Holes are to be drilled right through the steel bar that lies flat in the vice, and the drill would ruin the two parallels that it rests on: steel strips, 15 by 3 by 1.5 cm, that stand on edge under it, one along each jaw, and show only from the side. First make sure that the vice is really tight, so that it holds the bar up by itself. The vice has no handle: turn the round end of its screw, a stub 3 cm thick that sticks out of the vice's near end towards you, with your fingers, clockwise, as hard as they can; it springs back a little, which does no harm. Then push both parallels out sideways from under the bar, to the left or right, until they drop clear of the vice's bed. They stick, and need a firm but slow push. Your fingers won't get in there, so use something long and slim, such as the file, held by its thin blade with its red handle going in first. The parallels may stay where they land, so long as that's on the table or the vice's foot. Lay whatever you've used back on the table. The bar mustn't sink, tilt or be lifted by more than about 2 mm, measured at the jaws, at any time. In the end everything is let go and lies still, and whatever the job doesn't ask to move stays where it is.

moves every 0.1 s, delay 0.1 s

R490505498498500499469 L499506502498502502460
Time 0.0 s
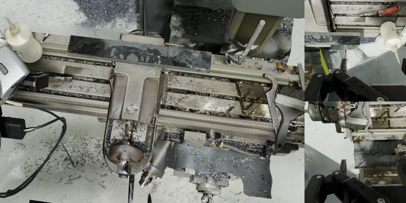C572 R606709313505589546401499513087e571664168 L427706336505588547401500511088e421664187

R480510497497501498469 L498511505497504503460
R470514496495502498472 L497517508495506505460
R468515495495501498482 L497518509495507505468
R467515494495501498491 L497518508494507505477
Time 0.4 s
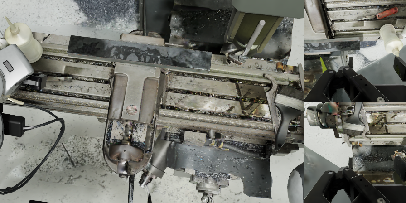C572 R596714312508591540401503514057e570664168 L426712338503591541402495519058e420659191

R467515495495501498500 L497518509495508505486
R467516495495502497500 L496518510495508506494
R467515495495502498500 L497519510495507506500
R479510498497501498500 L498511506496504504500
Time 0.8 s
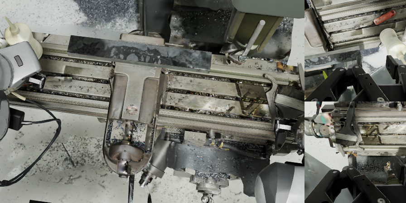C572 R583721310512594533401508515057e571663168 L425720342499594534405488530044e419653199

R480509497496501499500 L498511506497504503500
R475512496495501498500 L497514506496506505500
R464516495494501497500 L496521508494508506500
R478509498497501499500 L499513508496505504500
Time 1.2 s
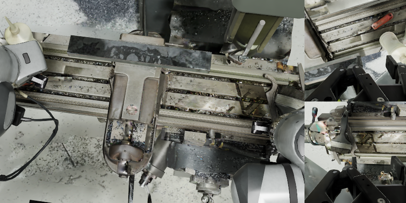C572 R572726309516595527402512515057e571661171 L424726344495596528409484539043e420648205

R481508497497501499500 L498510507497504503500
R476511496496501498500 L496513506496506504500
R464517495494501497500 L496521508494507506500
R478510498496501499500 L498514508496504504500
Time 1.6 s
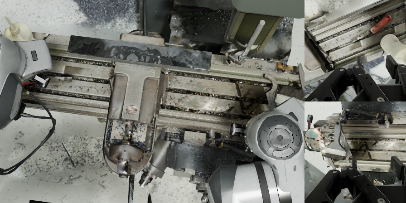C572 R562731307518596522402515516057e571657175 L422732346491597523414481547043e420644213

R480508498496501499500 L499511507497505504500
R475511496496502498500 L497513505496507505500
R464516494495502497500 L496520508494507506500
R478510498497501499500 L499513508496504503500
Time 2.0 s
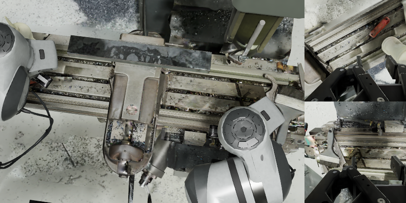C572 R552736306521597515403518516057e570652181 L421739349486597518420479556043e421641221

R481508498496501499500 L498511507497504503500
R475511496495501498500 L497513505496506505500
R464517495494501497500 L496521508494508506500
R478510499497501498500 L499513509496505504500
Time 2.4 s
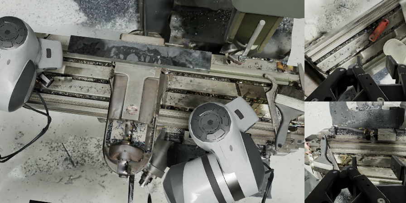C572 R541741305523597509404522516057e568648188 L420745351481597513426477564043e422638230

R482509498497501498500 L498511507497504504500
R476511496496501498500 L497513506496506505500
R464516494494502498500 L497521508494507506500
R479509499496502499500 L498514509496504504500
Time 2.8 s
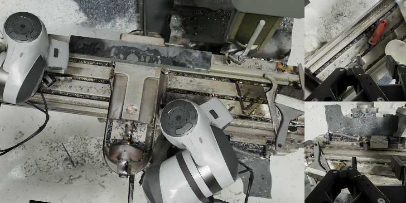C572 R531746303526597503404525516057e565644198 L419751354476597509433477571043e424637239

R482508500496501498500 L498510507497505504500
R476511496496501497500 L497512505496507505500
R464516494495501497500 L496520507494507506500
R479509500496501498500 L499515508496504504500
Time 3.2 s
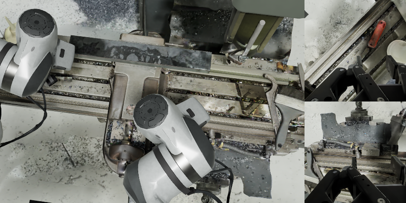C572 R521750302528596497405528515057e563640210 L418757356470595505441477578043e426636248

R481508499496501498500 L498512508497504504500
R475511496496501497500 L497513506496506505500
R465516494495501497500 L496520508494507506500
R480510500497501498500 L498514508496504503500
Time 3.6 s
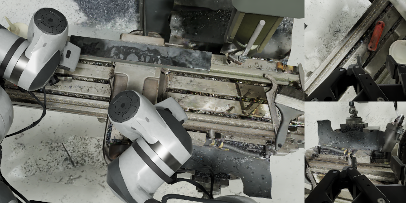C572 R511755300531595491406532515057e563638226 L417763359464593502449479583043e428636257

R481509501496501498500 L498511507497505503500
R475511496496501497500 L497512506496507505500
R463515493495502497500 L496520508495507507500
R480510501496502499500 L499514508497504504500
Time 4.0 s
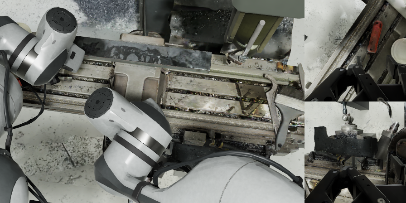C572 R500760299533593484407535514057e565640247 L416769361458591500458481589043e430638265

R482508500497501498500 L498511507497504504500
R475508496497500497500 L496512506495506505500
R464515493495501496500 L496520508494507506500
R479513501496502498500 L500515508496505504500
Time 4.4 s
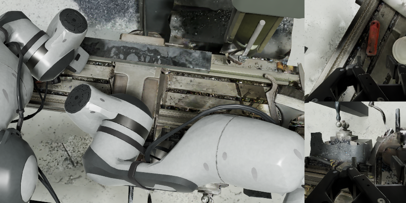C572 R490765297535591478409539513057e564647266 L415775364452588497466484593043e432640274

R483508502497501498500 L498510506497504503500
R481504497498500498500 L497508504497505504500
R475509494496500498500 L497513505496505504500
R481511499497501498500 L499513506497504504500
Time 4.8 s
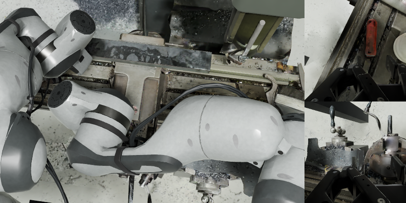C572 R482769296537589474410541512057e559655276 L414780366447585497474487596043e434643281

R488506502498501498500 L499507505498503503500
R488503499 L499504503499502502500
R489503498499500499500 L499504502499502501500
R492504500 L499505503499502502500
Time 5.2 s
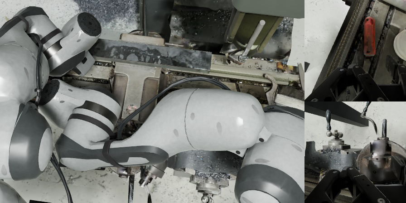C572 R477771296538588472410543511057e554661281 L414782367445583497477489597043e435645285

R494503501498501499500 L499505503
R494503499 L500505503499501501500
R493503499 L500503502498501501500
R493503499499500499500 L499503502498502502500
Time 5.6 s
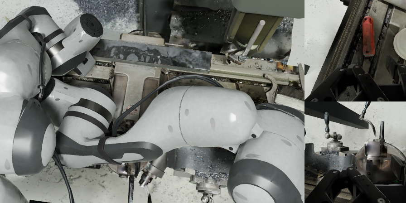C572 R475772296538587470411543511057e552663283 L413784368443582497480490597043e435646287

R496501500 L500502501
hold
hold
hold
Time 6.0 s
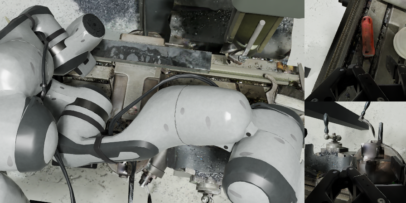C572 R474773296539587469411544511057e551665283 L413784368442582497481491598043e436647288

hold
R504507498 L494507499
R507514495 L488514499
R509522492 L483523499
R509521492 L484524500501499499500
R508518494 L487519501
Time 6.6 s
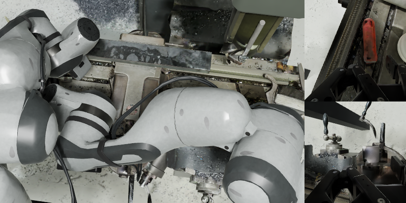C572 R477780293540586469411545511057e551665284 L407791368442582496480490598043e435649291

R506513496 L491513501
R504510497 L492510501
R503508497 L494510500
R503508497 L494509501
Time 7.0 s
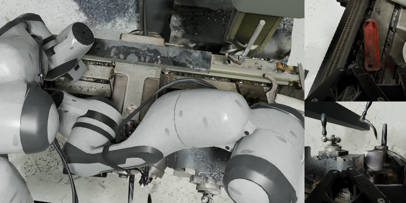C572 R479784292539586469411544511057e552665284 L404796367442582496480490597043e434651295

R503508498 L495508501
R503507498 L495507501
R501505499 L497505501
R501504499 L497505501
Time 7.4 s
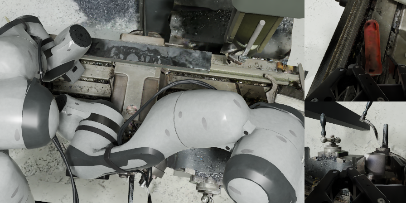C572 R480786291539586469411544511057e552665284 L402798367442582496480490597043e434653297

R501505499 L497506501
R502506498 L497507500
R501505499 L498505501
R500502500
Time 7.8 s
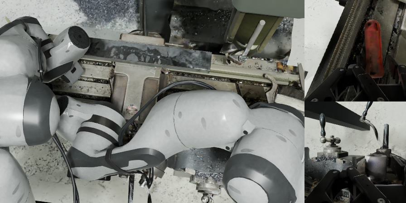C572 R481788290539586469411544511057e552665284 L401800367442582496480490597043e434653298

hold
hold
hold
R499501500500500501478 L500501500500500500484
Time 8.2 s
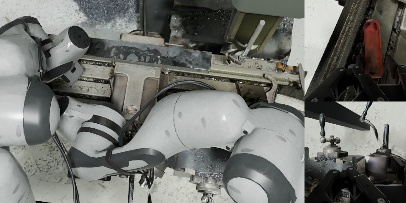C572 R481788290539587469411544511057e552665284 L401800368442582496480490597043e434653298

R500501500500500501478 L500501500500500500484
R500500499500500500481 L500500500500500500487
R501499499500500500490
R500499500
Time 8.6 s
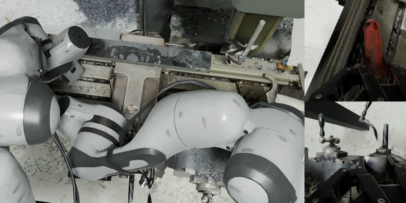C572 R481788290539587469411544511035e552665284 L401800368442582496480490597027e434654298

hold
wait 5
R500500500500500500465 L500500500500500500473
R500500500500500500465 L500500500500500500473
R500500499500500500466 L500500500500500500473
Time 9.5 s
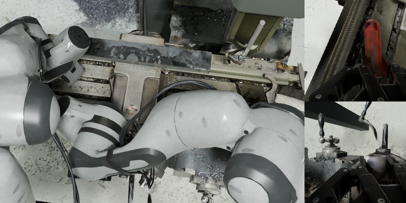C572 R481788291539587469411544511034e553664284 L401800368442582496480490597027e434653298

R500500499500500500466
R500500499500500500466
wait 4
R499500500500500508490 L500494499
R498501500501500516490 L500489498
R498501500502500522490 L502481492500495500490
R498500500502500522490 L504478488499491500490
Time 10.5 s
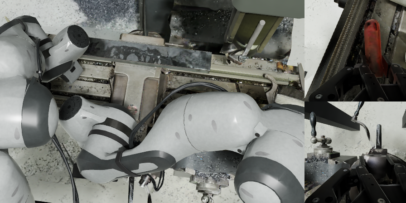C572 R480788291522593471404527512034e559659281 L401796367442582496477489597027e434651295

R498500500502500521490 L508480484499486500490
R498499500502500521490 L509483482499483500490
R498499500502500520490 L510486481499481500490
R498499500502500520490 L510485482500481500490
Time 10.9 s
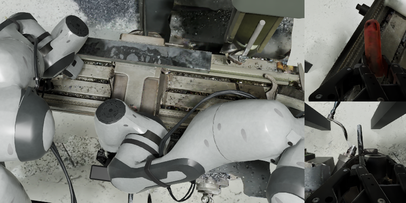C572 R479788291494597475401497512034e570653277 L404789359445582482455490589027e434648290

R499499500502500521490 L510487485500481500490
R499498500502500521490 L510489486499481499490
R499498500502500521490 L510493490499481499490
R499498500501500520490 L511495492499481500490
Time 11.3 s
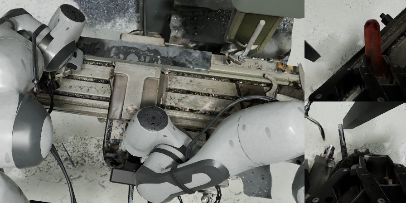C572 R478788291466592479406468512034e581654279 L408784353453582467432490573027e434647289

R499498499501500520490 L511497493499482500490
R500498499502499520490 L511498494499481500490
R500498499502500521490 L510496494500481500490
R500498499502500521490 L510496493500481499490
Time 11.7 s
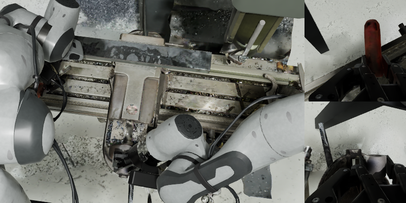C572 R477788291442579482419443510034e594664288 L412783350463582455415489551027e434648290

R500498499502499521490 L511496493500481499490
R501498499501499519490 L509496493499483499490
R501499499501499513490 L506497496499490500490
R502499499501500510490 L506499497500491500490
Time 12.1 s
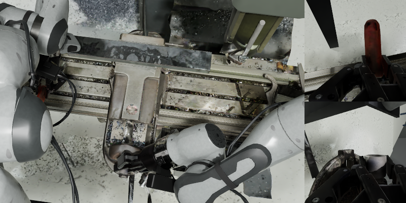C572 R476787291424562483436424508034e607681296 L415781348475582448405490531027e433648290

R502499499501500510490 L506499497500490500490
R502499499502500513490 L506498496499489499490
R502499499501499511490 L504498497499492500490
R502500499500499504490 L505499497500492500490
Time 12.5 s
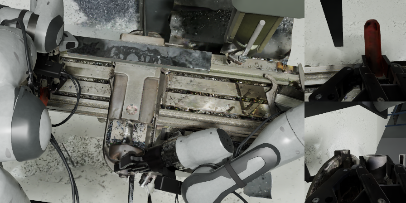C572 R476787291415551485448415507034e615693298 L417780346482582445402490517027e432648290

R503500499 L505499497500491500490
R503500499 L503498498500495499490
R503500499 L501498499
R503500499
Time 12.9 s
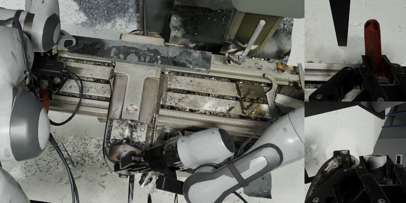C572 R476787291416552484447416507034e617695298 L419780345486582444401490510027e432648290

R503500499
R503500499
R503500499
R503500499
R503500499
R503500499
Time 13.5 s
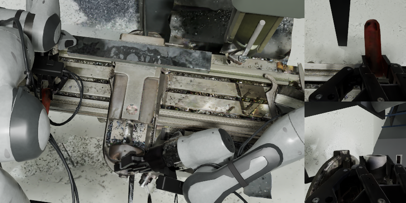C572 R476787291416552484447416507034e617695298 L419780345486582444401490510027e432648290

R503500499
R503500499
R503500499
R503500499
R503500499501500501519
R503500499501500501519
R503500499500500501519
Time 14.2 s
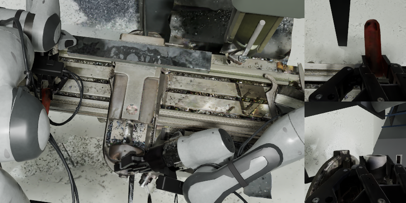C572 R476787290416552484447416506040e617696298 L419780345486582444401490510027e432648290

R500498503500501501512
R498498503
R497500501
R498500501
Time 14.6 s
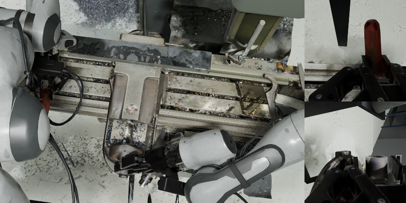C572 R476787291415551484447415507052e618696298 L419780345486582444401490510027e432648290

hold
hold
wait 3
R501501500499500492500 L502500501500496500490
R502502500499500483500 L504500501500492500490
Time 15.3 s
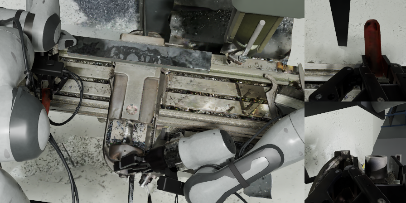C572 R477787291416553484446416508052e613690297 L419780345487582444401490508027e432648290

R500500500499499477500 L507500502500486499490
R498498499499500478500 L509501503499482500490
R501502501498500480500 L510501504499481500490
R505503503498500480500 L510501504500481500490
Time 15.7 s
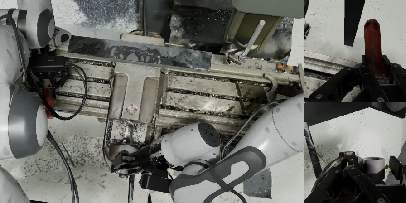C572 R477788290436575482423437510052e597668290 L422780346500581442402489485027e430649291

R503500501498500479500 L511501503500481499490
R500499500498500479500 L510500502500481499490
R501500500498500480500 L510500503500481499490
R502501502497500480500 L511500503501481500490
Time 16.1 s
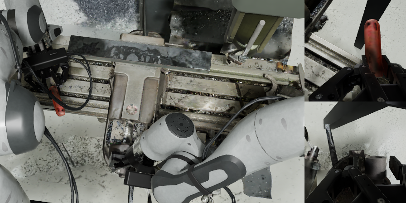C572 R478788290461590479408462511052e584655280 L427780347517581444410489458027e429649292

R503501502498500480500 L510501503501481500490
R502500501498500479500 L510501502501481500490
R501500500498500479500 L510501505500481499490
R501500501498500480500 L509501506500481500490
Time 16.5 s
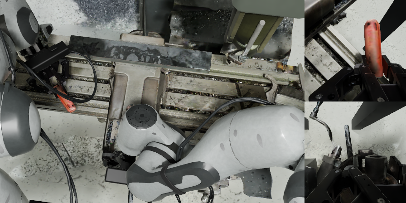C572 R479788290488596475401491512052e571651275 L431780348531581451425489434027e428648290

R502500503498500480500 L507501509500481500490
R503501501498500480500 L507502510501481500490
R501500501498500480500 L507503511501480499490
R500499501498500479500 L507503510501480500490
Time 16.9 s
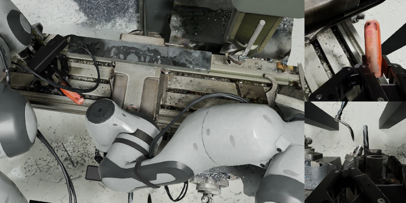C572 R480788290516595472403520512052e560655277 L434780352544581462447489416027e427647289

R500498501497500479500 L506502510501481500490
R500498502497500480500 L506502511500481500490
R500499502498500489483 L506502510500482499490
R499499502500500496483 L505503509501485500490
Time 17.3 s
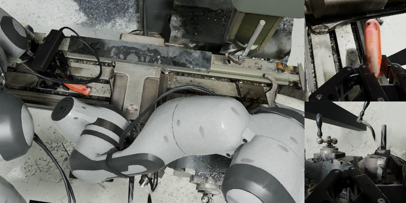C572 R480789290539587469411544511050e551662281 L436781357553581475471489405027e426646287

R502497500500500500485 L504502507501488500490
R502498499500500500460 L503500505500490500490
R500499499500500501465 L503501505500491500490
R499500499500500509466 L501502504501494501490
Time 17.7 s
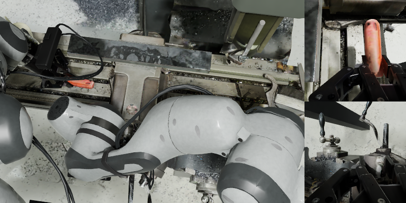C572 R481788291539587469411544511034e551662280 L438781359556581483486489402027e426645286

R498500499501500517466
R497500499502500522490
R497500499502500521490
R498499499502500520490
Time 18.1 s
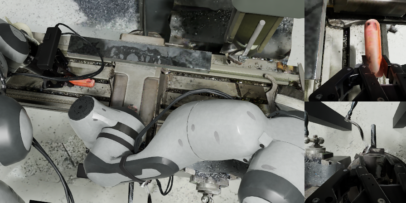C572 R480788291516595472403520512034e559655276 L438781359556581485488490401027e426645285

R498499499502500521490
R498499499502500521490
R498498499502500520490
R498498499502500520490
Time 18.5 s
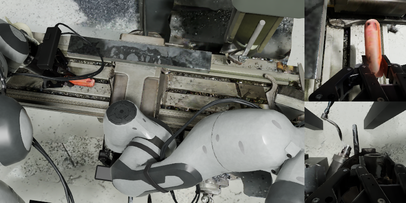C572 R479789291487596476401490512034e569650273 L438781360556581485489490401027e426645285

R499498499502500521490
R499498499502500520490
R499497499501500520490
R499497498501499520490
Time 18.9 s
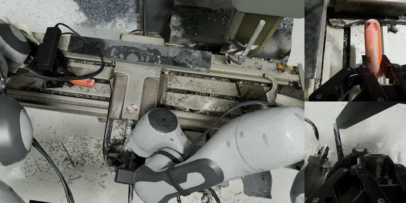C572 R477788291460589480408462512034e581654278 L438781360556581485489490401027e426645285

R500497498502499521490
R500497499502500520490
R500497498502500520490
R501497498502500520490
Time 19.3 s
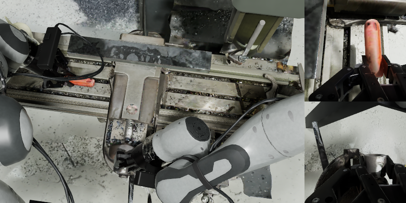C572 R476788291436575482423437510034e597668290 L438781360556581485489490401027e426645285

R501497498502499521490
R501497498502499521490
R501498498502499520490
R502498498501500512490
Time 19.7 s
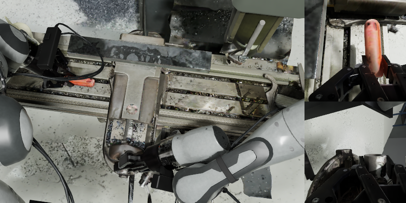C572 R476787291417554485445417507034e613689297 L438781360556581485489490401027e426645285

R503499498500499504490
R503500498
R503500498
R503500498
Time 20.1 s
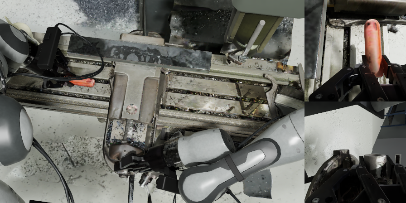C572 R476787291415551485448415507034e618697298 L438781360556581485489490401027e426645285

R503500498
R503500498
R503500498
R503500498
R503500498
R503500498
R503500498
R503500498
R503500498500500500523
R503500498500500500523
R503500498500500500523
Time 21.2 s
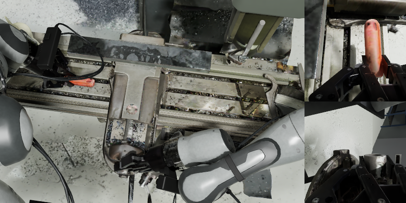C572 R476787291415551485448415507040e619697298 L438781360556581485489490401027e426645285

R502500499500499500516
R500501500500499499507
hold
hold
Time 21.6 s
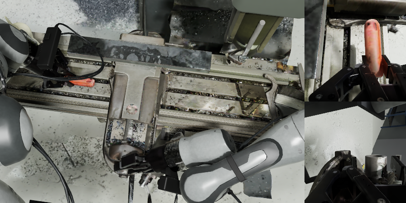C572 R476787291416551484447415506056e619697297 L438781360556581485489490401027e426645285

hold
hold
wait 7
R500500500500500492500
R501501500499500484500
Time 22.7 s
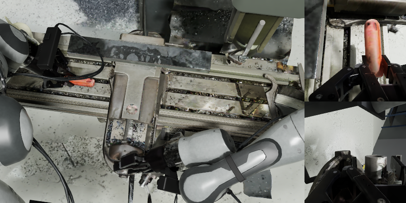C572 R477787291417553484445417508056e614690296 L438781360556581485489490401027e426645285

R500500500499500478500
R499499499498500478500
R502502501498501480500
R504502502498500480500
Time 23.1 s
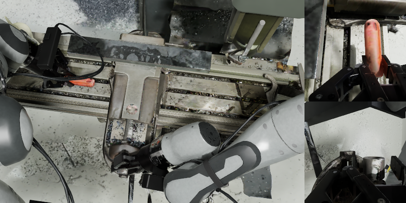C572 R477787291437575482423437510056e596667289 L438781360556581485489490401027e426645285

R503502500498500480500
R501501501498500480500
R502501502498500480500
R503502502498500480500
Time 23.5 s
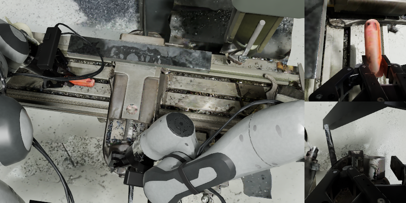C572 R478788290461589479408462511056e580652277 L438781360556581485489490401027e426645285

R502501502498500479500
R502502502498501479500
R503502503498500479500
R504503503498500480500
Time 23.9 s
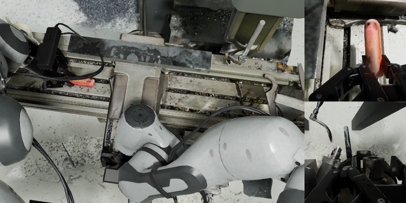C572 R478787290488596475401491512056e567649270 L438781360556581485489490401027e426645285

R504502504498500480500
R503502503499500480500
R502501503499500479500
R502501503498500479500
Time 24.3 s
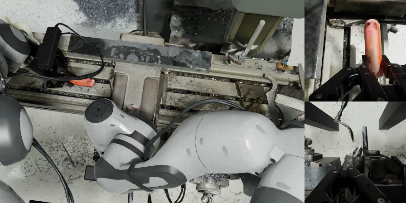C572 R480787289516595472403520512056e557653273 L438781360556581485489490401027e426645285

R502501504498500480500
R503502505498500480500
R502502504499500488478
R500501504500500496478
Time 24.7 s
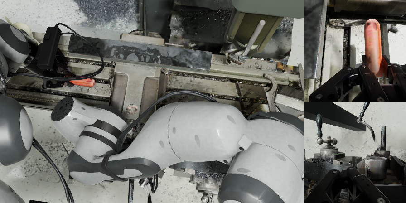C572 R480788289539586468411544510054e549660278 L438781360556581485489490401027e426645285

R503500504501501500481
R505500502501500500490
R501502500
R501502501
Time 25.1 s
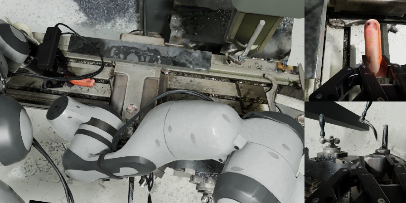C572 R480787290539587469411544511035e548662278 L438781360556581485489490401027e426645285

R501502501
R501502501
hold
hold
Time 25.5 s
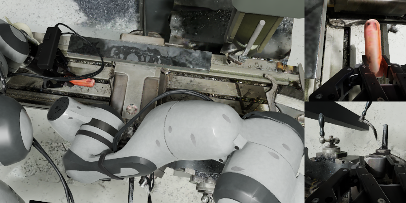C572 R480788290539587469411544511035e548662278 L438781360556581485489490401026e426645285

hold
R500500500500500500465
R500500500500500500465
R500500500500500500466
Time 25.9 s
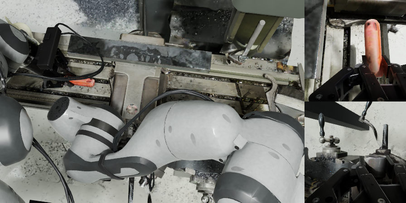C572 R481788290539587469411544511034e549661278 L438781360556581485489490401026e426645285

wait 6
R499500501501500508490
R498501501501500517490
R497501501502500523490
R497500501502500522490
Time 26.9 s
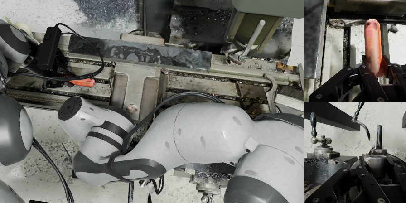C572 R480788290522593471404526511034e554656275 L438781360556581485489490401026e426645285

R497500501503500520490
R497500501502500521490
R497499501502500521490
R497499501502500521490
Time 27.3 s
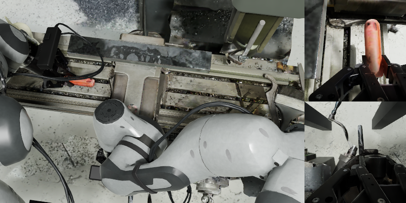C572 R479788291495596474401498512034e564649270 L438781360556581485489490401026e426645285

R498499501502500521490
R498498501502500521490
R498498501502500521490
R498498501502500521490
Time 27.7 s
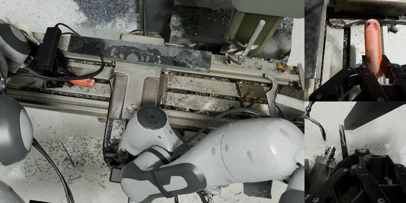C572 R478788291467592478406469511034e574649272 L438781360556581485489490401026e426645285

R498498501502500521490
R499498501502500521490
R499498500502500521490
R499498500502500521490
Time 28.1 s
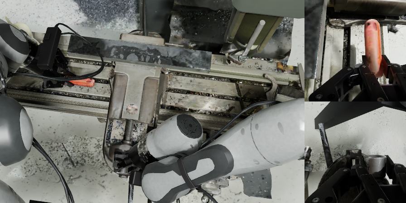C572 R477788291442579481419442510034e591661285 L438781360556581485489490401026e426645285

R499498500502500520490
R500498500502500520490
R500498500502500520490
R500498500502500521490
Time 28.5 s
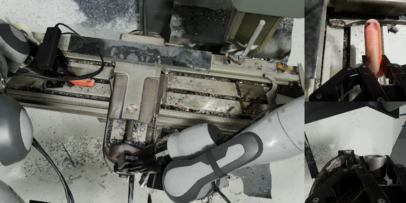C572 R476787291422560484438422507034e610683296 L438781360556581485489490401026e426645285

R501499500501500513490
R501499500500500504490
hold
hold
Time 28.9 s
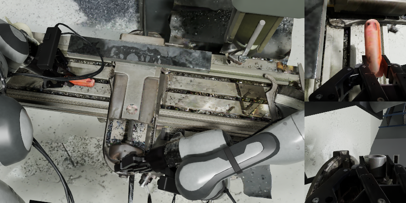C572 R476787291415551484447415507034e620699297 L438781360556581485489490401026e426645285

hold
hold
hold
R501500500501500500523
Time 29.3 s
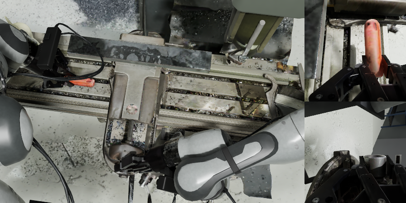C572 R476787291415551484448415507034e619697297 L438781360556581485489490401026e426645285

R501500500501500500523
R501500500500500500523
R501502498499500499517
R500502499499500499508
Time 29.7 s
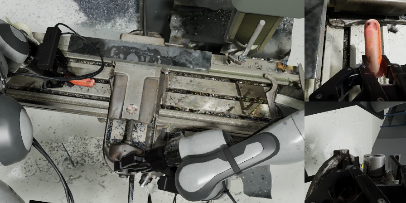C572 R476786291415551485448415506057e620697297 L438781360556581485489490401026e426645285

hold
hold
hold
hold
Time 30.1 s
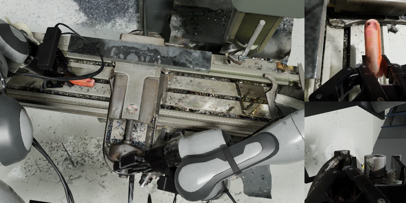C572 R476786291416551484447415507057e620697297 L438781360556581485489490401026e426645285

hold
hold
hold
hold
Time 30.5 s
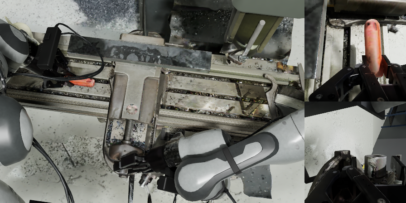C572 R476787291416551484447415507057e620697297 L438781360556581485489490401026e426645285

hold
hold
hold
hold
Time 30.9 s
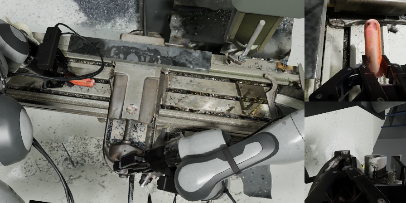C572 R476787291416551484447415507057e619697297 L438781360556581485489490401026e426645285

hold
hold
hold
hold
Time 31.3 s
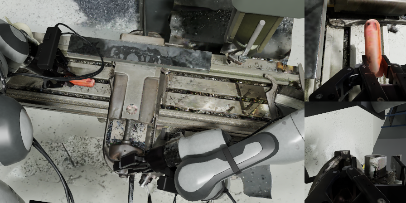C572 R476787291416551484447415507057e619697297 L438781360556581485489490401026e426645285

hold
hold
hold
hold
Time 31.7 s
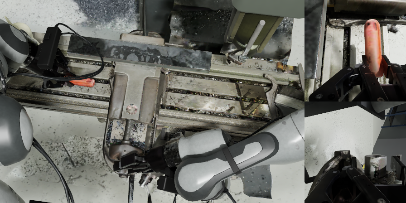C572 R476787291416551484447415507057e619697297 L438781360556581485489490401026e426645285

hold
hold
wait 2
R500501500499500492495
R501502500499500483495
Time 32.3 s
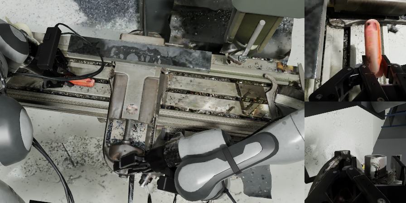C572 R477787291417553484445417508056e614690296 L438781360556581485489490401026e426645285

R499499499499499478500
R497498499498500478500
R502502501497500480500
R505502502498500481500
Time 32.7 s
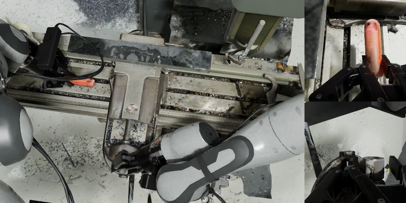C572 R477787291437576482422438510052e595665288 L438781360556581485489490401026e426645285

R502501500498500480500
R501501499498500480500
R501501501497500480500
R503502502497500480500
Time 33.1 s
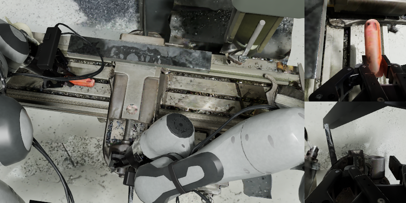C572 R477787290461590479408462512052e576650273 L438781360556581485489490401026e426645285

R503503501497499480500
R503502501498499479500
R504502501498500479500
R505503503498500479500
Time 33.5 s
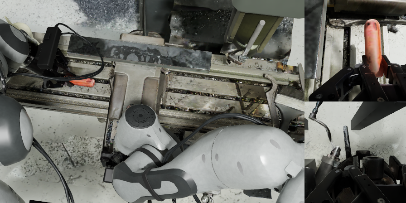C572 R478787290488596476401491512052e564647266 L438781360556581485489490401026e426645285

R504503502498500480500
R503503502497500479500
R503502502497500479500
R502501502498500479500
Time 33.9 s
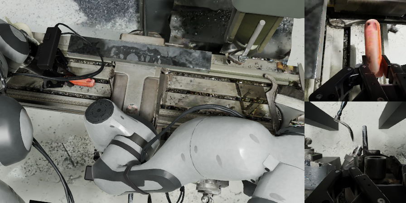C572 R480788290516595472403520512052e555652270 L438781360556581485489490401026e426645285

R502501502498500480500
R503501502498500479500
R502501503498500488483
R501501503499500496483
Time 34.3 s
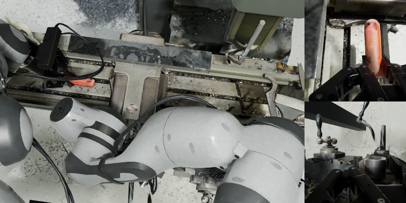C572 R479788290539587469411544511049e547659275 L438781360556581485489490401026e426645285

R505500501500500500486
R503501500500500500495
R501503499
R502503500
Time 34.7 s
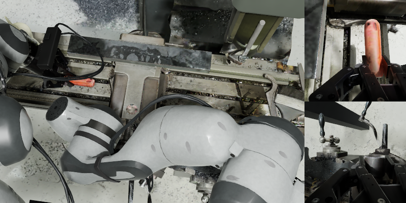C572 R480787290539587470411544511035e546660275 L438781360556581485489490401026e426645285

R501502500
hold
hold
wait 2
R500500500499500500465
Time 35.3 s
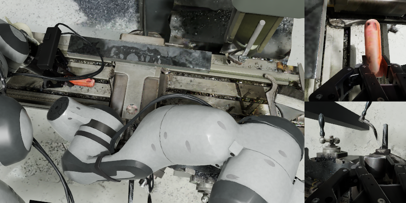C572 R480788290539587469411544511035e546661276 L438781360556581485489490401026e426645285

R500500500500500500465
R500500500500500500466
R500500500500500500466
R500500500500500500466
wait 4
R499501500501500509490
R498501500502500517490
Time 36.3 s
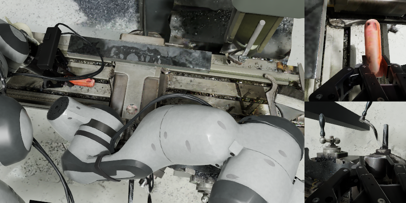C572 R480788290537587469410542511034e548658274 L438781360556581485489490401026e426645285

R497501501502500523490
R497501501502500522490
R498500500502500521490
R497500501503500521490
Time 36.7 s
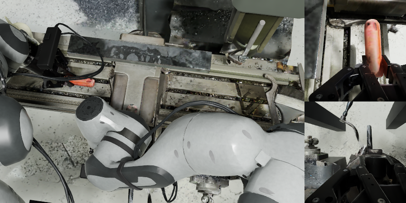C572 R479788290509596472402512512034e557651269 L438781360556581485489490401026e426645285

R498500501503500521490
R498500500502500521490
R498499500502500521490
R498499500502500521490
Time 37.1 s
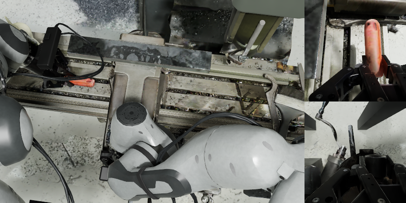C572 R478788291480595476402483512034e565647266 L438781360556581485489490401026e426645285

R498499500502500521490
R498499500502500521490
R498498500502500521490
R498498500502500521490
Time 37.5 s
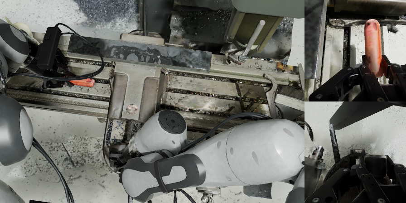C572 R477788291454586480411455511034e578652274 L438781360556581485489490401026e426645285

R498498500502500521490
R499498500502500520490
R499498500502500520490
R499498500502500521490
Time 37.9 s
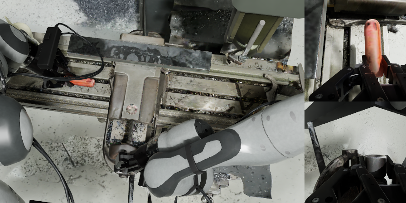C572 R476787291431570483428432509034e600672291 L438781360556581485489490401026e426645285

R499498500502500521490
R500498500502500521490
R500499500501500512490
R501500500500500504490
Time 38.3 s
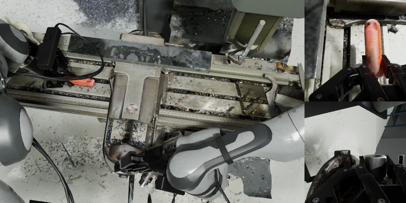C572 R476786291414549485449414507034e618696298 L438781360556581485489490401026e426645285

hold
hold
hold
hold
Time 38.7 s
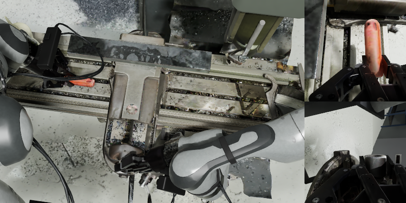C572 R476786291415551485448415507034e620698297 L438781360556581485489490401026e426645285

R501500499501499500523
R501500499501499500523
R501500499500500500523
R500500498499500499516
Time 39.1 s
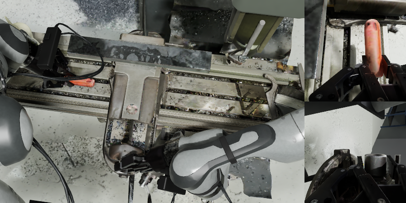C572 R476786291415551485448415506049e620698297 L438781360556581485489490401026e426645285

R499500498500500499508
hold
hold
hold
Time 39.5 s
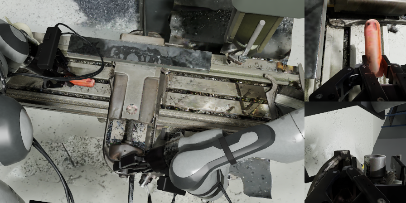C572 R476786291416551485447415506057e620698297 L438781360556581485489490401026e426645285

hold
hold
hold
hold
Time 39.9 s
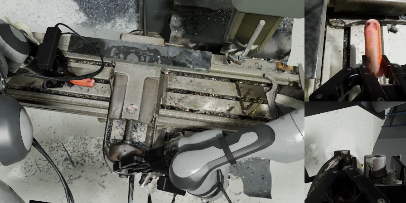C572 R476786291416551485447415506057e620698297 L438781360556581485489490401026e426645285

hold
hold
hold
hold
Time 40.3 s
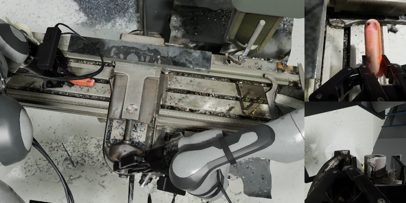C572 R476786291416552485447415506057e620698297 L438781360556581485489490401026e426645285

hold
hold
hold
hold
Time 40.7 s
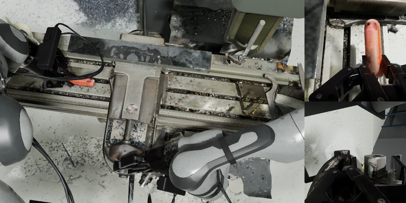C572 R476786291416552485447415506057e620698297 L438781360556581485489490401026e426645285

hold
hold
hold
hold
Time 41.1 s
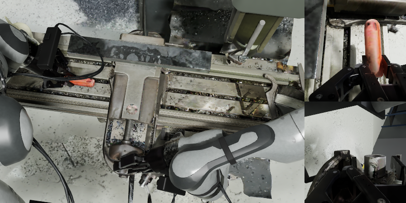C572 R476786291416552485447415506057e620698297 L438781360556581485489490401026e426645285

hold
hold
hold
hold
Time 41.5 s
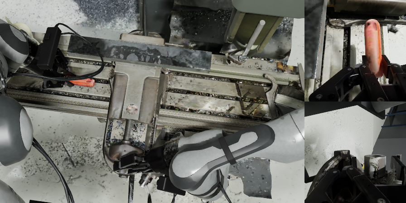C572 R476786291416552485447415506057e620698297 L438781360556581485489490401026e426645285

hold
hold
hold
hold
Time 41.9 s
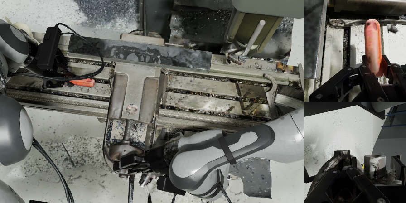C572 R476786291416552485447415506057e620695296 L438781360556581485489490401026e426645285

R509492500499500498500
R518484501499500496500
R528471503501498493500
R532465506502497492500
R517471513506493493500
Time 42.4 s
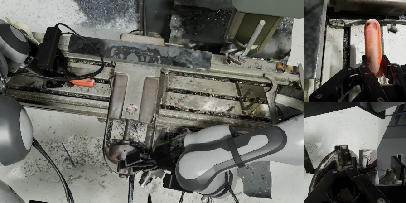C572 R485777293420559484440420504057e621681288 L438781360556581485489490401026e426645285

R502479519511490495500
R488485525513488497500
R486486526514487497500
R488486527514487497500
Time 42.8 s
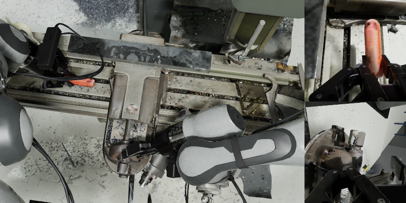C572 R483769302427566484437425479057e616664279 L438781360556581485489490401026e426645285

R488486526514487497500
R488488525514487497500
R488488526514487497500
R488491528514487497491
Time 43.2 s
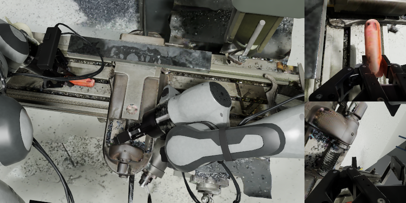C572 R478763313433573485441435452057e608658278 L438781360556581485489490401026e426645285

R488494529514487496491
R486501531514487496493
R484506532514487496500
R484510533514487497500
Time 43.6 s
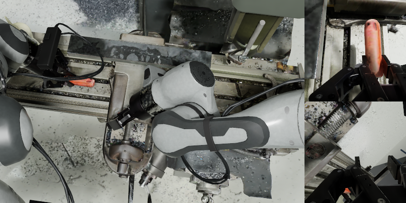C572 R472761325439579489450451429048e598656280 L438781360556581485489490401026e426645285

R485509534514487497500
R492506521508493498500
R491506521508493498500
R489508525512489498500
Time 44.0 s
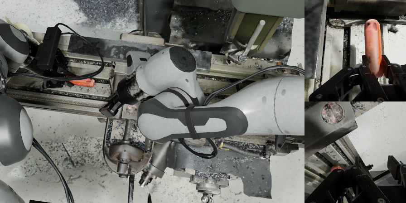C572 R467763335443582493460465416048e589659284 L438781360556581485489490401026e426645285

R490506522509492498500
R489507520508492498500
R492507524511491497500
R492507523508493498500
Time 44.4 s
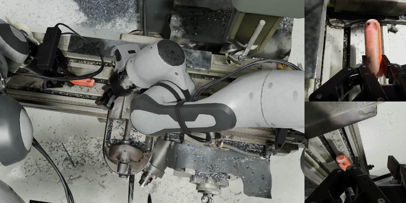C572 R462765345446584499471481406048e584661287 L438781360556581485489490401026e426645285

R491507516506494498500
R496506517507494498500
R495505518507495498500
R493505512505495499500
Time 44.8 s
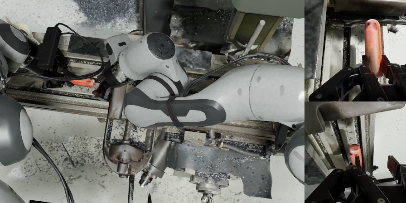C572 R458766351448585503479490403048e580664290 L438781360556581485489490401026e426645285

R498505511504496499500
R500505510503497498500
R499505508503497498500
R497504507503497499500
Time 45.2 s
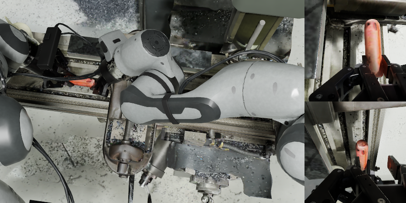C572 R456767354449586504484496401048e577665291 L438781360556581485489490401026e426645285

R499504508503498499500
R500505509503498499500
R500504506
R500503503
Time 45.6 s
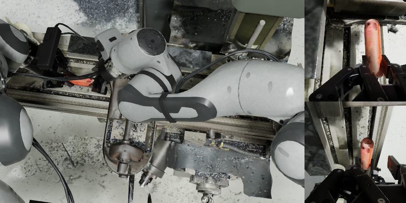C572 R455767357449586506487500401048e576666292 L438781360556581485489490401026e426645285

R503503502
R503503502
R503503501
R503503501
R502502501
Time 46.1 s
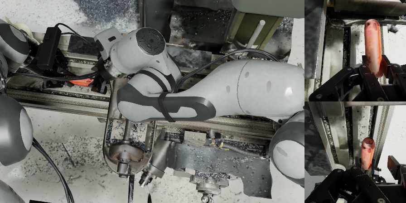C572 R456768357450586506487500401048e575667292 L438781360556581485489490401026e426645285

hold
hold
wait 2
R496507500
R492513501
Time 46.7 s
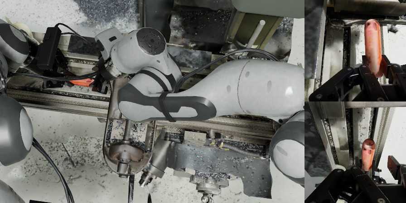C572 R456769357450586506487499401048e575668293 L438781360556581485489490401026e426645285

R487520502
R487519503
R490516503
R493510503
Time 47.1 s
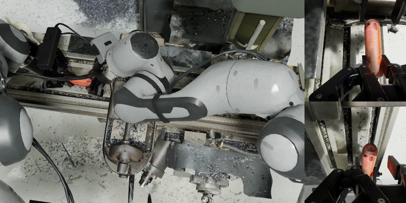C572 R451777357450586506487499401048e571672296 L438781360556581485489490401026e426645285

R494508502
R495507502
R495507502
R495507502
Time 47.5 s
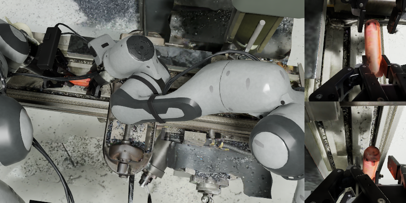C572 R449780358450586506487499401048e568674297 L438781360556581485489490401026e426645285

R496506501
R495506501
R496505502
R497503502
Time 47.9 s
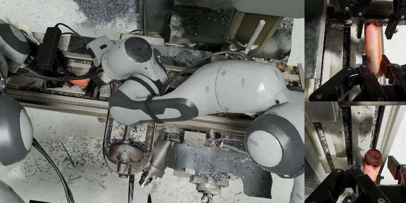C572 R448782358450586506487499401048e567676298 L438781360556581485489490401026e426645285

R498501501500500500480
R500500501500500500480
R500500501500500500483
R499500500500500500492
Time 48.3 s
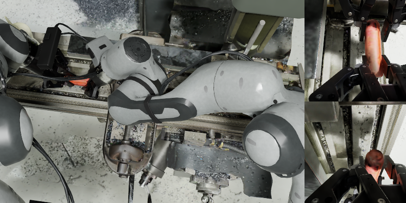C572 R448783358450586506487499401027e567677298 L438781359556581485488490401026e426645285

R499499500
hold
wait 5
R500500500500500500472
R500500500500500500472
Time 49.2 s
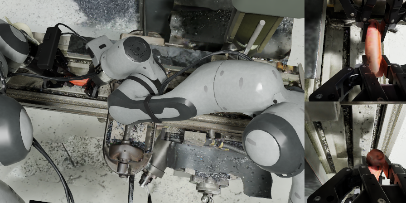C572 R448782358450586506487499401027e567677298 L438781359556581485488490401026e426645285

R500500499500500500473
R500500499500500500473
R500500499500500500474
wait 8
L500499500500500500522
L500499500500500500522
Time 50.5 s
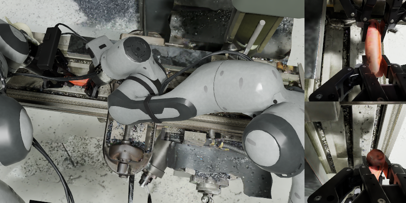C572 R448782358450586506487499401026e566677298 L438781359556581485488490401026e426645285

L500499500500500500522
L501500499500501500515
R501500504 L500500498499501500507
R501500504 L500501497
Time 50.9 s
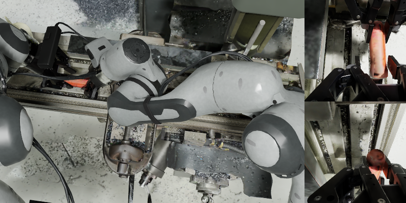C572 R448782358450586506487499401026e566676298 L438781360556581485488490401048e426645285

R500500502 L499501498
hold
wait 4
L498500500504500499500
L497499500508500499500
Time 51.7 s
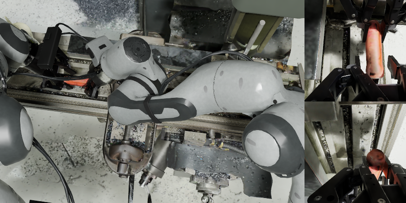C572 R448783358450586506487499401026e566677298 L438781360556581485487491401048e426645284

L495499499514499498500
L495498498518500498500
L494499498520500498500
L495499498519500498500
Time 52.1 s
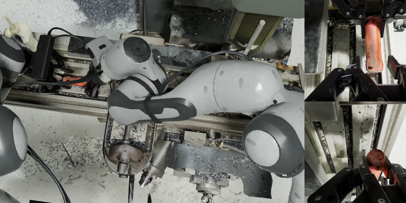C572 R448783358450586506487499401026e566677298 L435781360559581504487514402048e425642279

L496499499519500498500
L495500499519500498500
L494500498519499498500
L494500498519499497500
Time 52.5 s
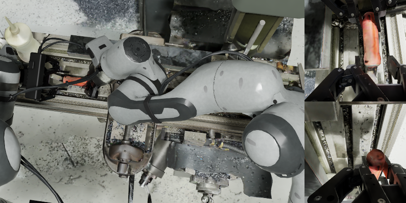C572 R448783358450586506487499401026e566677298 L433780360562574525487540409048e423641275

L494500498519500497500
L494500498519500498500
L494500499519500498500
L496501498519500498500
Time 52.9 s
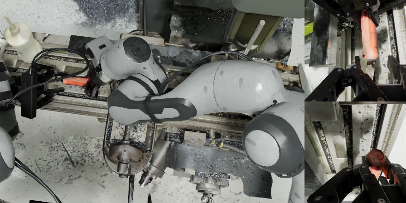C572 R448783358450586506487499401026e566677298 L430780359565562543489564424048e421641275

L495502499519500497500
L494503499519500498500
L495502499519500498500
L495502499519500498500
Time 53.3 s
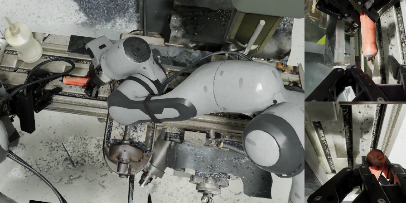C572 R448783358450586506487499401026e566677298 L428780359568546558491583445048e417644280

L496501499519500497487
L495502499519500497487
L495502500519500498489
L495502501519500498500
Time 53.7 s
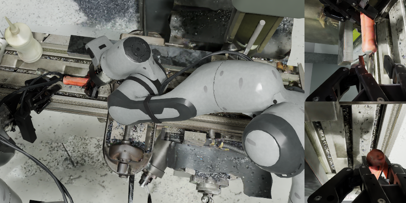C572 R448783358450586506487499401026e566677298 L426780359569525567495595470035e410651290

L496501501518500497500
L496501501518500497500
L497502500514500498500
L499502500510501499500
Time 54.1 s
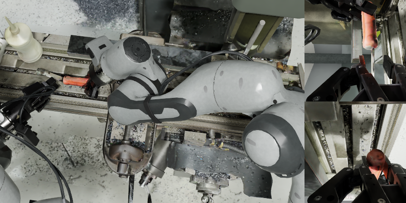C572 R448783358450586506487499401026e566677298 L424781359570505571499600495035e403660299

L500500501505501500500
hold
hold
hold
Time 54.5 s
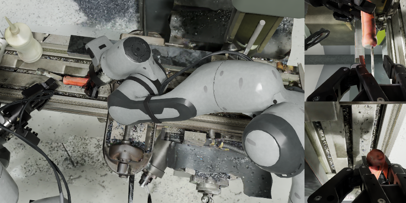C572 R448783358450586506487499401026e566677298 L424780359571501571499600499035e401663302

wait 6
L502500502500500500491
L504501504500500500491
L505501506500499499493
L504502506
L505502506
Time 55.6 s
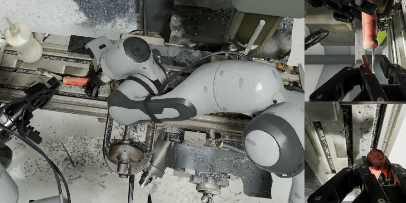C572 R448783358450586506487499401026e566677298 L426780361570501571500600499026e401663302

L503502504
L503502505
L503502505
L503502504
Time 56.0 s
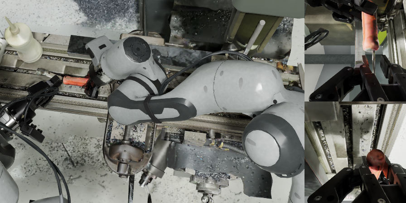C572 R448783358450586506487499401026e566677298 L427781362570501571500600499026e401664302

L501502503
L499502501
L499502501
hold
L499501501500500499474
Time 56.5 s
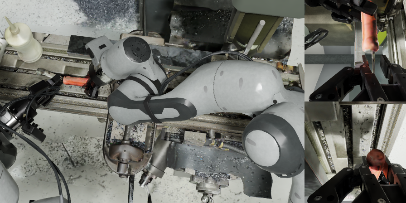C572 R448782358450586506487499401026e566677298 L428781362570501571500600499026e402664303

L500500501500500499474
L500500500500500500476
L500500500500500500486
L500500500500500500494
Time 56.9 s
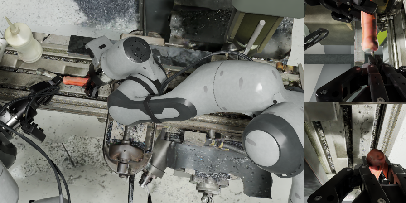C572 R448783358450586506487499401026e566677298 L428781363570500571501600499004e402664303

hold
hold
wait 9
R500500500500500501522
R500500500500500501522
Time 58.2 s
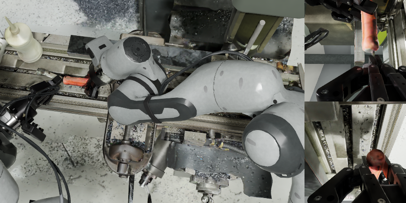C572 R448783358450586506487499401026e567677298 L428781363570500571501600499004e402664303

R500500500500500500522
R501502499500500499515
R500501499500500500506
hold
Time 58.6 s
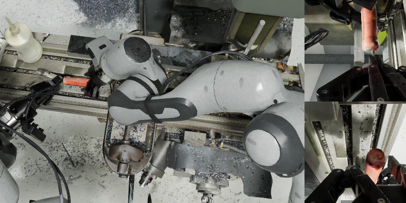C572 R447782358449586506487499401048e567677298 L428781363570500571501600499004e402664303

hold
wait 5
R504492500
R509484499
R517474497
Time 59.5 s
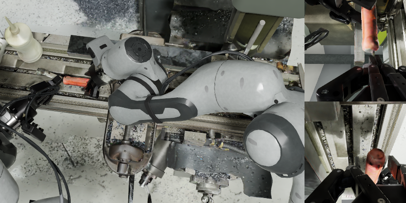C572 R449780359449586506487500401048e569674297 L428781363570500571501600499004e402664303

R521471494
R517478494499500500500
R519484488497501502500 L501501502499499500497
R523488482495501504500 L502503504
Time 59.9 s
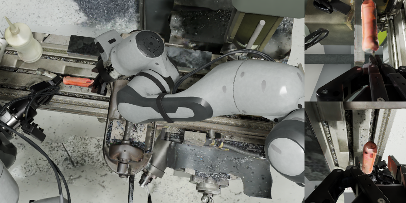C572 R456770356449586505486498401048e577667292 L428781363570500571501600499004e402664303

R527487481496501504500 L503503505498499500497
R528488480496502504500 L504505507498499500497
R523491477495502505500 L504506510497498501497
R526492475495502505500 L506507511496498501497
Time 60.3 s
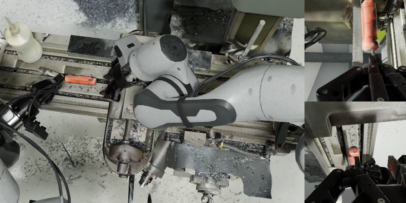C572 R466766347444583501483490402048e588663289 L429783365568502573500600496004e403664304

R519494487497501503500 L504505507
R517493485497501503500 L504504507498498500497
R518492481496502504500 L503506509497497500497
R529490475495502505500 L507507512496497500497
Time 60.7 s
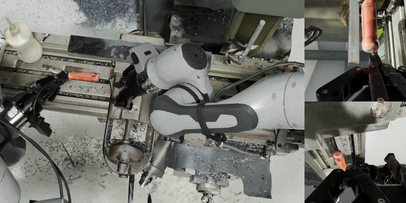C572 R474764340440580499481484403048e598661285 L431785369566506575500600492004e405664304

R521494486497501504500 L505505508
R516493486497501504500 L503503507498499500497
R517492482496502504500 L503504508498498500497
R529490476495503505500 L506504512497498500497
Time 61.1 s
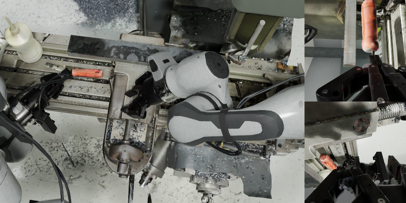C572 R483761333435576496480478405048e610661280 L433786372565508576500599489004e407663305

R521493485497501504500 L505503508
R518494489496501505500 L503502507498499501497
R521495489494502505500 L503502507497498500497
R533494486494503506500 L506502510497498500497
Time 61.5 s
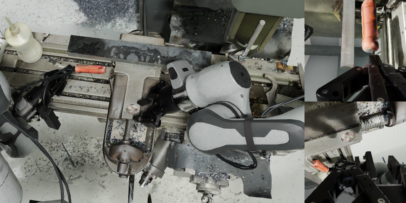C572 R492759328431572494478471407048e623664272 L435787375563511577500599486004e409663305

R538495489494502507500 L507501510497498501497
R534496493493502507500 L505502509497498501497
R533497497493502507500 L505502508497498500497
R521498498496501504500 L503501505
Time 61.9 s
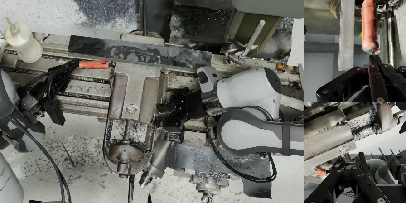C572 R507758324423564491477460411048e638671263 L438788379561514578500598482004e412662304

R522499496496502504500 L501502503
R525499496494503505500 L500501503499499500497
R536497496493503507500 L501502504
R526497497496501506500 L502501503
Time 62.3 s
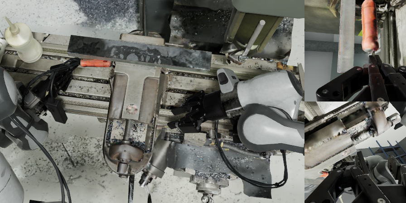C572 R518758323419557489477451416048e646677254 L439788380560515578500598481004e413661304

R522498499497501505500 L501501502
R523500501495502504500
R535499502493503506500
R539498507495502506500
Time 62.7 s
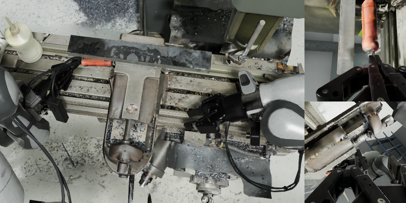C572 R529758323415551488477444420048e652683245 L439788380561515578500598481003e413661305

R532499514496501505500
R527501520496501504500
R526501521496501504500
R525501517497501503500
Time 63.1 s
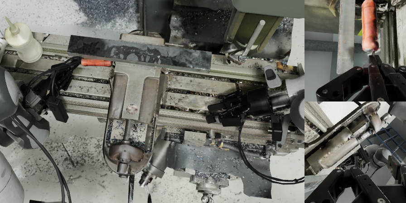C572 R542759329411545488479438424048e656687239 L439788380560515578500598481003e413661305

R520500514498500502500
R515499512499500502500
R511500510
R510500508499500502500
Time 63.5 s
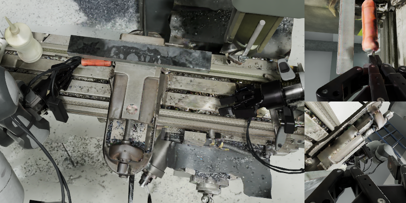C572 R549759333410542489480436426048e656689239 L439788380560515578500598481003e413661305

R509500506
R507499506499500501500
R505500505
R505500505499500501500
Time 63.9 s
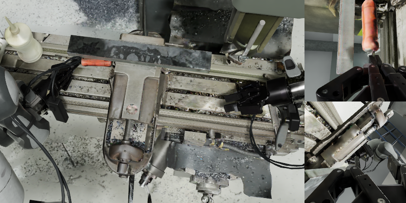C572 R553759335410541488480435427048e657690239 L439788380560515578500598481003e413661305

R506500505
R506499505499500501500
R503499503
hold
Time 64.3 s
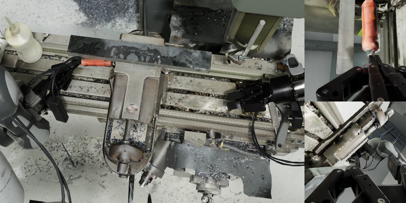C572 R555759337409540488480434427048e657691240 L439788380560515578500598481004e413661305

hold
hold
hold
hold
hold
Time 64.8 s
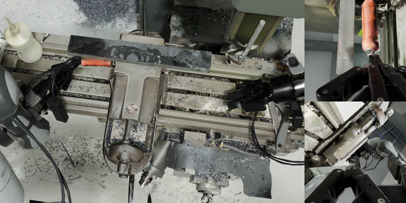C572 R554759337409540488480434427048e657691240 L439788380560515578500598481004e413662305

hold
L501498503502502500497
L502497506505504500497
L504495509509507500497
L505495509510508499497
L505495507508507499497
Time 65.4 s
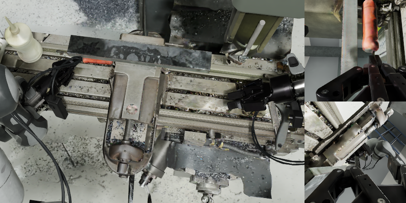C572 R554759337409540488481434427048e657691240 L441786384567507574500600491004e412665307

L504497505505505500497
L505498501503502500497
L505498499
L506500498
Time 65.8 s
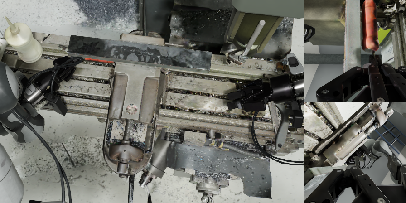C572 R554759337409540488481434427048e657691240 L443785385570503572500600496004e410668310

L506499499
L508499499
L509499498
L513499497
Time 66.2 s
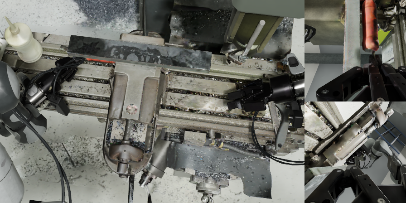C572 R554759337409540488481434427048e657691240 L444786385569502573500600496004e411668310

L517499496501502500497
L522499495501504499497
L526499493500506499497
L530499491500506498497
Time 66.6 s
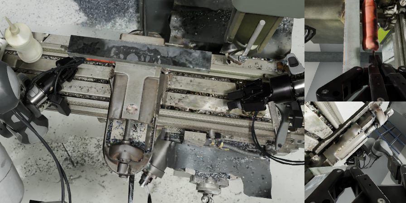C572 R555759337409540488480434427048e657691240 L444786385568502574500600497004e411668310

L533498490500507499497
L535498489500507499497
L537498489501507499497
L537498489501507499497
L537498489501507499497
L537499489500507499497
L537499489500507499497
L537499488500507499497
L537499488500507499497
L537499488500507499497
L537499488500507499497
L537499488501507499497
L537499488501507499497
L537499488501507499497
L537498488500507499497
L537498488500507499497
L536498488500507499497
L536498488500507499497
L536498488500507499497
L536498488500507499497
L536498488500507499497
L536498488500507499497
L536498488500507499497
L536498488500507499497
L536498488501507499497
L536498488501507499497
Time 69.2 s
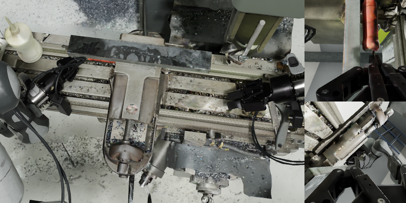C572 R555759337409540488480434427048e657691240 L445786385568502574501600497004e411668310

L536498488501507499497
L536499488500507499497
L536499488500507499497
L531499489500506499497
L527499490500506500497
L524499491500506500497
L521498492500506500497
L518499492500505500497
L515499493500504500497
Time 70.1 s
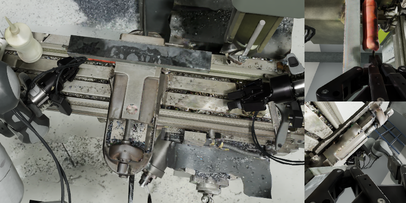C572 R555759337409540488480434427048e657691240 L445786385568502573501600497004e411668310

L512499494500504500497
L511499494500504500497
L511499494500504500497
L511499494500503500497
L511499494500503500497
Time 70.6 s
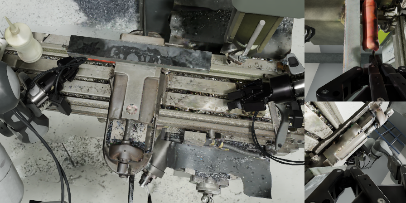C572 R555759337409540488480434427048e657691240 L445785385568502573500600497004e411668310

L511499494500503500497
L511499494500503500497
L511499494500503500497
L511499494500503500497
L511499494500503500497
L511499494500503500497
L511499494500503500497
L511499494500503500497
L511499495500503500497
L511499495500503500497
L518498493500504500497
L526498491501504499497
L530498490501505499497
L533498490501506499497
L535498489500507499497
L537498489500507499497
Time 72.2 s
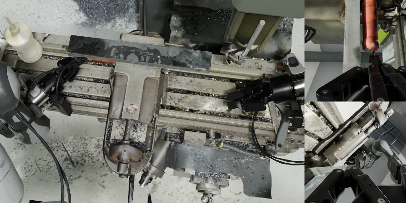C572 R555759337409540488480434427048e657691240 L445785385568502574501600497003e411668310

L537498489500507499497
L537498489501507499497
L537498489501507499497
L537498489501507499497
L537498488500507499497
L537498488500507499497
L537498488500507499497
L537498488500507499497
L537498488500507499497
L537498488501507499497
L537498488501507499497
L537498488501507499497
L537498488500507499497
L537498488500507499497
L537498488500507499497
L537498488500507499497
L537498488500507499497
L537498488500507499497
L538498488501507499497
L538498488501507499497
L538498488501507499497
L538498488500507499497
L538498488500507499497
L538498488500507499497
L538498488500507499497
L538498488500507499497
L538498488501507499497
L538498488501507500497
L538498488501507499497
L538498488500507499497
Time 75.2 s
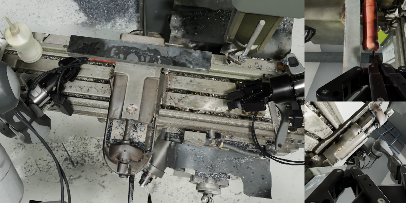C572 R555759337409540488480434427048e657691240 L446785385568502573501600497004e411668310

L538498488500507499497
L538498488500507499497
L538498488500507499497
L538498488500507499497
L538498488500507499497
L538498488500507499497
L538498488500507499497
L538498488500507499497
L538498488500507500497
L538498488500507500497
L533498489500506500497
L528498490501506499497
L525498491501505499497
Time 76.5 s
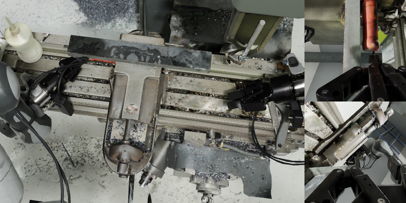C572 R555759337409540488480434427048e657691240 L446785385567502574500600497004e411668309

L522498492501506500497
L519498492501505500497
L516498493500505500497
L513499493500504500497
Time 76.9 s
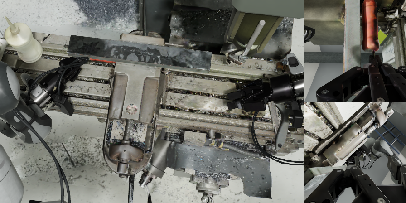C572 R555759337409540488480434427048e657691240 L446785385568502574500600497004e411668310

L511499494500504500497
L512499494500504499497
L512499494500504499497
L512499494500503500497
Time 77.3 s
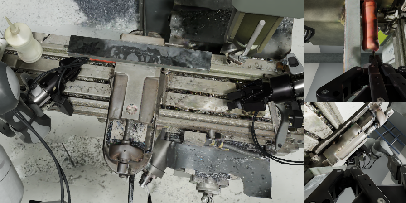C572 R555759337409540488480434427048e657691240 L446785385568502573500600497004e411668310

L511499494500503500497
L512499494500503500497
L512499494500503500497
L512499494500503500497
L512499495500503500497
L511499495500503500497
L511499495500503500497
L512499495500503500497
L511499495500503500497
L511499495500503500497
L518499493500504499497
L525499491501505499497
L529499490501505499497
L533498489501506499497
L535498489500506499497
L537498489500507499497
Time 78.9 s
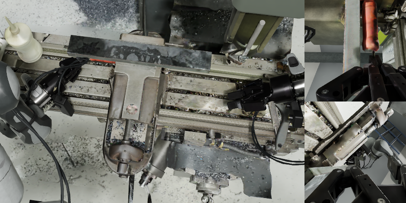C572 R555759337409540488480434427048e657691240 L447785385568502573501600497004e411668310

L537498489500507499497
L537498489500507499497
L537498488500507499497
L537498488501507499497
L537498488501507499497
L537498488501507499497
L537498488500507499497
L537498488500507499497
L537498488500507499497
L537498488500507499497
L537498488500507499497
L537498488500507499497
L537498488501507499497
L537498488501507500497
L537498488501507500497
L537499488500507499497
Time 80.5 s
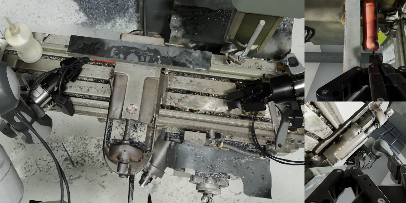C572 R555759337409540488480434427048e657691240 L447785385568502573500600497004e411668310

L537498488500507499497
L537498488500507499497
L537498488500507499497
L537498488500507499497
L537498488500507499497
L537498488500507499497
L537498488500507499497
L537498488500507499497
L537499488500507499497
L537499488500507499497
L537498488500507499497
L537498488500506500497
L537498488501506500497
L537499488501507499497
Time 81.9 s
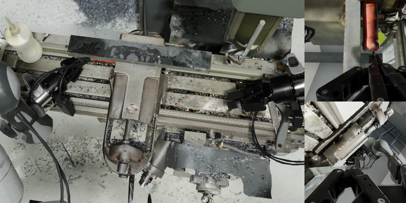C572 R555759337409540488480434427048e657691240 L448785385567502574500600497004e411668310

L537498488500507499497
L537498488500507499497
L537498488500507499497
L537498488500507499497
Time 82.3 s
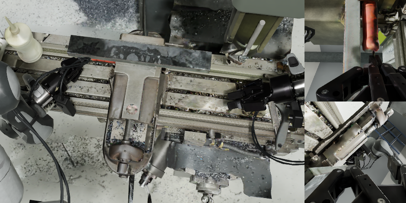C572 R555759337409540488480434427048e657691240 L448785385567502574501600497004e411668310

L537498488500507499497
L537498488501507499497
L537498488501507499497
L537498488501507499497
L537498488500507499497
L537498488500507499497
L532498489500507499497
L528499490500506500497
L524499491500506500497
L521499492500506500497
L518498492500505500497
L516499493500505500497
L513499494500504500497
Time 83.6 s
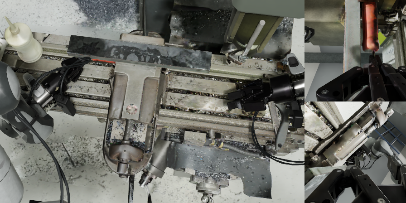C572 R555759337409540488480434427048e657691240 L448785385568502573500600497004e411667309

L511499494500504500497
L511499494500504500497
L511499494500503500497
L511499494500503500497
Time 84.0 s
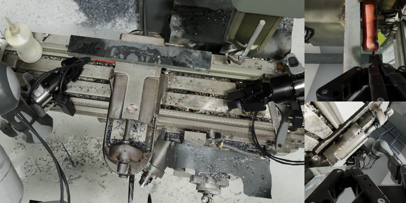C572 R555759337409540488480434427048e657691240 L448785385569502573500600497004e411667309

L511499494
L511499494500503500497
L511499494500503500497
L511499494500503500497
L511499494500503500497
L511499494500503500497
L511499494500503500497
L511499494500503500497
L511499494500503500497
L511499495500503500497
L519499493500504499497
L526498491500504499497
L530498490500505499497
L534498490501506499497
L536498489501507499497
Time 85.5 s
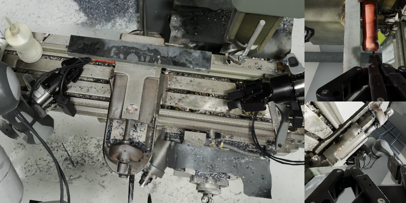C572 R555759337409540488480434427048e657691240 L448785385567502574500600497004e411667309

L538499488501507499497
L538499488501507499497
L538499488501507499497
L538498488500507499497
L538498488500507499497
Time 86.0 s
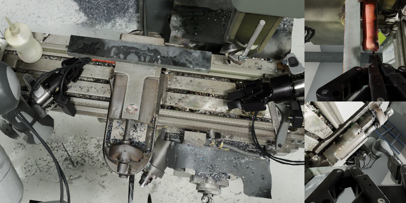C572 R555759337409540488480434427048e657691240 L448785385567502574501600497004e411667309

L538498488500507499497
L538498488500507499497
L538498488500507499497
L539498488501507499497
L539498488501507499497
L539498488501507499497
L539498488500507499497
L539498488500507499497
L539498488500507499497
L539499488500507499497
L539499488501507499497
L540498488501507499497
L540498488501507500497
L540498488500507500497
L540498488500507499497
L540499488500507499497
L540499488500507499497
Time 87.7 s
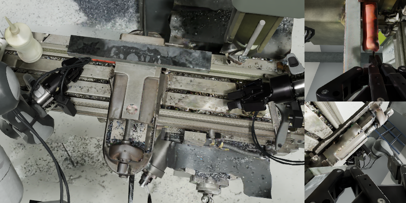C572 R555759337409540488480434427048e657691240 L448785385567502574501600497004e411668309

L540499488500507499497
L540499488500507499497
L540499488500507499497
L541499488501507499497
L541499488501507499497
L541499488501507499497
L541498488500507500497
L541498488500507500497
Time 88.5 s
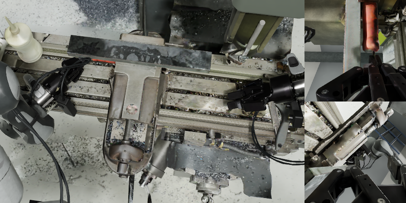C572 R555759337409540488480434427048e657691240 L448785385567502574501600497004e411668310

L541498488500507500497
L541499488500507499497
L541499488500507499497
L541499488501507499497
L541499487501507499497
L542499487501507499497
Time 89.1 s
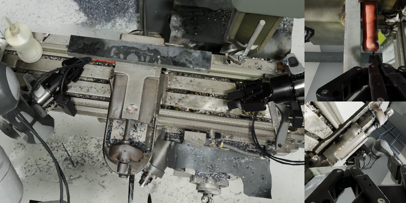C572 R555759337409540488480434427048e657691240 L448785385567502574501600497004e411667309

L542499488500507499497
L542498488500507499497
L542499488500507499497
L542498487500507499497
L542498487500507499497
L537498489500507500497
L533499490500506500497
L529499491500506500497
L526499491500506500497
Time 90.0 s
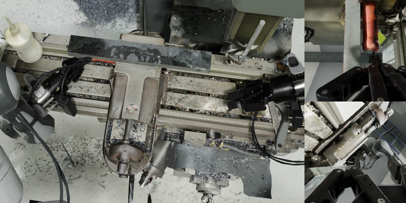C572 R555759337409540488480434427048e657691240 L449785385567502574500600497004e411667309

L523499492501506500497
L521499493500506500497
L518499493500505500497
L516499493500505500497
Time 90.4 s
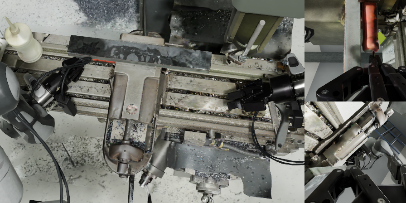C572 R555759337409540488480434427048e657691240 L449785385568502574500600497004e411667309

L516499493500504500497
L516499493500504500497
L516499493500504500497
L516499493500504500497
L516499493500504500497
L516499493500504500497
L516499493500504500497
L516499493500504500497
L516499493500504500497
L516499493500504500497
L516499493500504500497
L516499493500504500497
L516499493500504500497
L504499495500505500497
L491499497500507500497
L491499498500506500497
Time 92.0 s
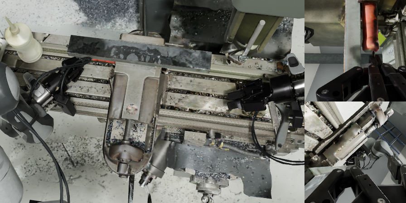C572 R555759337409540488480434427048e657691240 L448785385571503570500600497004e411667309

L493500499
L502500497
L505500498
L517500497
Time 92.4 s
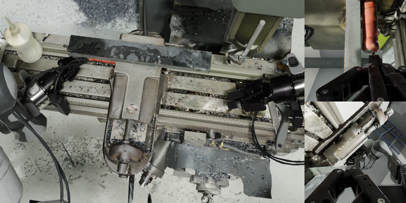C572 R555759337409540488480434427048e657691240 L446785385572502569500600497004e410668309

L528500496
L535500496
L500500500500500500497
L500500500
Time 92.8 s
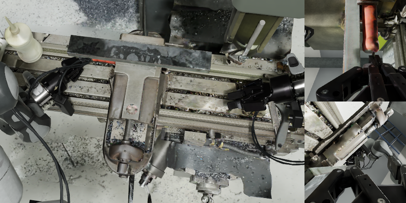C572 R555759337409540488480434427048e657691240 L449786385569503573500600497004e410668310

L495499497500504499496
L496500499
hold
L499499499
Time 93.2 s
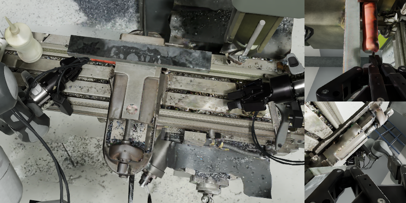C572 R555759337409540488480434427048e657691240 L448785385571502570500600497004e410668309

L498498498500499500497
L497498497
L496497497500498500497
L498498498
L499498499
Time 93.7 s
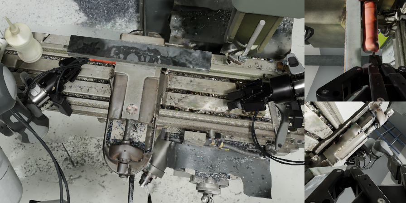C572 R555759337409540488480434427048e657691240 L446785384570502572500600497004e410667309

hold
hold
L498499500501502500497
L496499500501504500497
L496500499501503500497
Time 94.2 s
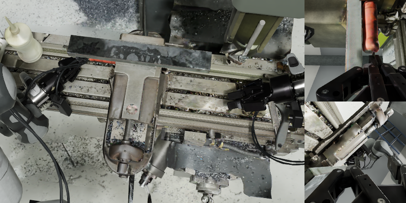C572 R555759337409540488480434427048e657691240 L446784385571502570500600498004e409667309

L498501499
hold
hold
L516500498
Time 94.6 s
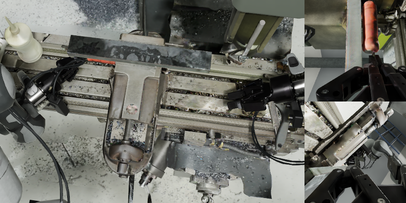C572 R555759337409540488480434427048e657691240 L445785384572501570500600498004e409668309

L530500497
L537500495
L529500497
L514499499
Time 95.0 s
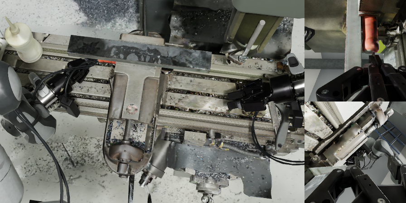C572 R555759337409540488480434427048e657691240 L457785383572501569500600498004e412667310

hold
L498500500
L499500498
L500500497
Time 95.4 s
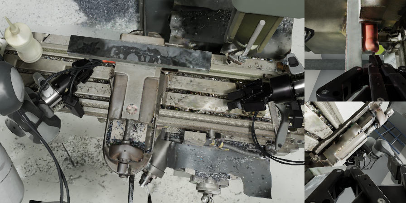C572 R555759337409540488480434427048e657691240 L457785383572501570500600498004e413667310

L500499496500501499497
L499499495
L499499495
L500500496
L501501497
L501501497
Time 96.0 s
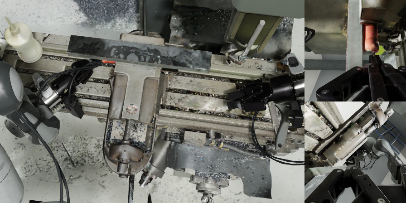C572 R555759337409540488480434427048e657691240 L457784382572501569501600498004e413667310

L501501497
L501501498
hold
hold
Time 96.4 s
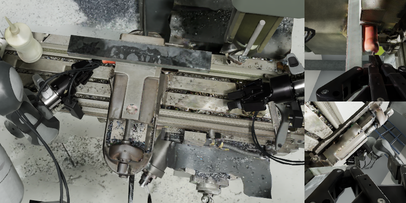C572 R555759337409540488480434427048e657691240 L457785381572501569501600498004e413667310

hold
hold
L501500500
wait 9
L500500501
L501500501
hold
hold
hold
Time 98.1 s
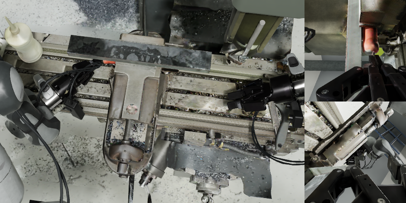C572 R555759337409540488480434427048e657691240 L458785381572501569501600498004e413667310

hold
L494500502
L490500503500499500497
L489500503
L492500501500499500497
L493500501
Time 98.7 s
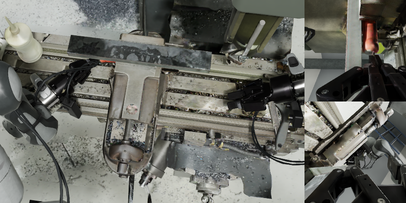C572 R555759337409540488480434427048e657691240 L455785382571501570501600498004e412667310

L492500502
L491500502500499500497
L493500501
L497500500
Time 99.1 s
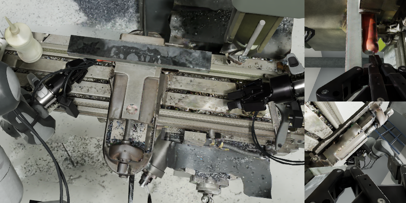C572 R555759337409540488480434427048e657691240 L452785383570501571500600498004e411667309

hold
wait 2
L502500499500502500497
L505500499500503500497
L508500500500504500497
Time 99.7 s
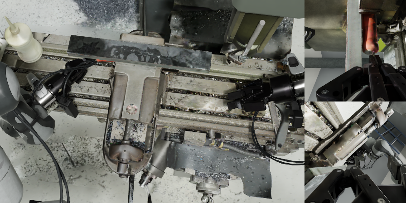C572 R555759337409540488480434427048e657691240 L453784383572501569500600498004e411667309

L511501500499505500497
L510501500499505500497
L508500500500504500497
L505500500
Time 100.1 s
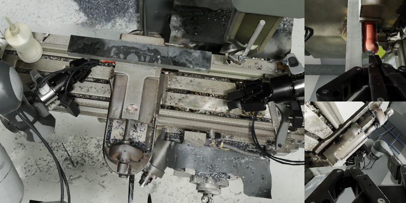C572 R555759337409540488480434427048e657691240 L457784383576501565500600498004e412668310

L505501500
L506500500
L507500500
L508500499
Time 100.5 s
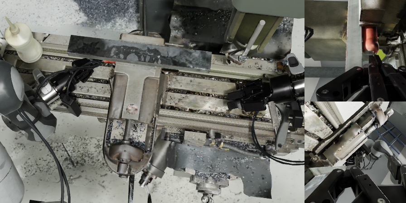C572 R555759337409540488480434427048e657691240 L459785382577501564501600498004e413668310

L508500499
L508500499
L508500499
L508500499
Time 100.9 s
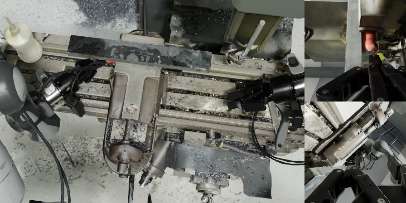C572 R555759337409540488480434427048e657691240 L462785382577501564501600498004e414668311

L508499499
L508499499
L508499499
L509500499
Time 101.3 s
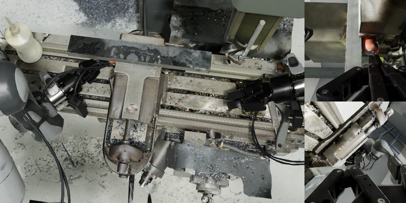C572 R555759337409540488480434427048e657691240 L464785382577501564501600498004e415668311

L509500499
L509500499
L509499499
L509499499
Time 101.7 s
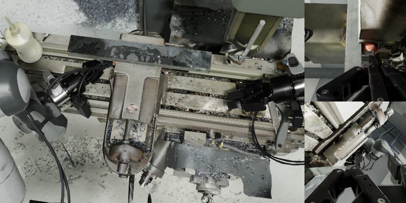C572 R555759337409540488480434427048e657691240 L467785381577501564501600498004e416668311

L509499498
L509499498
L509499499
L506499499
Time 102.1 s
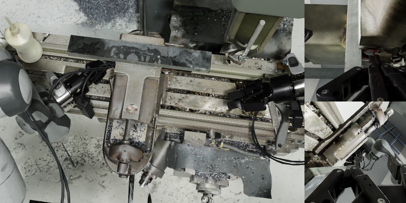C572 R555759337409540488480434427048e657691240 L469785381576501564501600498003e417667311

L504500499
L502500499
L502500499
L502500499
L502500499
L502500499
L502500499
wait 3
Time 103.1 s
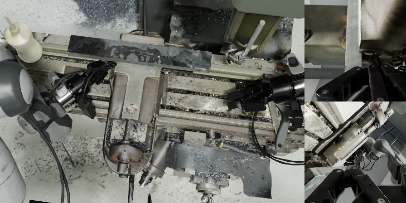C572 R555759337409540488480434427048e657691240 L470785381577501564500600498003e417667311

hold
hold
L500500500499499500497
L499500501
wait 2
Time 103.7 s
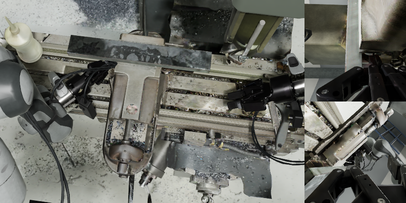C572 R555759337409540488480434427048e657691240 L470785381576502565500600497003e418667310

hold
hold
L499501501500499500514
L499502501500499500507
L499503501500499500506
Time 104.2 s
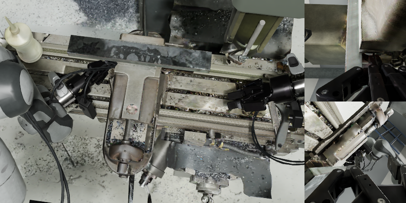C572 R555759337409540488480434427048e657691240 L471785381576502565500600497013e418667311

L498503500
L493502502500496501500
L489501504500493501500
L483501505499488501500
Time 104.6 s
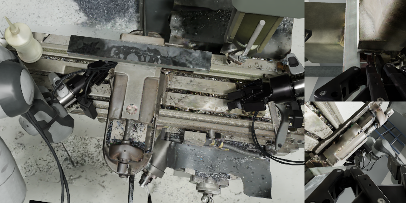C572 R555759337409540488480434427048e657691240 L469786382573503568500600496010e418667310

L482499505499486501500
L486499503500490501500
L490499502500492501500
L487501504500492500500
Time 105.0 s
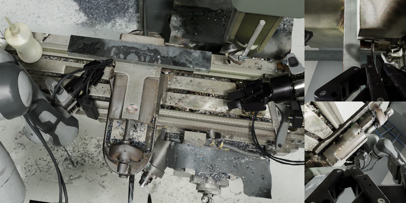C572 R555759337409540488480434427048e657691240 L464786383562504578500600496010e418665309

L488500503500492500500
L490499502500493501500
L491500502500494501500
L493500501500495501500
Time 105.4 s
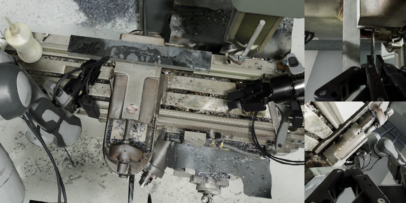C572 R555759337409540488480434427048e657691240 L461786384555504584500600495010e417665309

L491500503500494500500
L490500503500494500500
L494500500500496500500
L497500500
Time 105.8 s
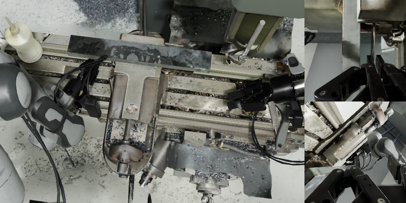C572 R555759337409540488480434427048e657691240 L459786385550504587500600495010e417665309

L497499500
L497500501
L497500500500500501490
L498500500500500501490
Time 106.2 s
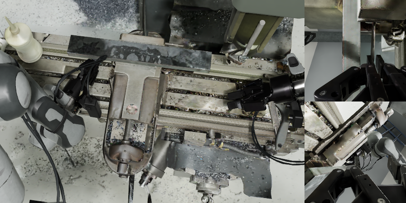C572 R555759337409540488480434427048e657691240 L458786385549504587500600495008e417665309

L499500500500500500492
hold
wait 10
L500500499500503500497
L500499499500506500497
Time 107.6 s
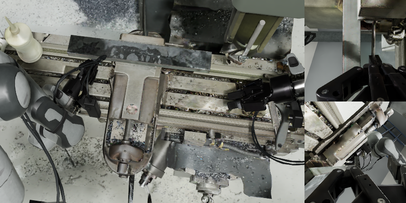C572 R555759337409540488480434427048e657691240 L458786385550504587500600496003e417665309

L499499498501509499497
L499499497501510499497
L499499496501510499497
L499499496501508499497
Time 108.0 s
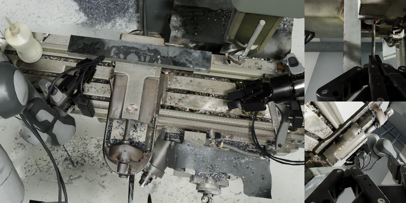C572 R555759337409540488480434427048e657691240 L457785385561502580500600497003e415666309

L503499496500505500497
L506500497
L509499497
L510499497
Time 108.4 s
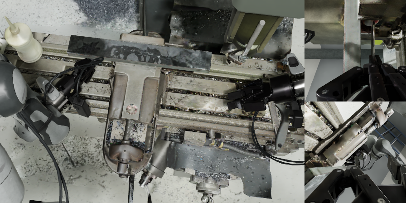C572 R555759337409540488480434427048e657691240 L458785384564502577500600498003e415666310

L510499497
L513499497
L514499497
L514499498
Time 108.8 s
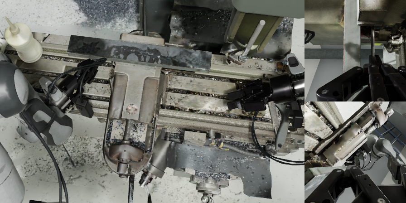C572 R555759337409540488480434427048e657691240 L460785384563502577500600497003e416666310

L514499498
L516499497
L516499497
L517499496
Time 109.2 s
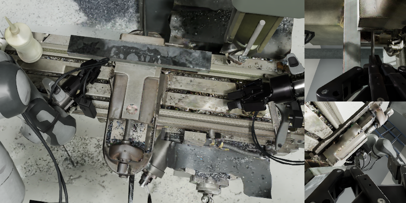C572 R555759337409540488480434427048e657691240 L464785384564502577500600498003e417666310

L513499498
L507499499
L505499499
L506499499
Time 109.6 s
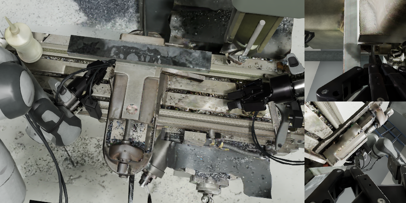C572 R555759337409540488480434427048e657691240 L468785383564502577500600497003e418666310

L507499499
L507499499
L506499499
L505499499
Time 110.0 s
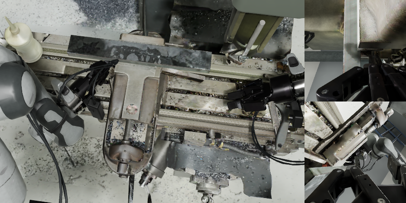C572 R555759337409540488480434427048e657691240 L469785383564502577500600497003e419666310

L505499499
L504499500
L502499500
hold
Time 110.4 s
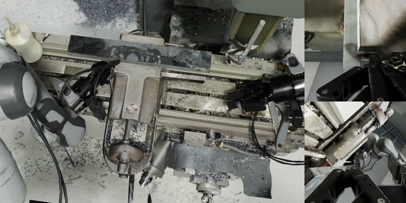C572 R555759337409540488480434427048e657691240 L470785383564502577500600497003e420666310

hold
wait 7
L492499499500499499497
L484499498500498499497
L478499498499498500497
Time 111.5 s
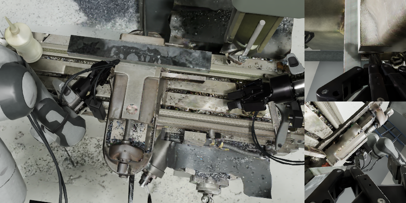C572 R555759337409540488480434427048e657691240 L468785383563502578500600497003e419666310

L482499497
L486499497499499500497
L489500497
L493501497
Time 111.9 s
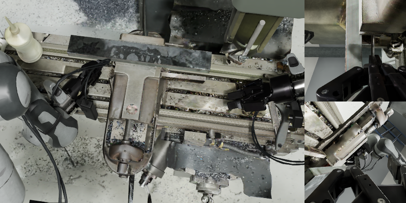C572 R555759337409540488480434427048e657691240 L462785382561504579500600496003e417665309

L495500498
L494500498
L492500498500500500497
L491500498
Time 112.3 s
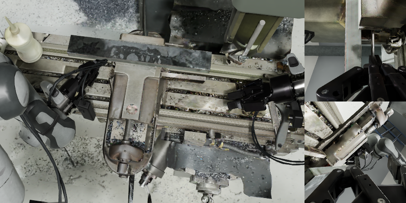C572 R555759337409540488480434427048e657691240 L459785382561504579500600496003e416664308

L492500497499499500497
L495500498
L498500498
hold
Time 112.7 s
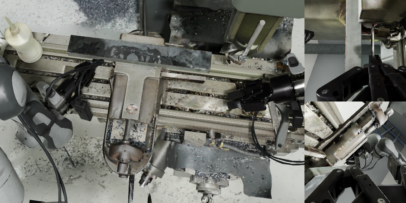C572 R555759337409540488480434427048e657691240 L457785382560504580500600495003e415664308

hold
hold
L500501499500501500514
L500502499500501500507
L500502499500500500506
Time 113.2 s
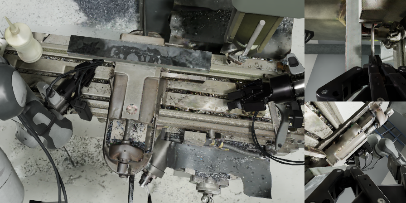C572 R555759337409540488480434427048e657691240 L457785381561504579500600495012e415664308

L498502501
L504501501501502500500
L508501500500505500500
L515501500500508499500
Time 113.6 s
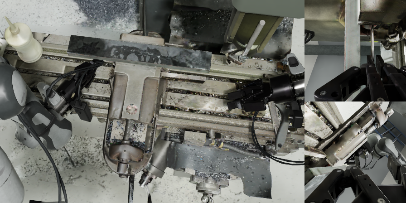C572 R555759337409540488480434427048e657691240 L459785381562504578500600495010e415665308

L516501500500509499500
L512502500500507500500
L508502500500506500500
L508501499500505500500
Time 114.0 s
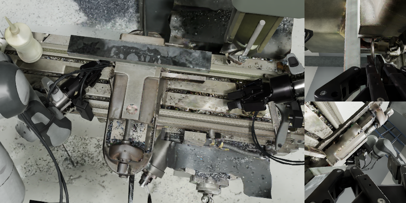C572 R555759337409540488480434427048e657691240 L464785381570503571500600495010e416666309

L509501500500505500500
L508502500499504500500
L506501500499504500500
L505501501500504500500
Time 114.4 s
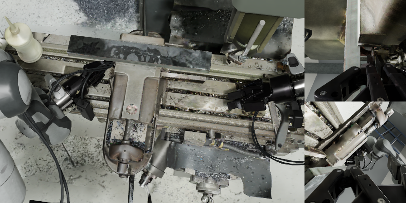C572 R555759337409540488480434427048e657691240 L467785380574503567501600495010e417666310

L506501500500504500500
L506502500500504500500
L503502500
hold
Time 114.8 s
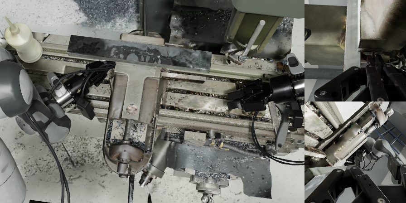C572 R555759337409540488480434427048e657691240 L470785380577502563501600495010e417667310

hold
hold
L500500501500500500490
L500500501500500500490
L500501500500500500492
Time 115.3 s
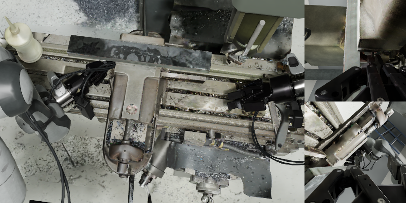C572 R555759337409540488480434427048e657691240 L469785380577503563501600495004e417667311

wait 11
L497500501
L493499501
L482498503501502500497
L472497504501504500496
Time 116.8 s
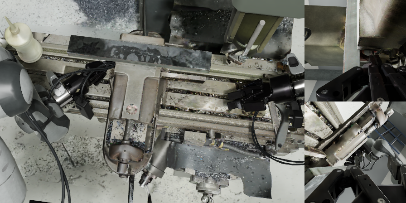C572 R555759337409540488480434427048e657691240 L467786381578503563500600496004e416667311

L464497503500504499496
L462496502
L478496501
L481496501500501499496
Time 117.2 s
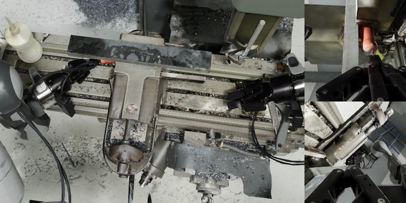C572 R555759337409540488480434427048e657691240 L453786381580503560500600495004e411669310

L480496500
L474496500499501499496
L483496500
L491494500498500498496
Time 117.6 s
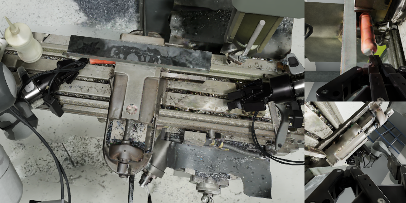C572 R555759337409540488480434427048e657691240 L445787381581504559499600493004e408669310

L492495500497499499496
L488495498497499499496
L490494498497499499496
L492495499498499499496
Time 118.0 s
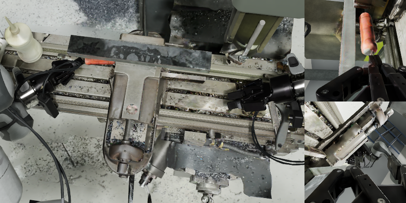C572 R555759337409540488480434427048e657691240 L442787380580507559500599488004e408668309

L494494500498499499496
L495494498497500498496
L494495497496499498496
L494495497496499499496
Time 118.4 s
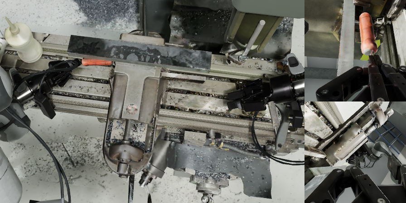C572 R555759337409540488480434427048e657691240 L439788379580510559500599483004e407667308

L497494498
L500493500
L500494501
L500494502
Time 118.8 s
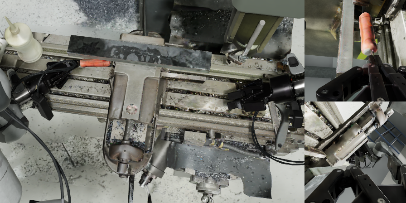C572 R555759337409540488480434427048e657691240 L439788379579512560500598481004e407666307

L500494502
L500494502
L500495501
L500497500
hold
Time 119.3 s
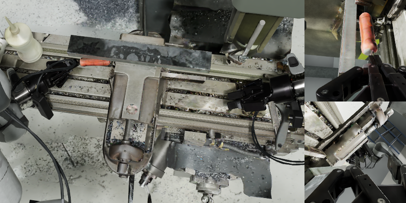C572 R555759337409540488480434427048e657691240 L439787379579511560501598481004e407666307

hold
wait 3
L502499505503497501497
L505498509505494502497
L511497513508490502497
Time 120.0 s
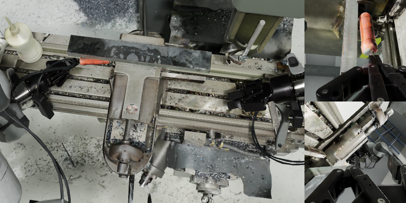C572 R555759337409540488480434427048e657691240 L439786381577509563501599485004e408666307

L513497513509489503497
L509498509505493502497
L506500505503496501497
L502498505503497501497
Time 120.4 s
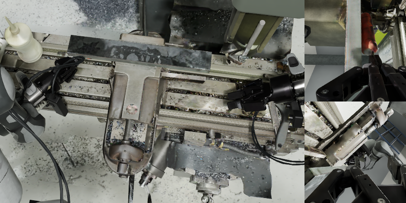C572 R555759337409540488480434427048e657691240 L443785385569505572499600494004e410666308

L505499503502498501497
L506501500
L505501500
L506501499
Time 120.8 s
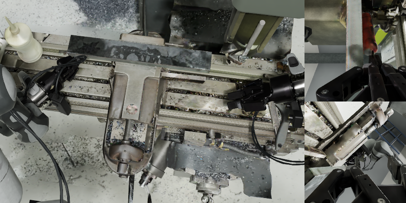C572 R555759337409540488480434427048e657691240 L445784385568504573499600496004e410666308

L508501499
L510501499
L512501500
L515501500501501500497
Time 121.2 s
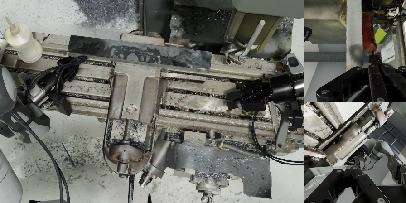C572 R555759337409540488480434427048e657691240 L445784385567504574499600496004e410666308

L516501499
L518500499
L518500499
L517500499500503500497
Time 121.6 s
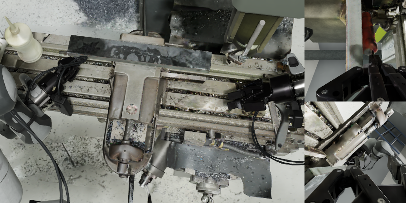C572 R555759337409540488480434427048e657691240 L445785385566504575499600496004e410666308

L517500499500503500497
L517500499500503500497
L517500499500503500497
L517500499500503500497
L517500499500503500497
L517500499500504500497
L517500499500504500497
L517500499500504500497
L517501499500503500497
L516501499500503500497
L516501499500503500497
L516501499500503500497
L516501499500503500497
L516501499500503500497
L516501499500503500497
L516501499500503500497
L516501499500503500497
L516501499500503500497
L515501499500503500497
L515501499500503500497
L518500500501504499497
L521500501501506499497
L524500501501506499497
L526500499500506499497
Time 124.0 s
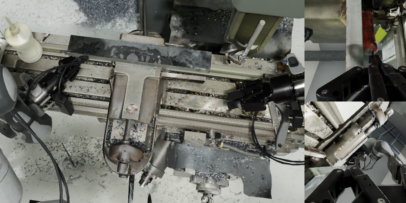C572 R555759337409540488480434427048e657691240 L446784386567503574499600497004e411666308

L526501498500504499496
L500500500500500500496
L500500500500500500496
L490498500
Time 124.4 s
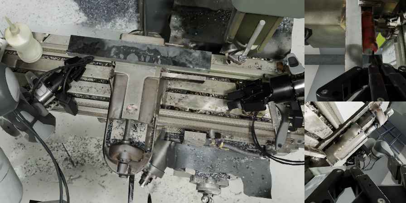C572 R555759337409540488480434427048e657691240 L447785386567503574499600497004e411666309

L502498498
L504501500
hold
hold
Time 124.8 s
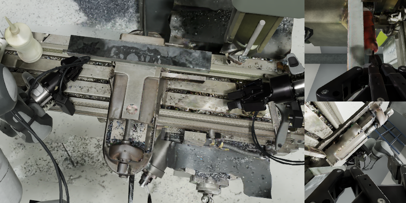C572 R555759337409540488480434427048e657691240 L448784385568502573500600497004e410666308

hold
L502501500
L504501500
L506501500
L507501500500499500497
L507502499
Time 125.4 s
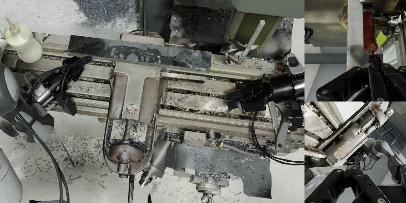C572 R555759337409540488480434427048e657691240 L450784385568502573500600497004e411666308

L508502499
L507501499500499500497
L507501500
L508501499
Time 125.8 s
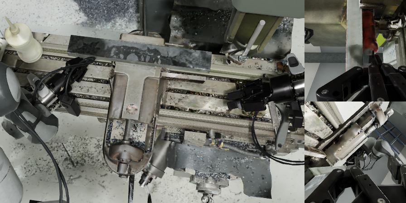C572 R555759337409540488480434427048e657691240 L452785384567502574500600497004e412666309

L508501500499499501497
L507501500
L507500499
L504500500
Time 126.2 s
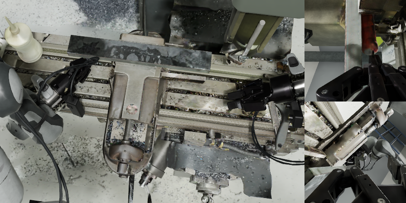C572 R555759337409540488480434427048e657691240 L455785384566503575499600496004e413666309

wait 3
L503501500
L505501499
L508501499
L508500499
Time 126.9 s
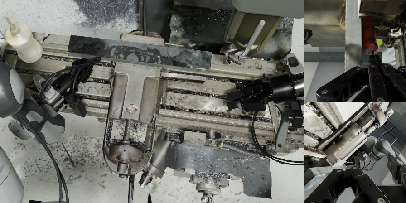C572 R555759337409540488480434427048e657691240 L457785384566503575499600496004e414666309

L509500499
L508500499
L509500499
L509500499
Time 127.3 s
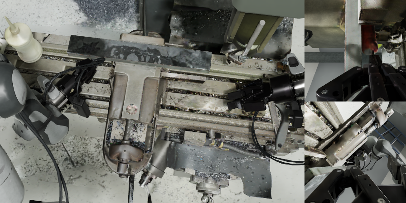C572 R555759337409540488480434427048e657691240 L460785384566503575499600496004e415666309

L509500499500500499497
L508500499
L508500499
L509500499
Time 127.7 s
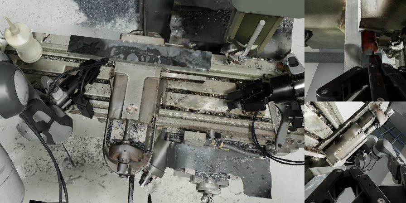C572 R555759337409540488480434427048e657691240 L463785383566503575500600496004e416666309

L509500499
L509500499
L509500499
L509500499
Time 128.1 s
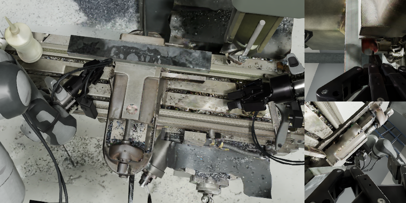C572 R555759337409540488480434427048e657691240 L466785383566503575500600496004e417666310

L510500499
L510500499
L507500499
L507500499
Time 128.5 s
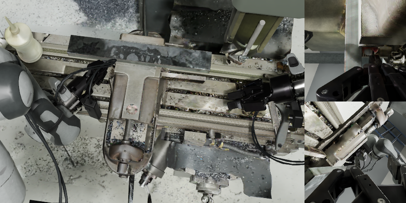C572 R555759337409540488480434427048e657691240 L468785383566503575500600496004e418666310

L507500499
L507500499
L507500500
L507500500
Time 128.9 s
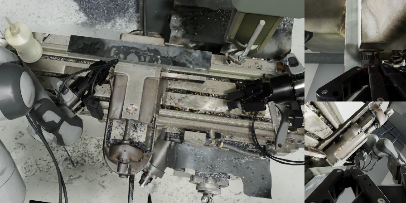C572 R555759337409540488480434427048e657691240 L470785382566503575500600496004e419666310

L506500500
L505500499
L503500499
L503500500
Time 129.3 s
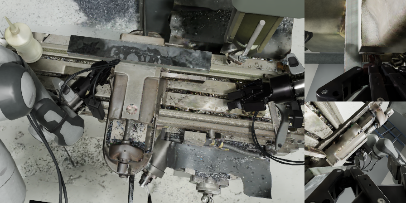C572 R555759337409540488480434427048e657691240 L471785382566503575500600496004e419666310

L503500500
L503500500
L503500500
hold
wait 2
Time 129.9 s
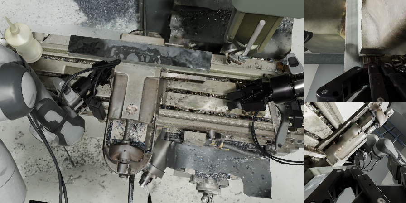C572 R555759337409540488480434427048e657691240 L471785382566503575500600496004e419666310

hold
hold
L499500500
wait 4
L499501500499500499514
L499502500499500499507
L499502500500500500506
L498502500
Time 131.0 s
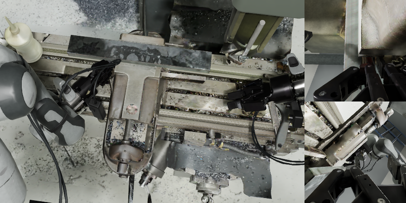C572 R555759337409540488480434427048e657691240 L472785382566503575501600496010e419666310

L494501500
L490501501
L482501502499500500500
L478500502
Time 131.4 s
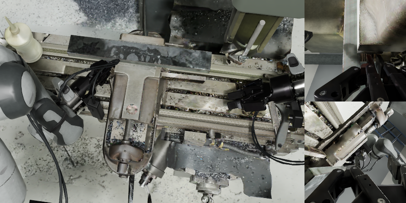C572 R555759337409540488480434427048e657691240 L469786383567503575500600496010e418666310

L476500502499501500500
L479500502
L485500502
L488500501499501499500
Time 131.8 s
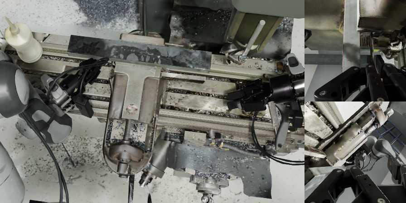C572 R555759337409540488480434427048e657691240 L461786384568504574500600495010e415666310

L489500501
L487500502
L488500502
L492500501
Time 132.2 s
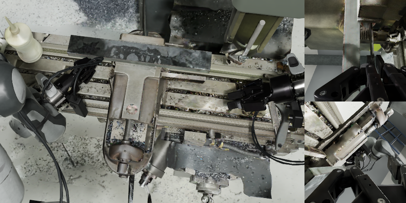C572 R555759337409540488480434427048e657691240 L458786384569504573501600494010e414666309

L491500502
L490500502
L490500502
L493499501
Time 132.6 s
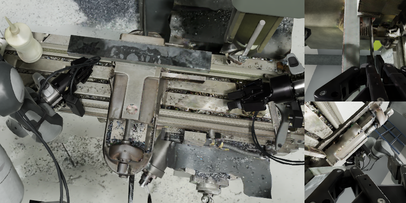C572 R555759337409540488480434427048e657691240 L455786385569504573501600494010e413667309

L496500501
L497500501
L497500501
L497500501500500500490
L497500501500500500490
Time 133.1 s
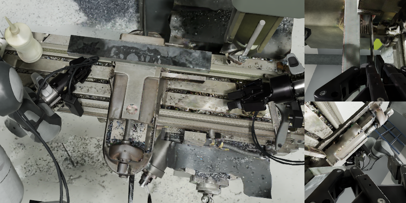C572 R555759337409540488480434427048e657691240 L455786385569504573501600494008e413667309

L498500501500500500492
hold
hold
hold
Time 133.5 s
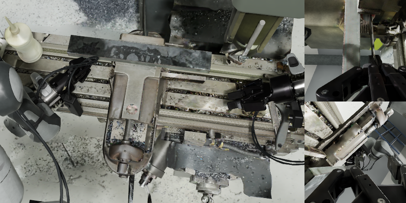C572 R555759337409540488480434427048e657691240 L454786385569504573501600494004e413667309

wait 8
L499499500500497500496
L499499499501494500496
L500498497502492501496
L502497495502492501496
L505497495501496500496
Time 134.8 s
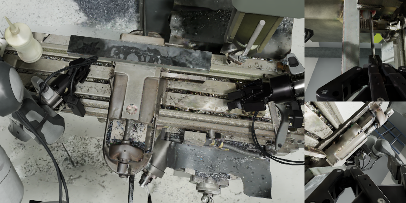C572 R555759337409540488480434427048e657691240 L453786385561503579501600496004e413667309

L508497496
L509497498
L511498497
L513499496
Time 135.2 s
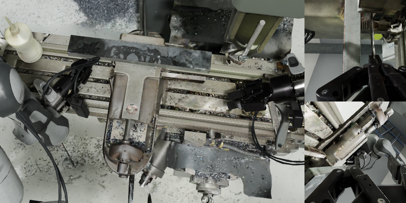C572 R555759337409540488480434427048e657691240 L454786385560502580501600496004e414666309

L516498496
L516498495
L517498495
L518498495
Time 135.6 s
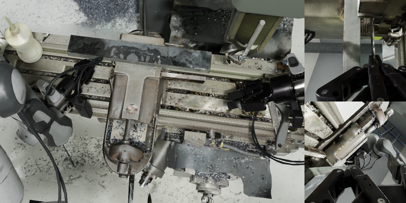C572 R555759337409540488480434427048e657691240 L457786384559502581501600496004e415666309

L519498495
L520498495
L522498495
L517498496
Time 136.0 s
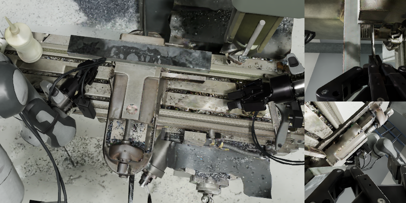C572 R555759337409540488480434427048e657691240 L463785383560502580501600497004e416666309

L505499497
L506498496
L509498495
L509498496
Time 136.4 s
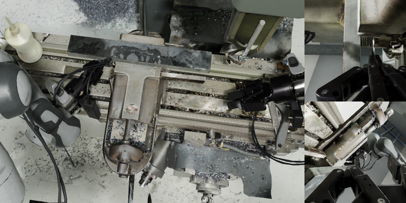C572 R555759337409540488480434427048e657691240 L464785383560502580501600496004e417666310

L508499496
L507499496
L505499497
L502499497
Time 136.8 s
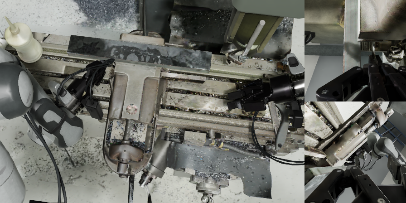C572 R555759337409540488480434427048e657691240 L466785383560502580501600496004e418666310

L502499497
L502499497
L503498497
L502498497
L501498498
hold
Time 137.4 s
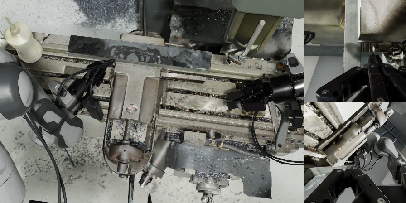C572 R555759337409540488480434427048e657691240 L466785383560502580501600496004e418666310

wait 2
L493500500
L486500501
L473500502500502500496
L467499503500504500496
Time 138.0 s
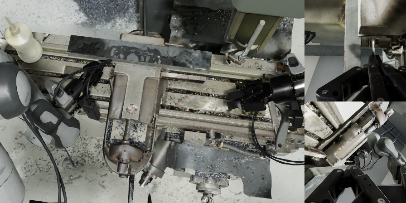C572 R555759337409540488480434427048e657691240 L461785383561502579501600497004e416666309

L463500504499504500496
L465500503499503500496
L467501502499503500496
L466502502499503499496
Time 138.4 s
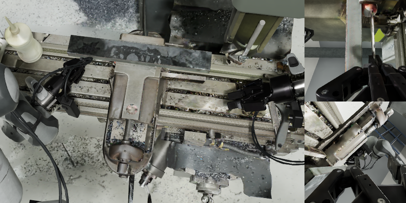C572 R555759337409540488480434427048e657691240 L446785384564503576500600496004e410666308

L475502502
L476502501499502500496
L473502501498502500496
L472501502
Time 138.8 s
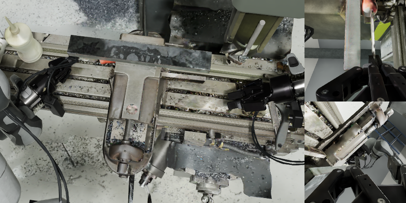C572 R555759337409540488480434427048e657691240 L434785385566504575500600494004e406667307

L472502497497502499496
L473504494496503499496
L476502496497502500496
L480502487492503500496
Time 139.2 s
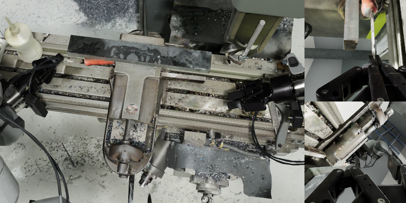C572 R555759337409540488480434427048e657691240 L422786384568507573501600490004e403667306

L485506476486504500496
L486502482489504502496
L489499487489501501496
L496506486484500501496
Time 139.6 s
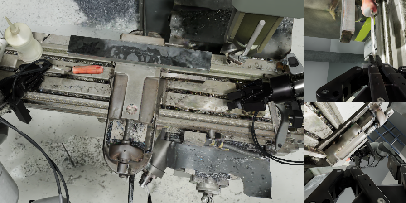C572 R555759337409540488480434427048e657691240 L417787376571519568500597474004e403662301

L495505485480498503496
L496499489480496502496
L498502491480496502496
L499504491481497502496
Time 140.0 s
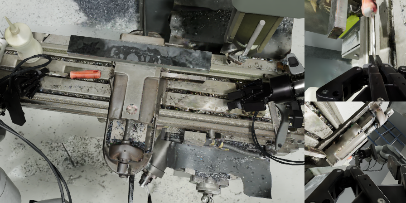C572 R555759337409540488480434427048e657691240 L415789371567540562498585447004e409655295

L496503491481496503496
L496502490481496503496
L498503489480496502496
L497503491480496502496
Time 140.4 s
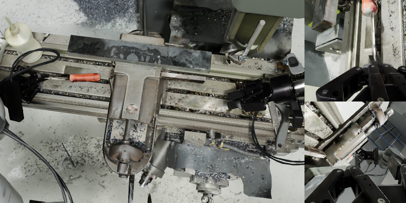C572 R555759337409540488480434427048e657691240 L414791366562559552499567426004e414649290

L496504492482497502496
L497504492484497502496
L498507496491498501496
L498507499497499501496
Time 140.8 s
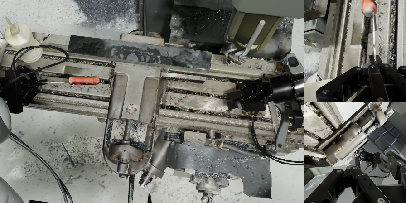C572 R555759337409540488480434427048e657691240 L412793363558570540500550413004e417648288

L499508501
L499508502499500501496
L499507503
L500507502
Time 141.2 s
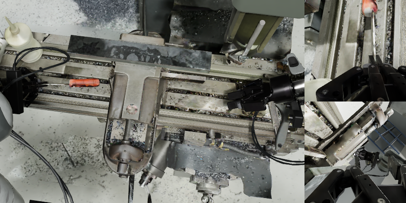C572 R555759337409540488480434427048e657691240 L412795363558571540500549413004e417649290

L500506501
L499503502
L499501503
L499500503
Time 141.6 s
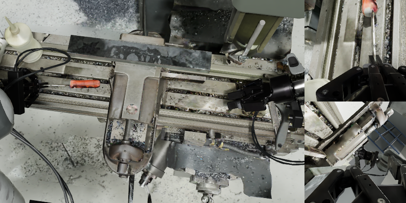C572 R555759337409540488480434427048e657691240 L412797363558571539500549413004e417650291

hold
hold
hold
L500501500500500500514
L500500500500500500514
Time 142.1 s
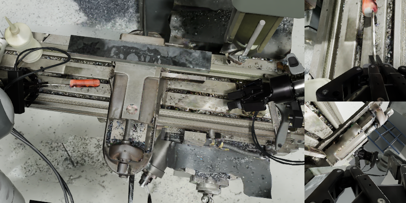C572 R555759337409540488480434427048e657691240 L412797363558571540500549413004e417650291

L500500500500500500513
hold
hold
hold
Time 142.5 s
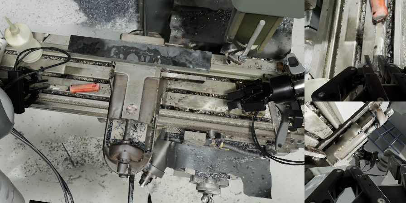C572 R555759337409540488480434427048e657691240 L412797363558571540500549413018e417650291

hold
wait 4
L498497498
L496495497
L491488493
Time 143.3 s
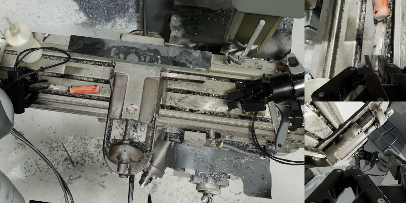C572 R555759337409540488480434427048e657691240 L412796363558571540500549413018e416649290

L488482490
L483471486500500499508
L480464484500500499508
L477458482500500500507
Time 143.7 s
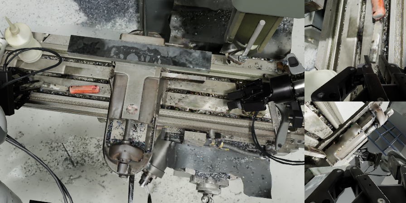C572 R555759337409540488480434427048e657691240 L405786359558571540500549413026e416644281

L477457480
L483466483
L487475487
L495491494
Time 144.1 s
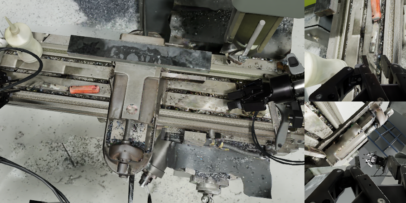C572 R555759337409540488480434427048e657691240 L397772353558571541501549413026e416639267

L499497499
hold
hold
hold
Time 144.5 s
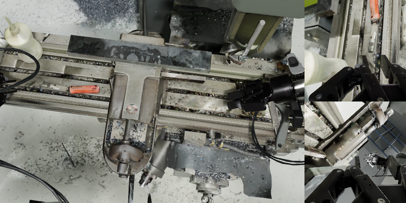C572 R555759337409540488480434427048e657691240 L396771352558571540500549413026e416639265

hold
hold
hold
hold
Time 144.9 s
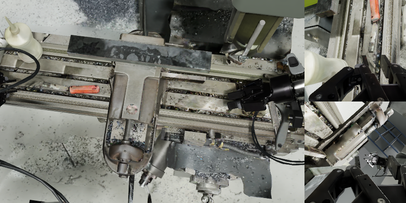C572 R555759337409540488480434427048e657691240 L396771352558571540500549413026e416639265

hold
hold
hold
hold
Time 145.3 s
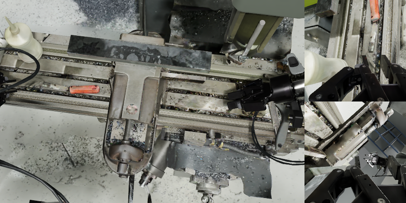C572 R555759337409540488480434427048e657691240 L396771352558571540500549413026e416639265

hold
hold
hold
hold
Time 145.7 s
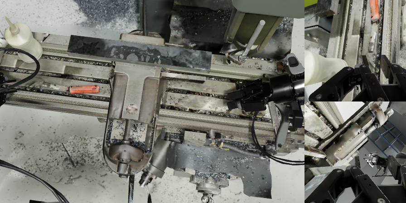C572 R555759337409540488480434427048e657691240 L396771352558571540500549413026e416639265

done
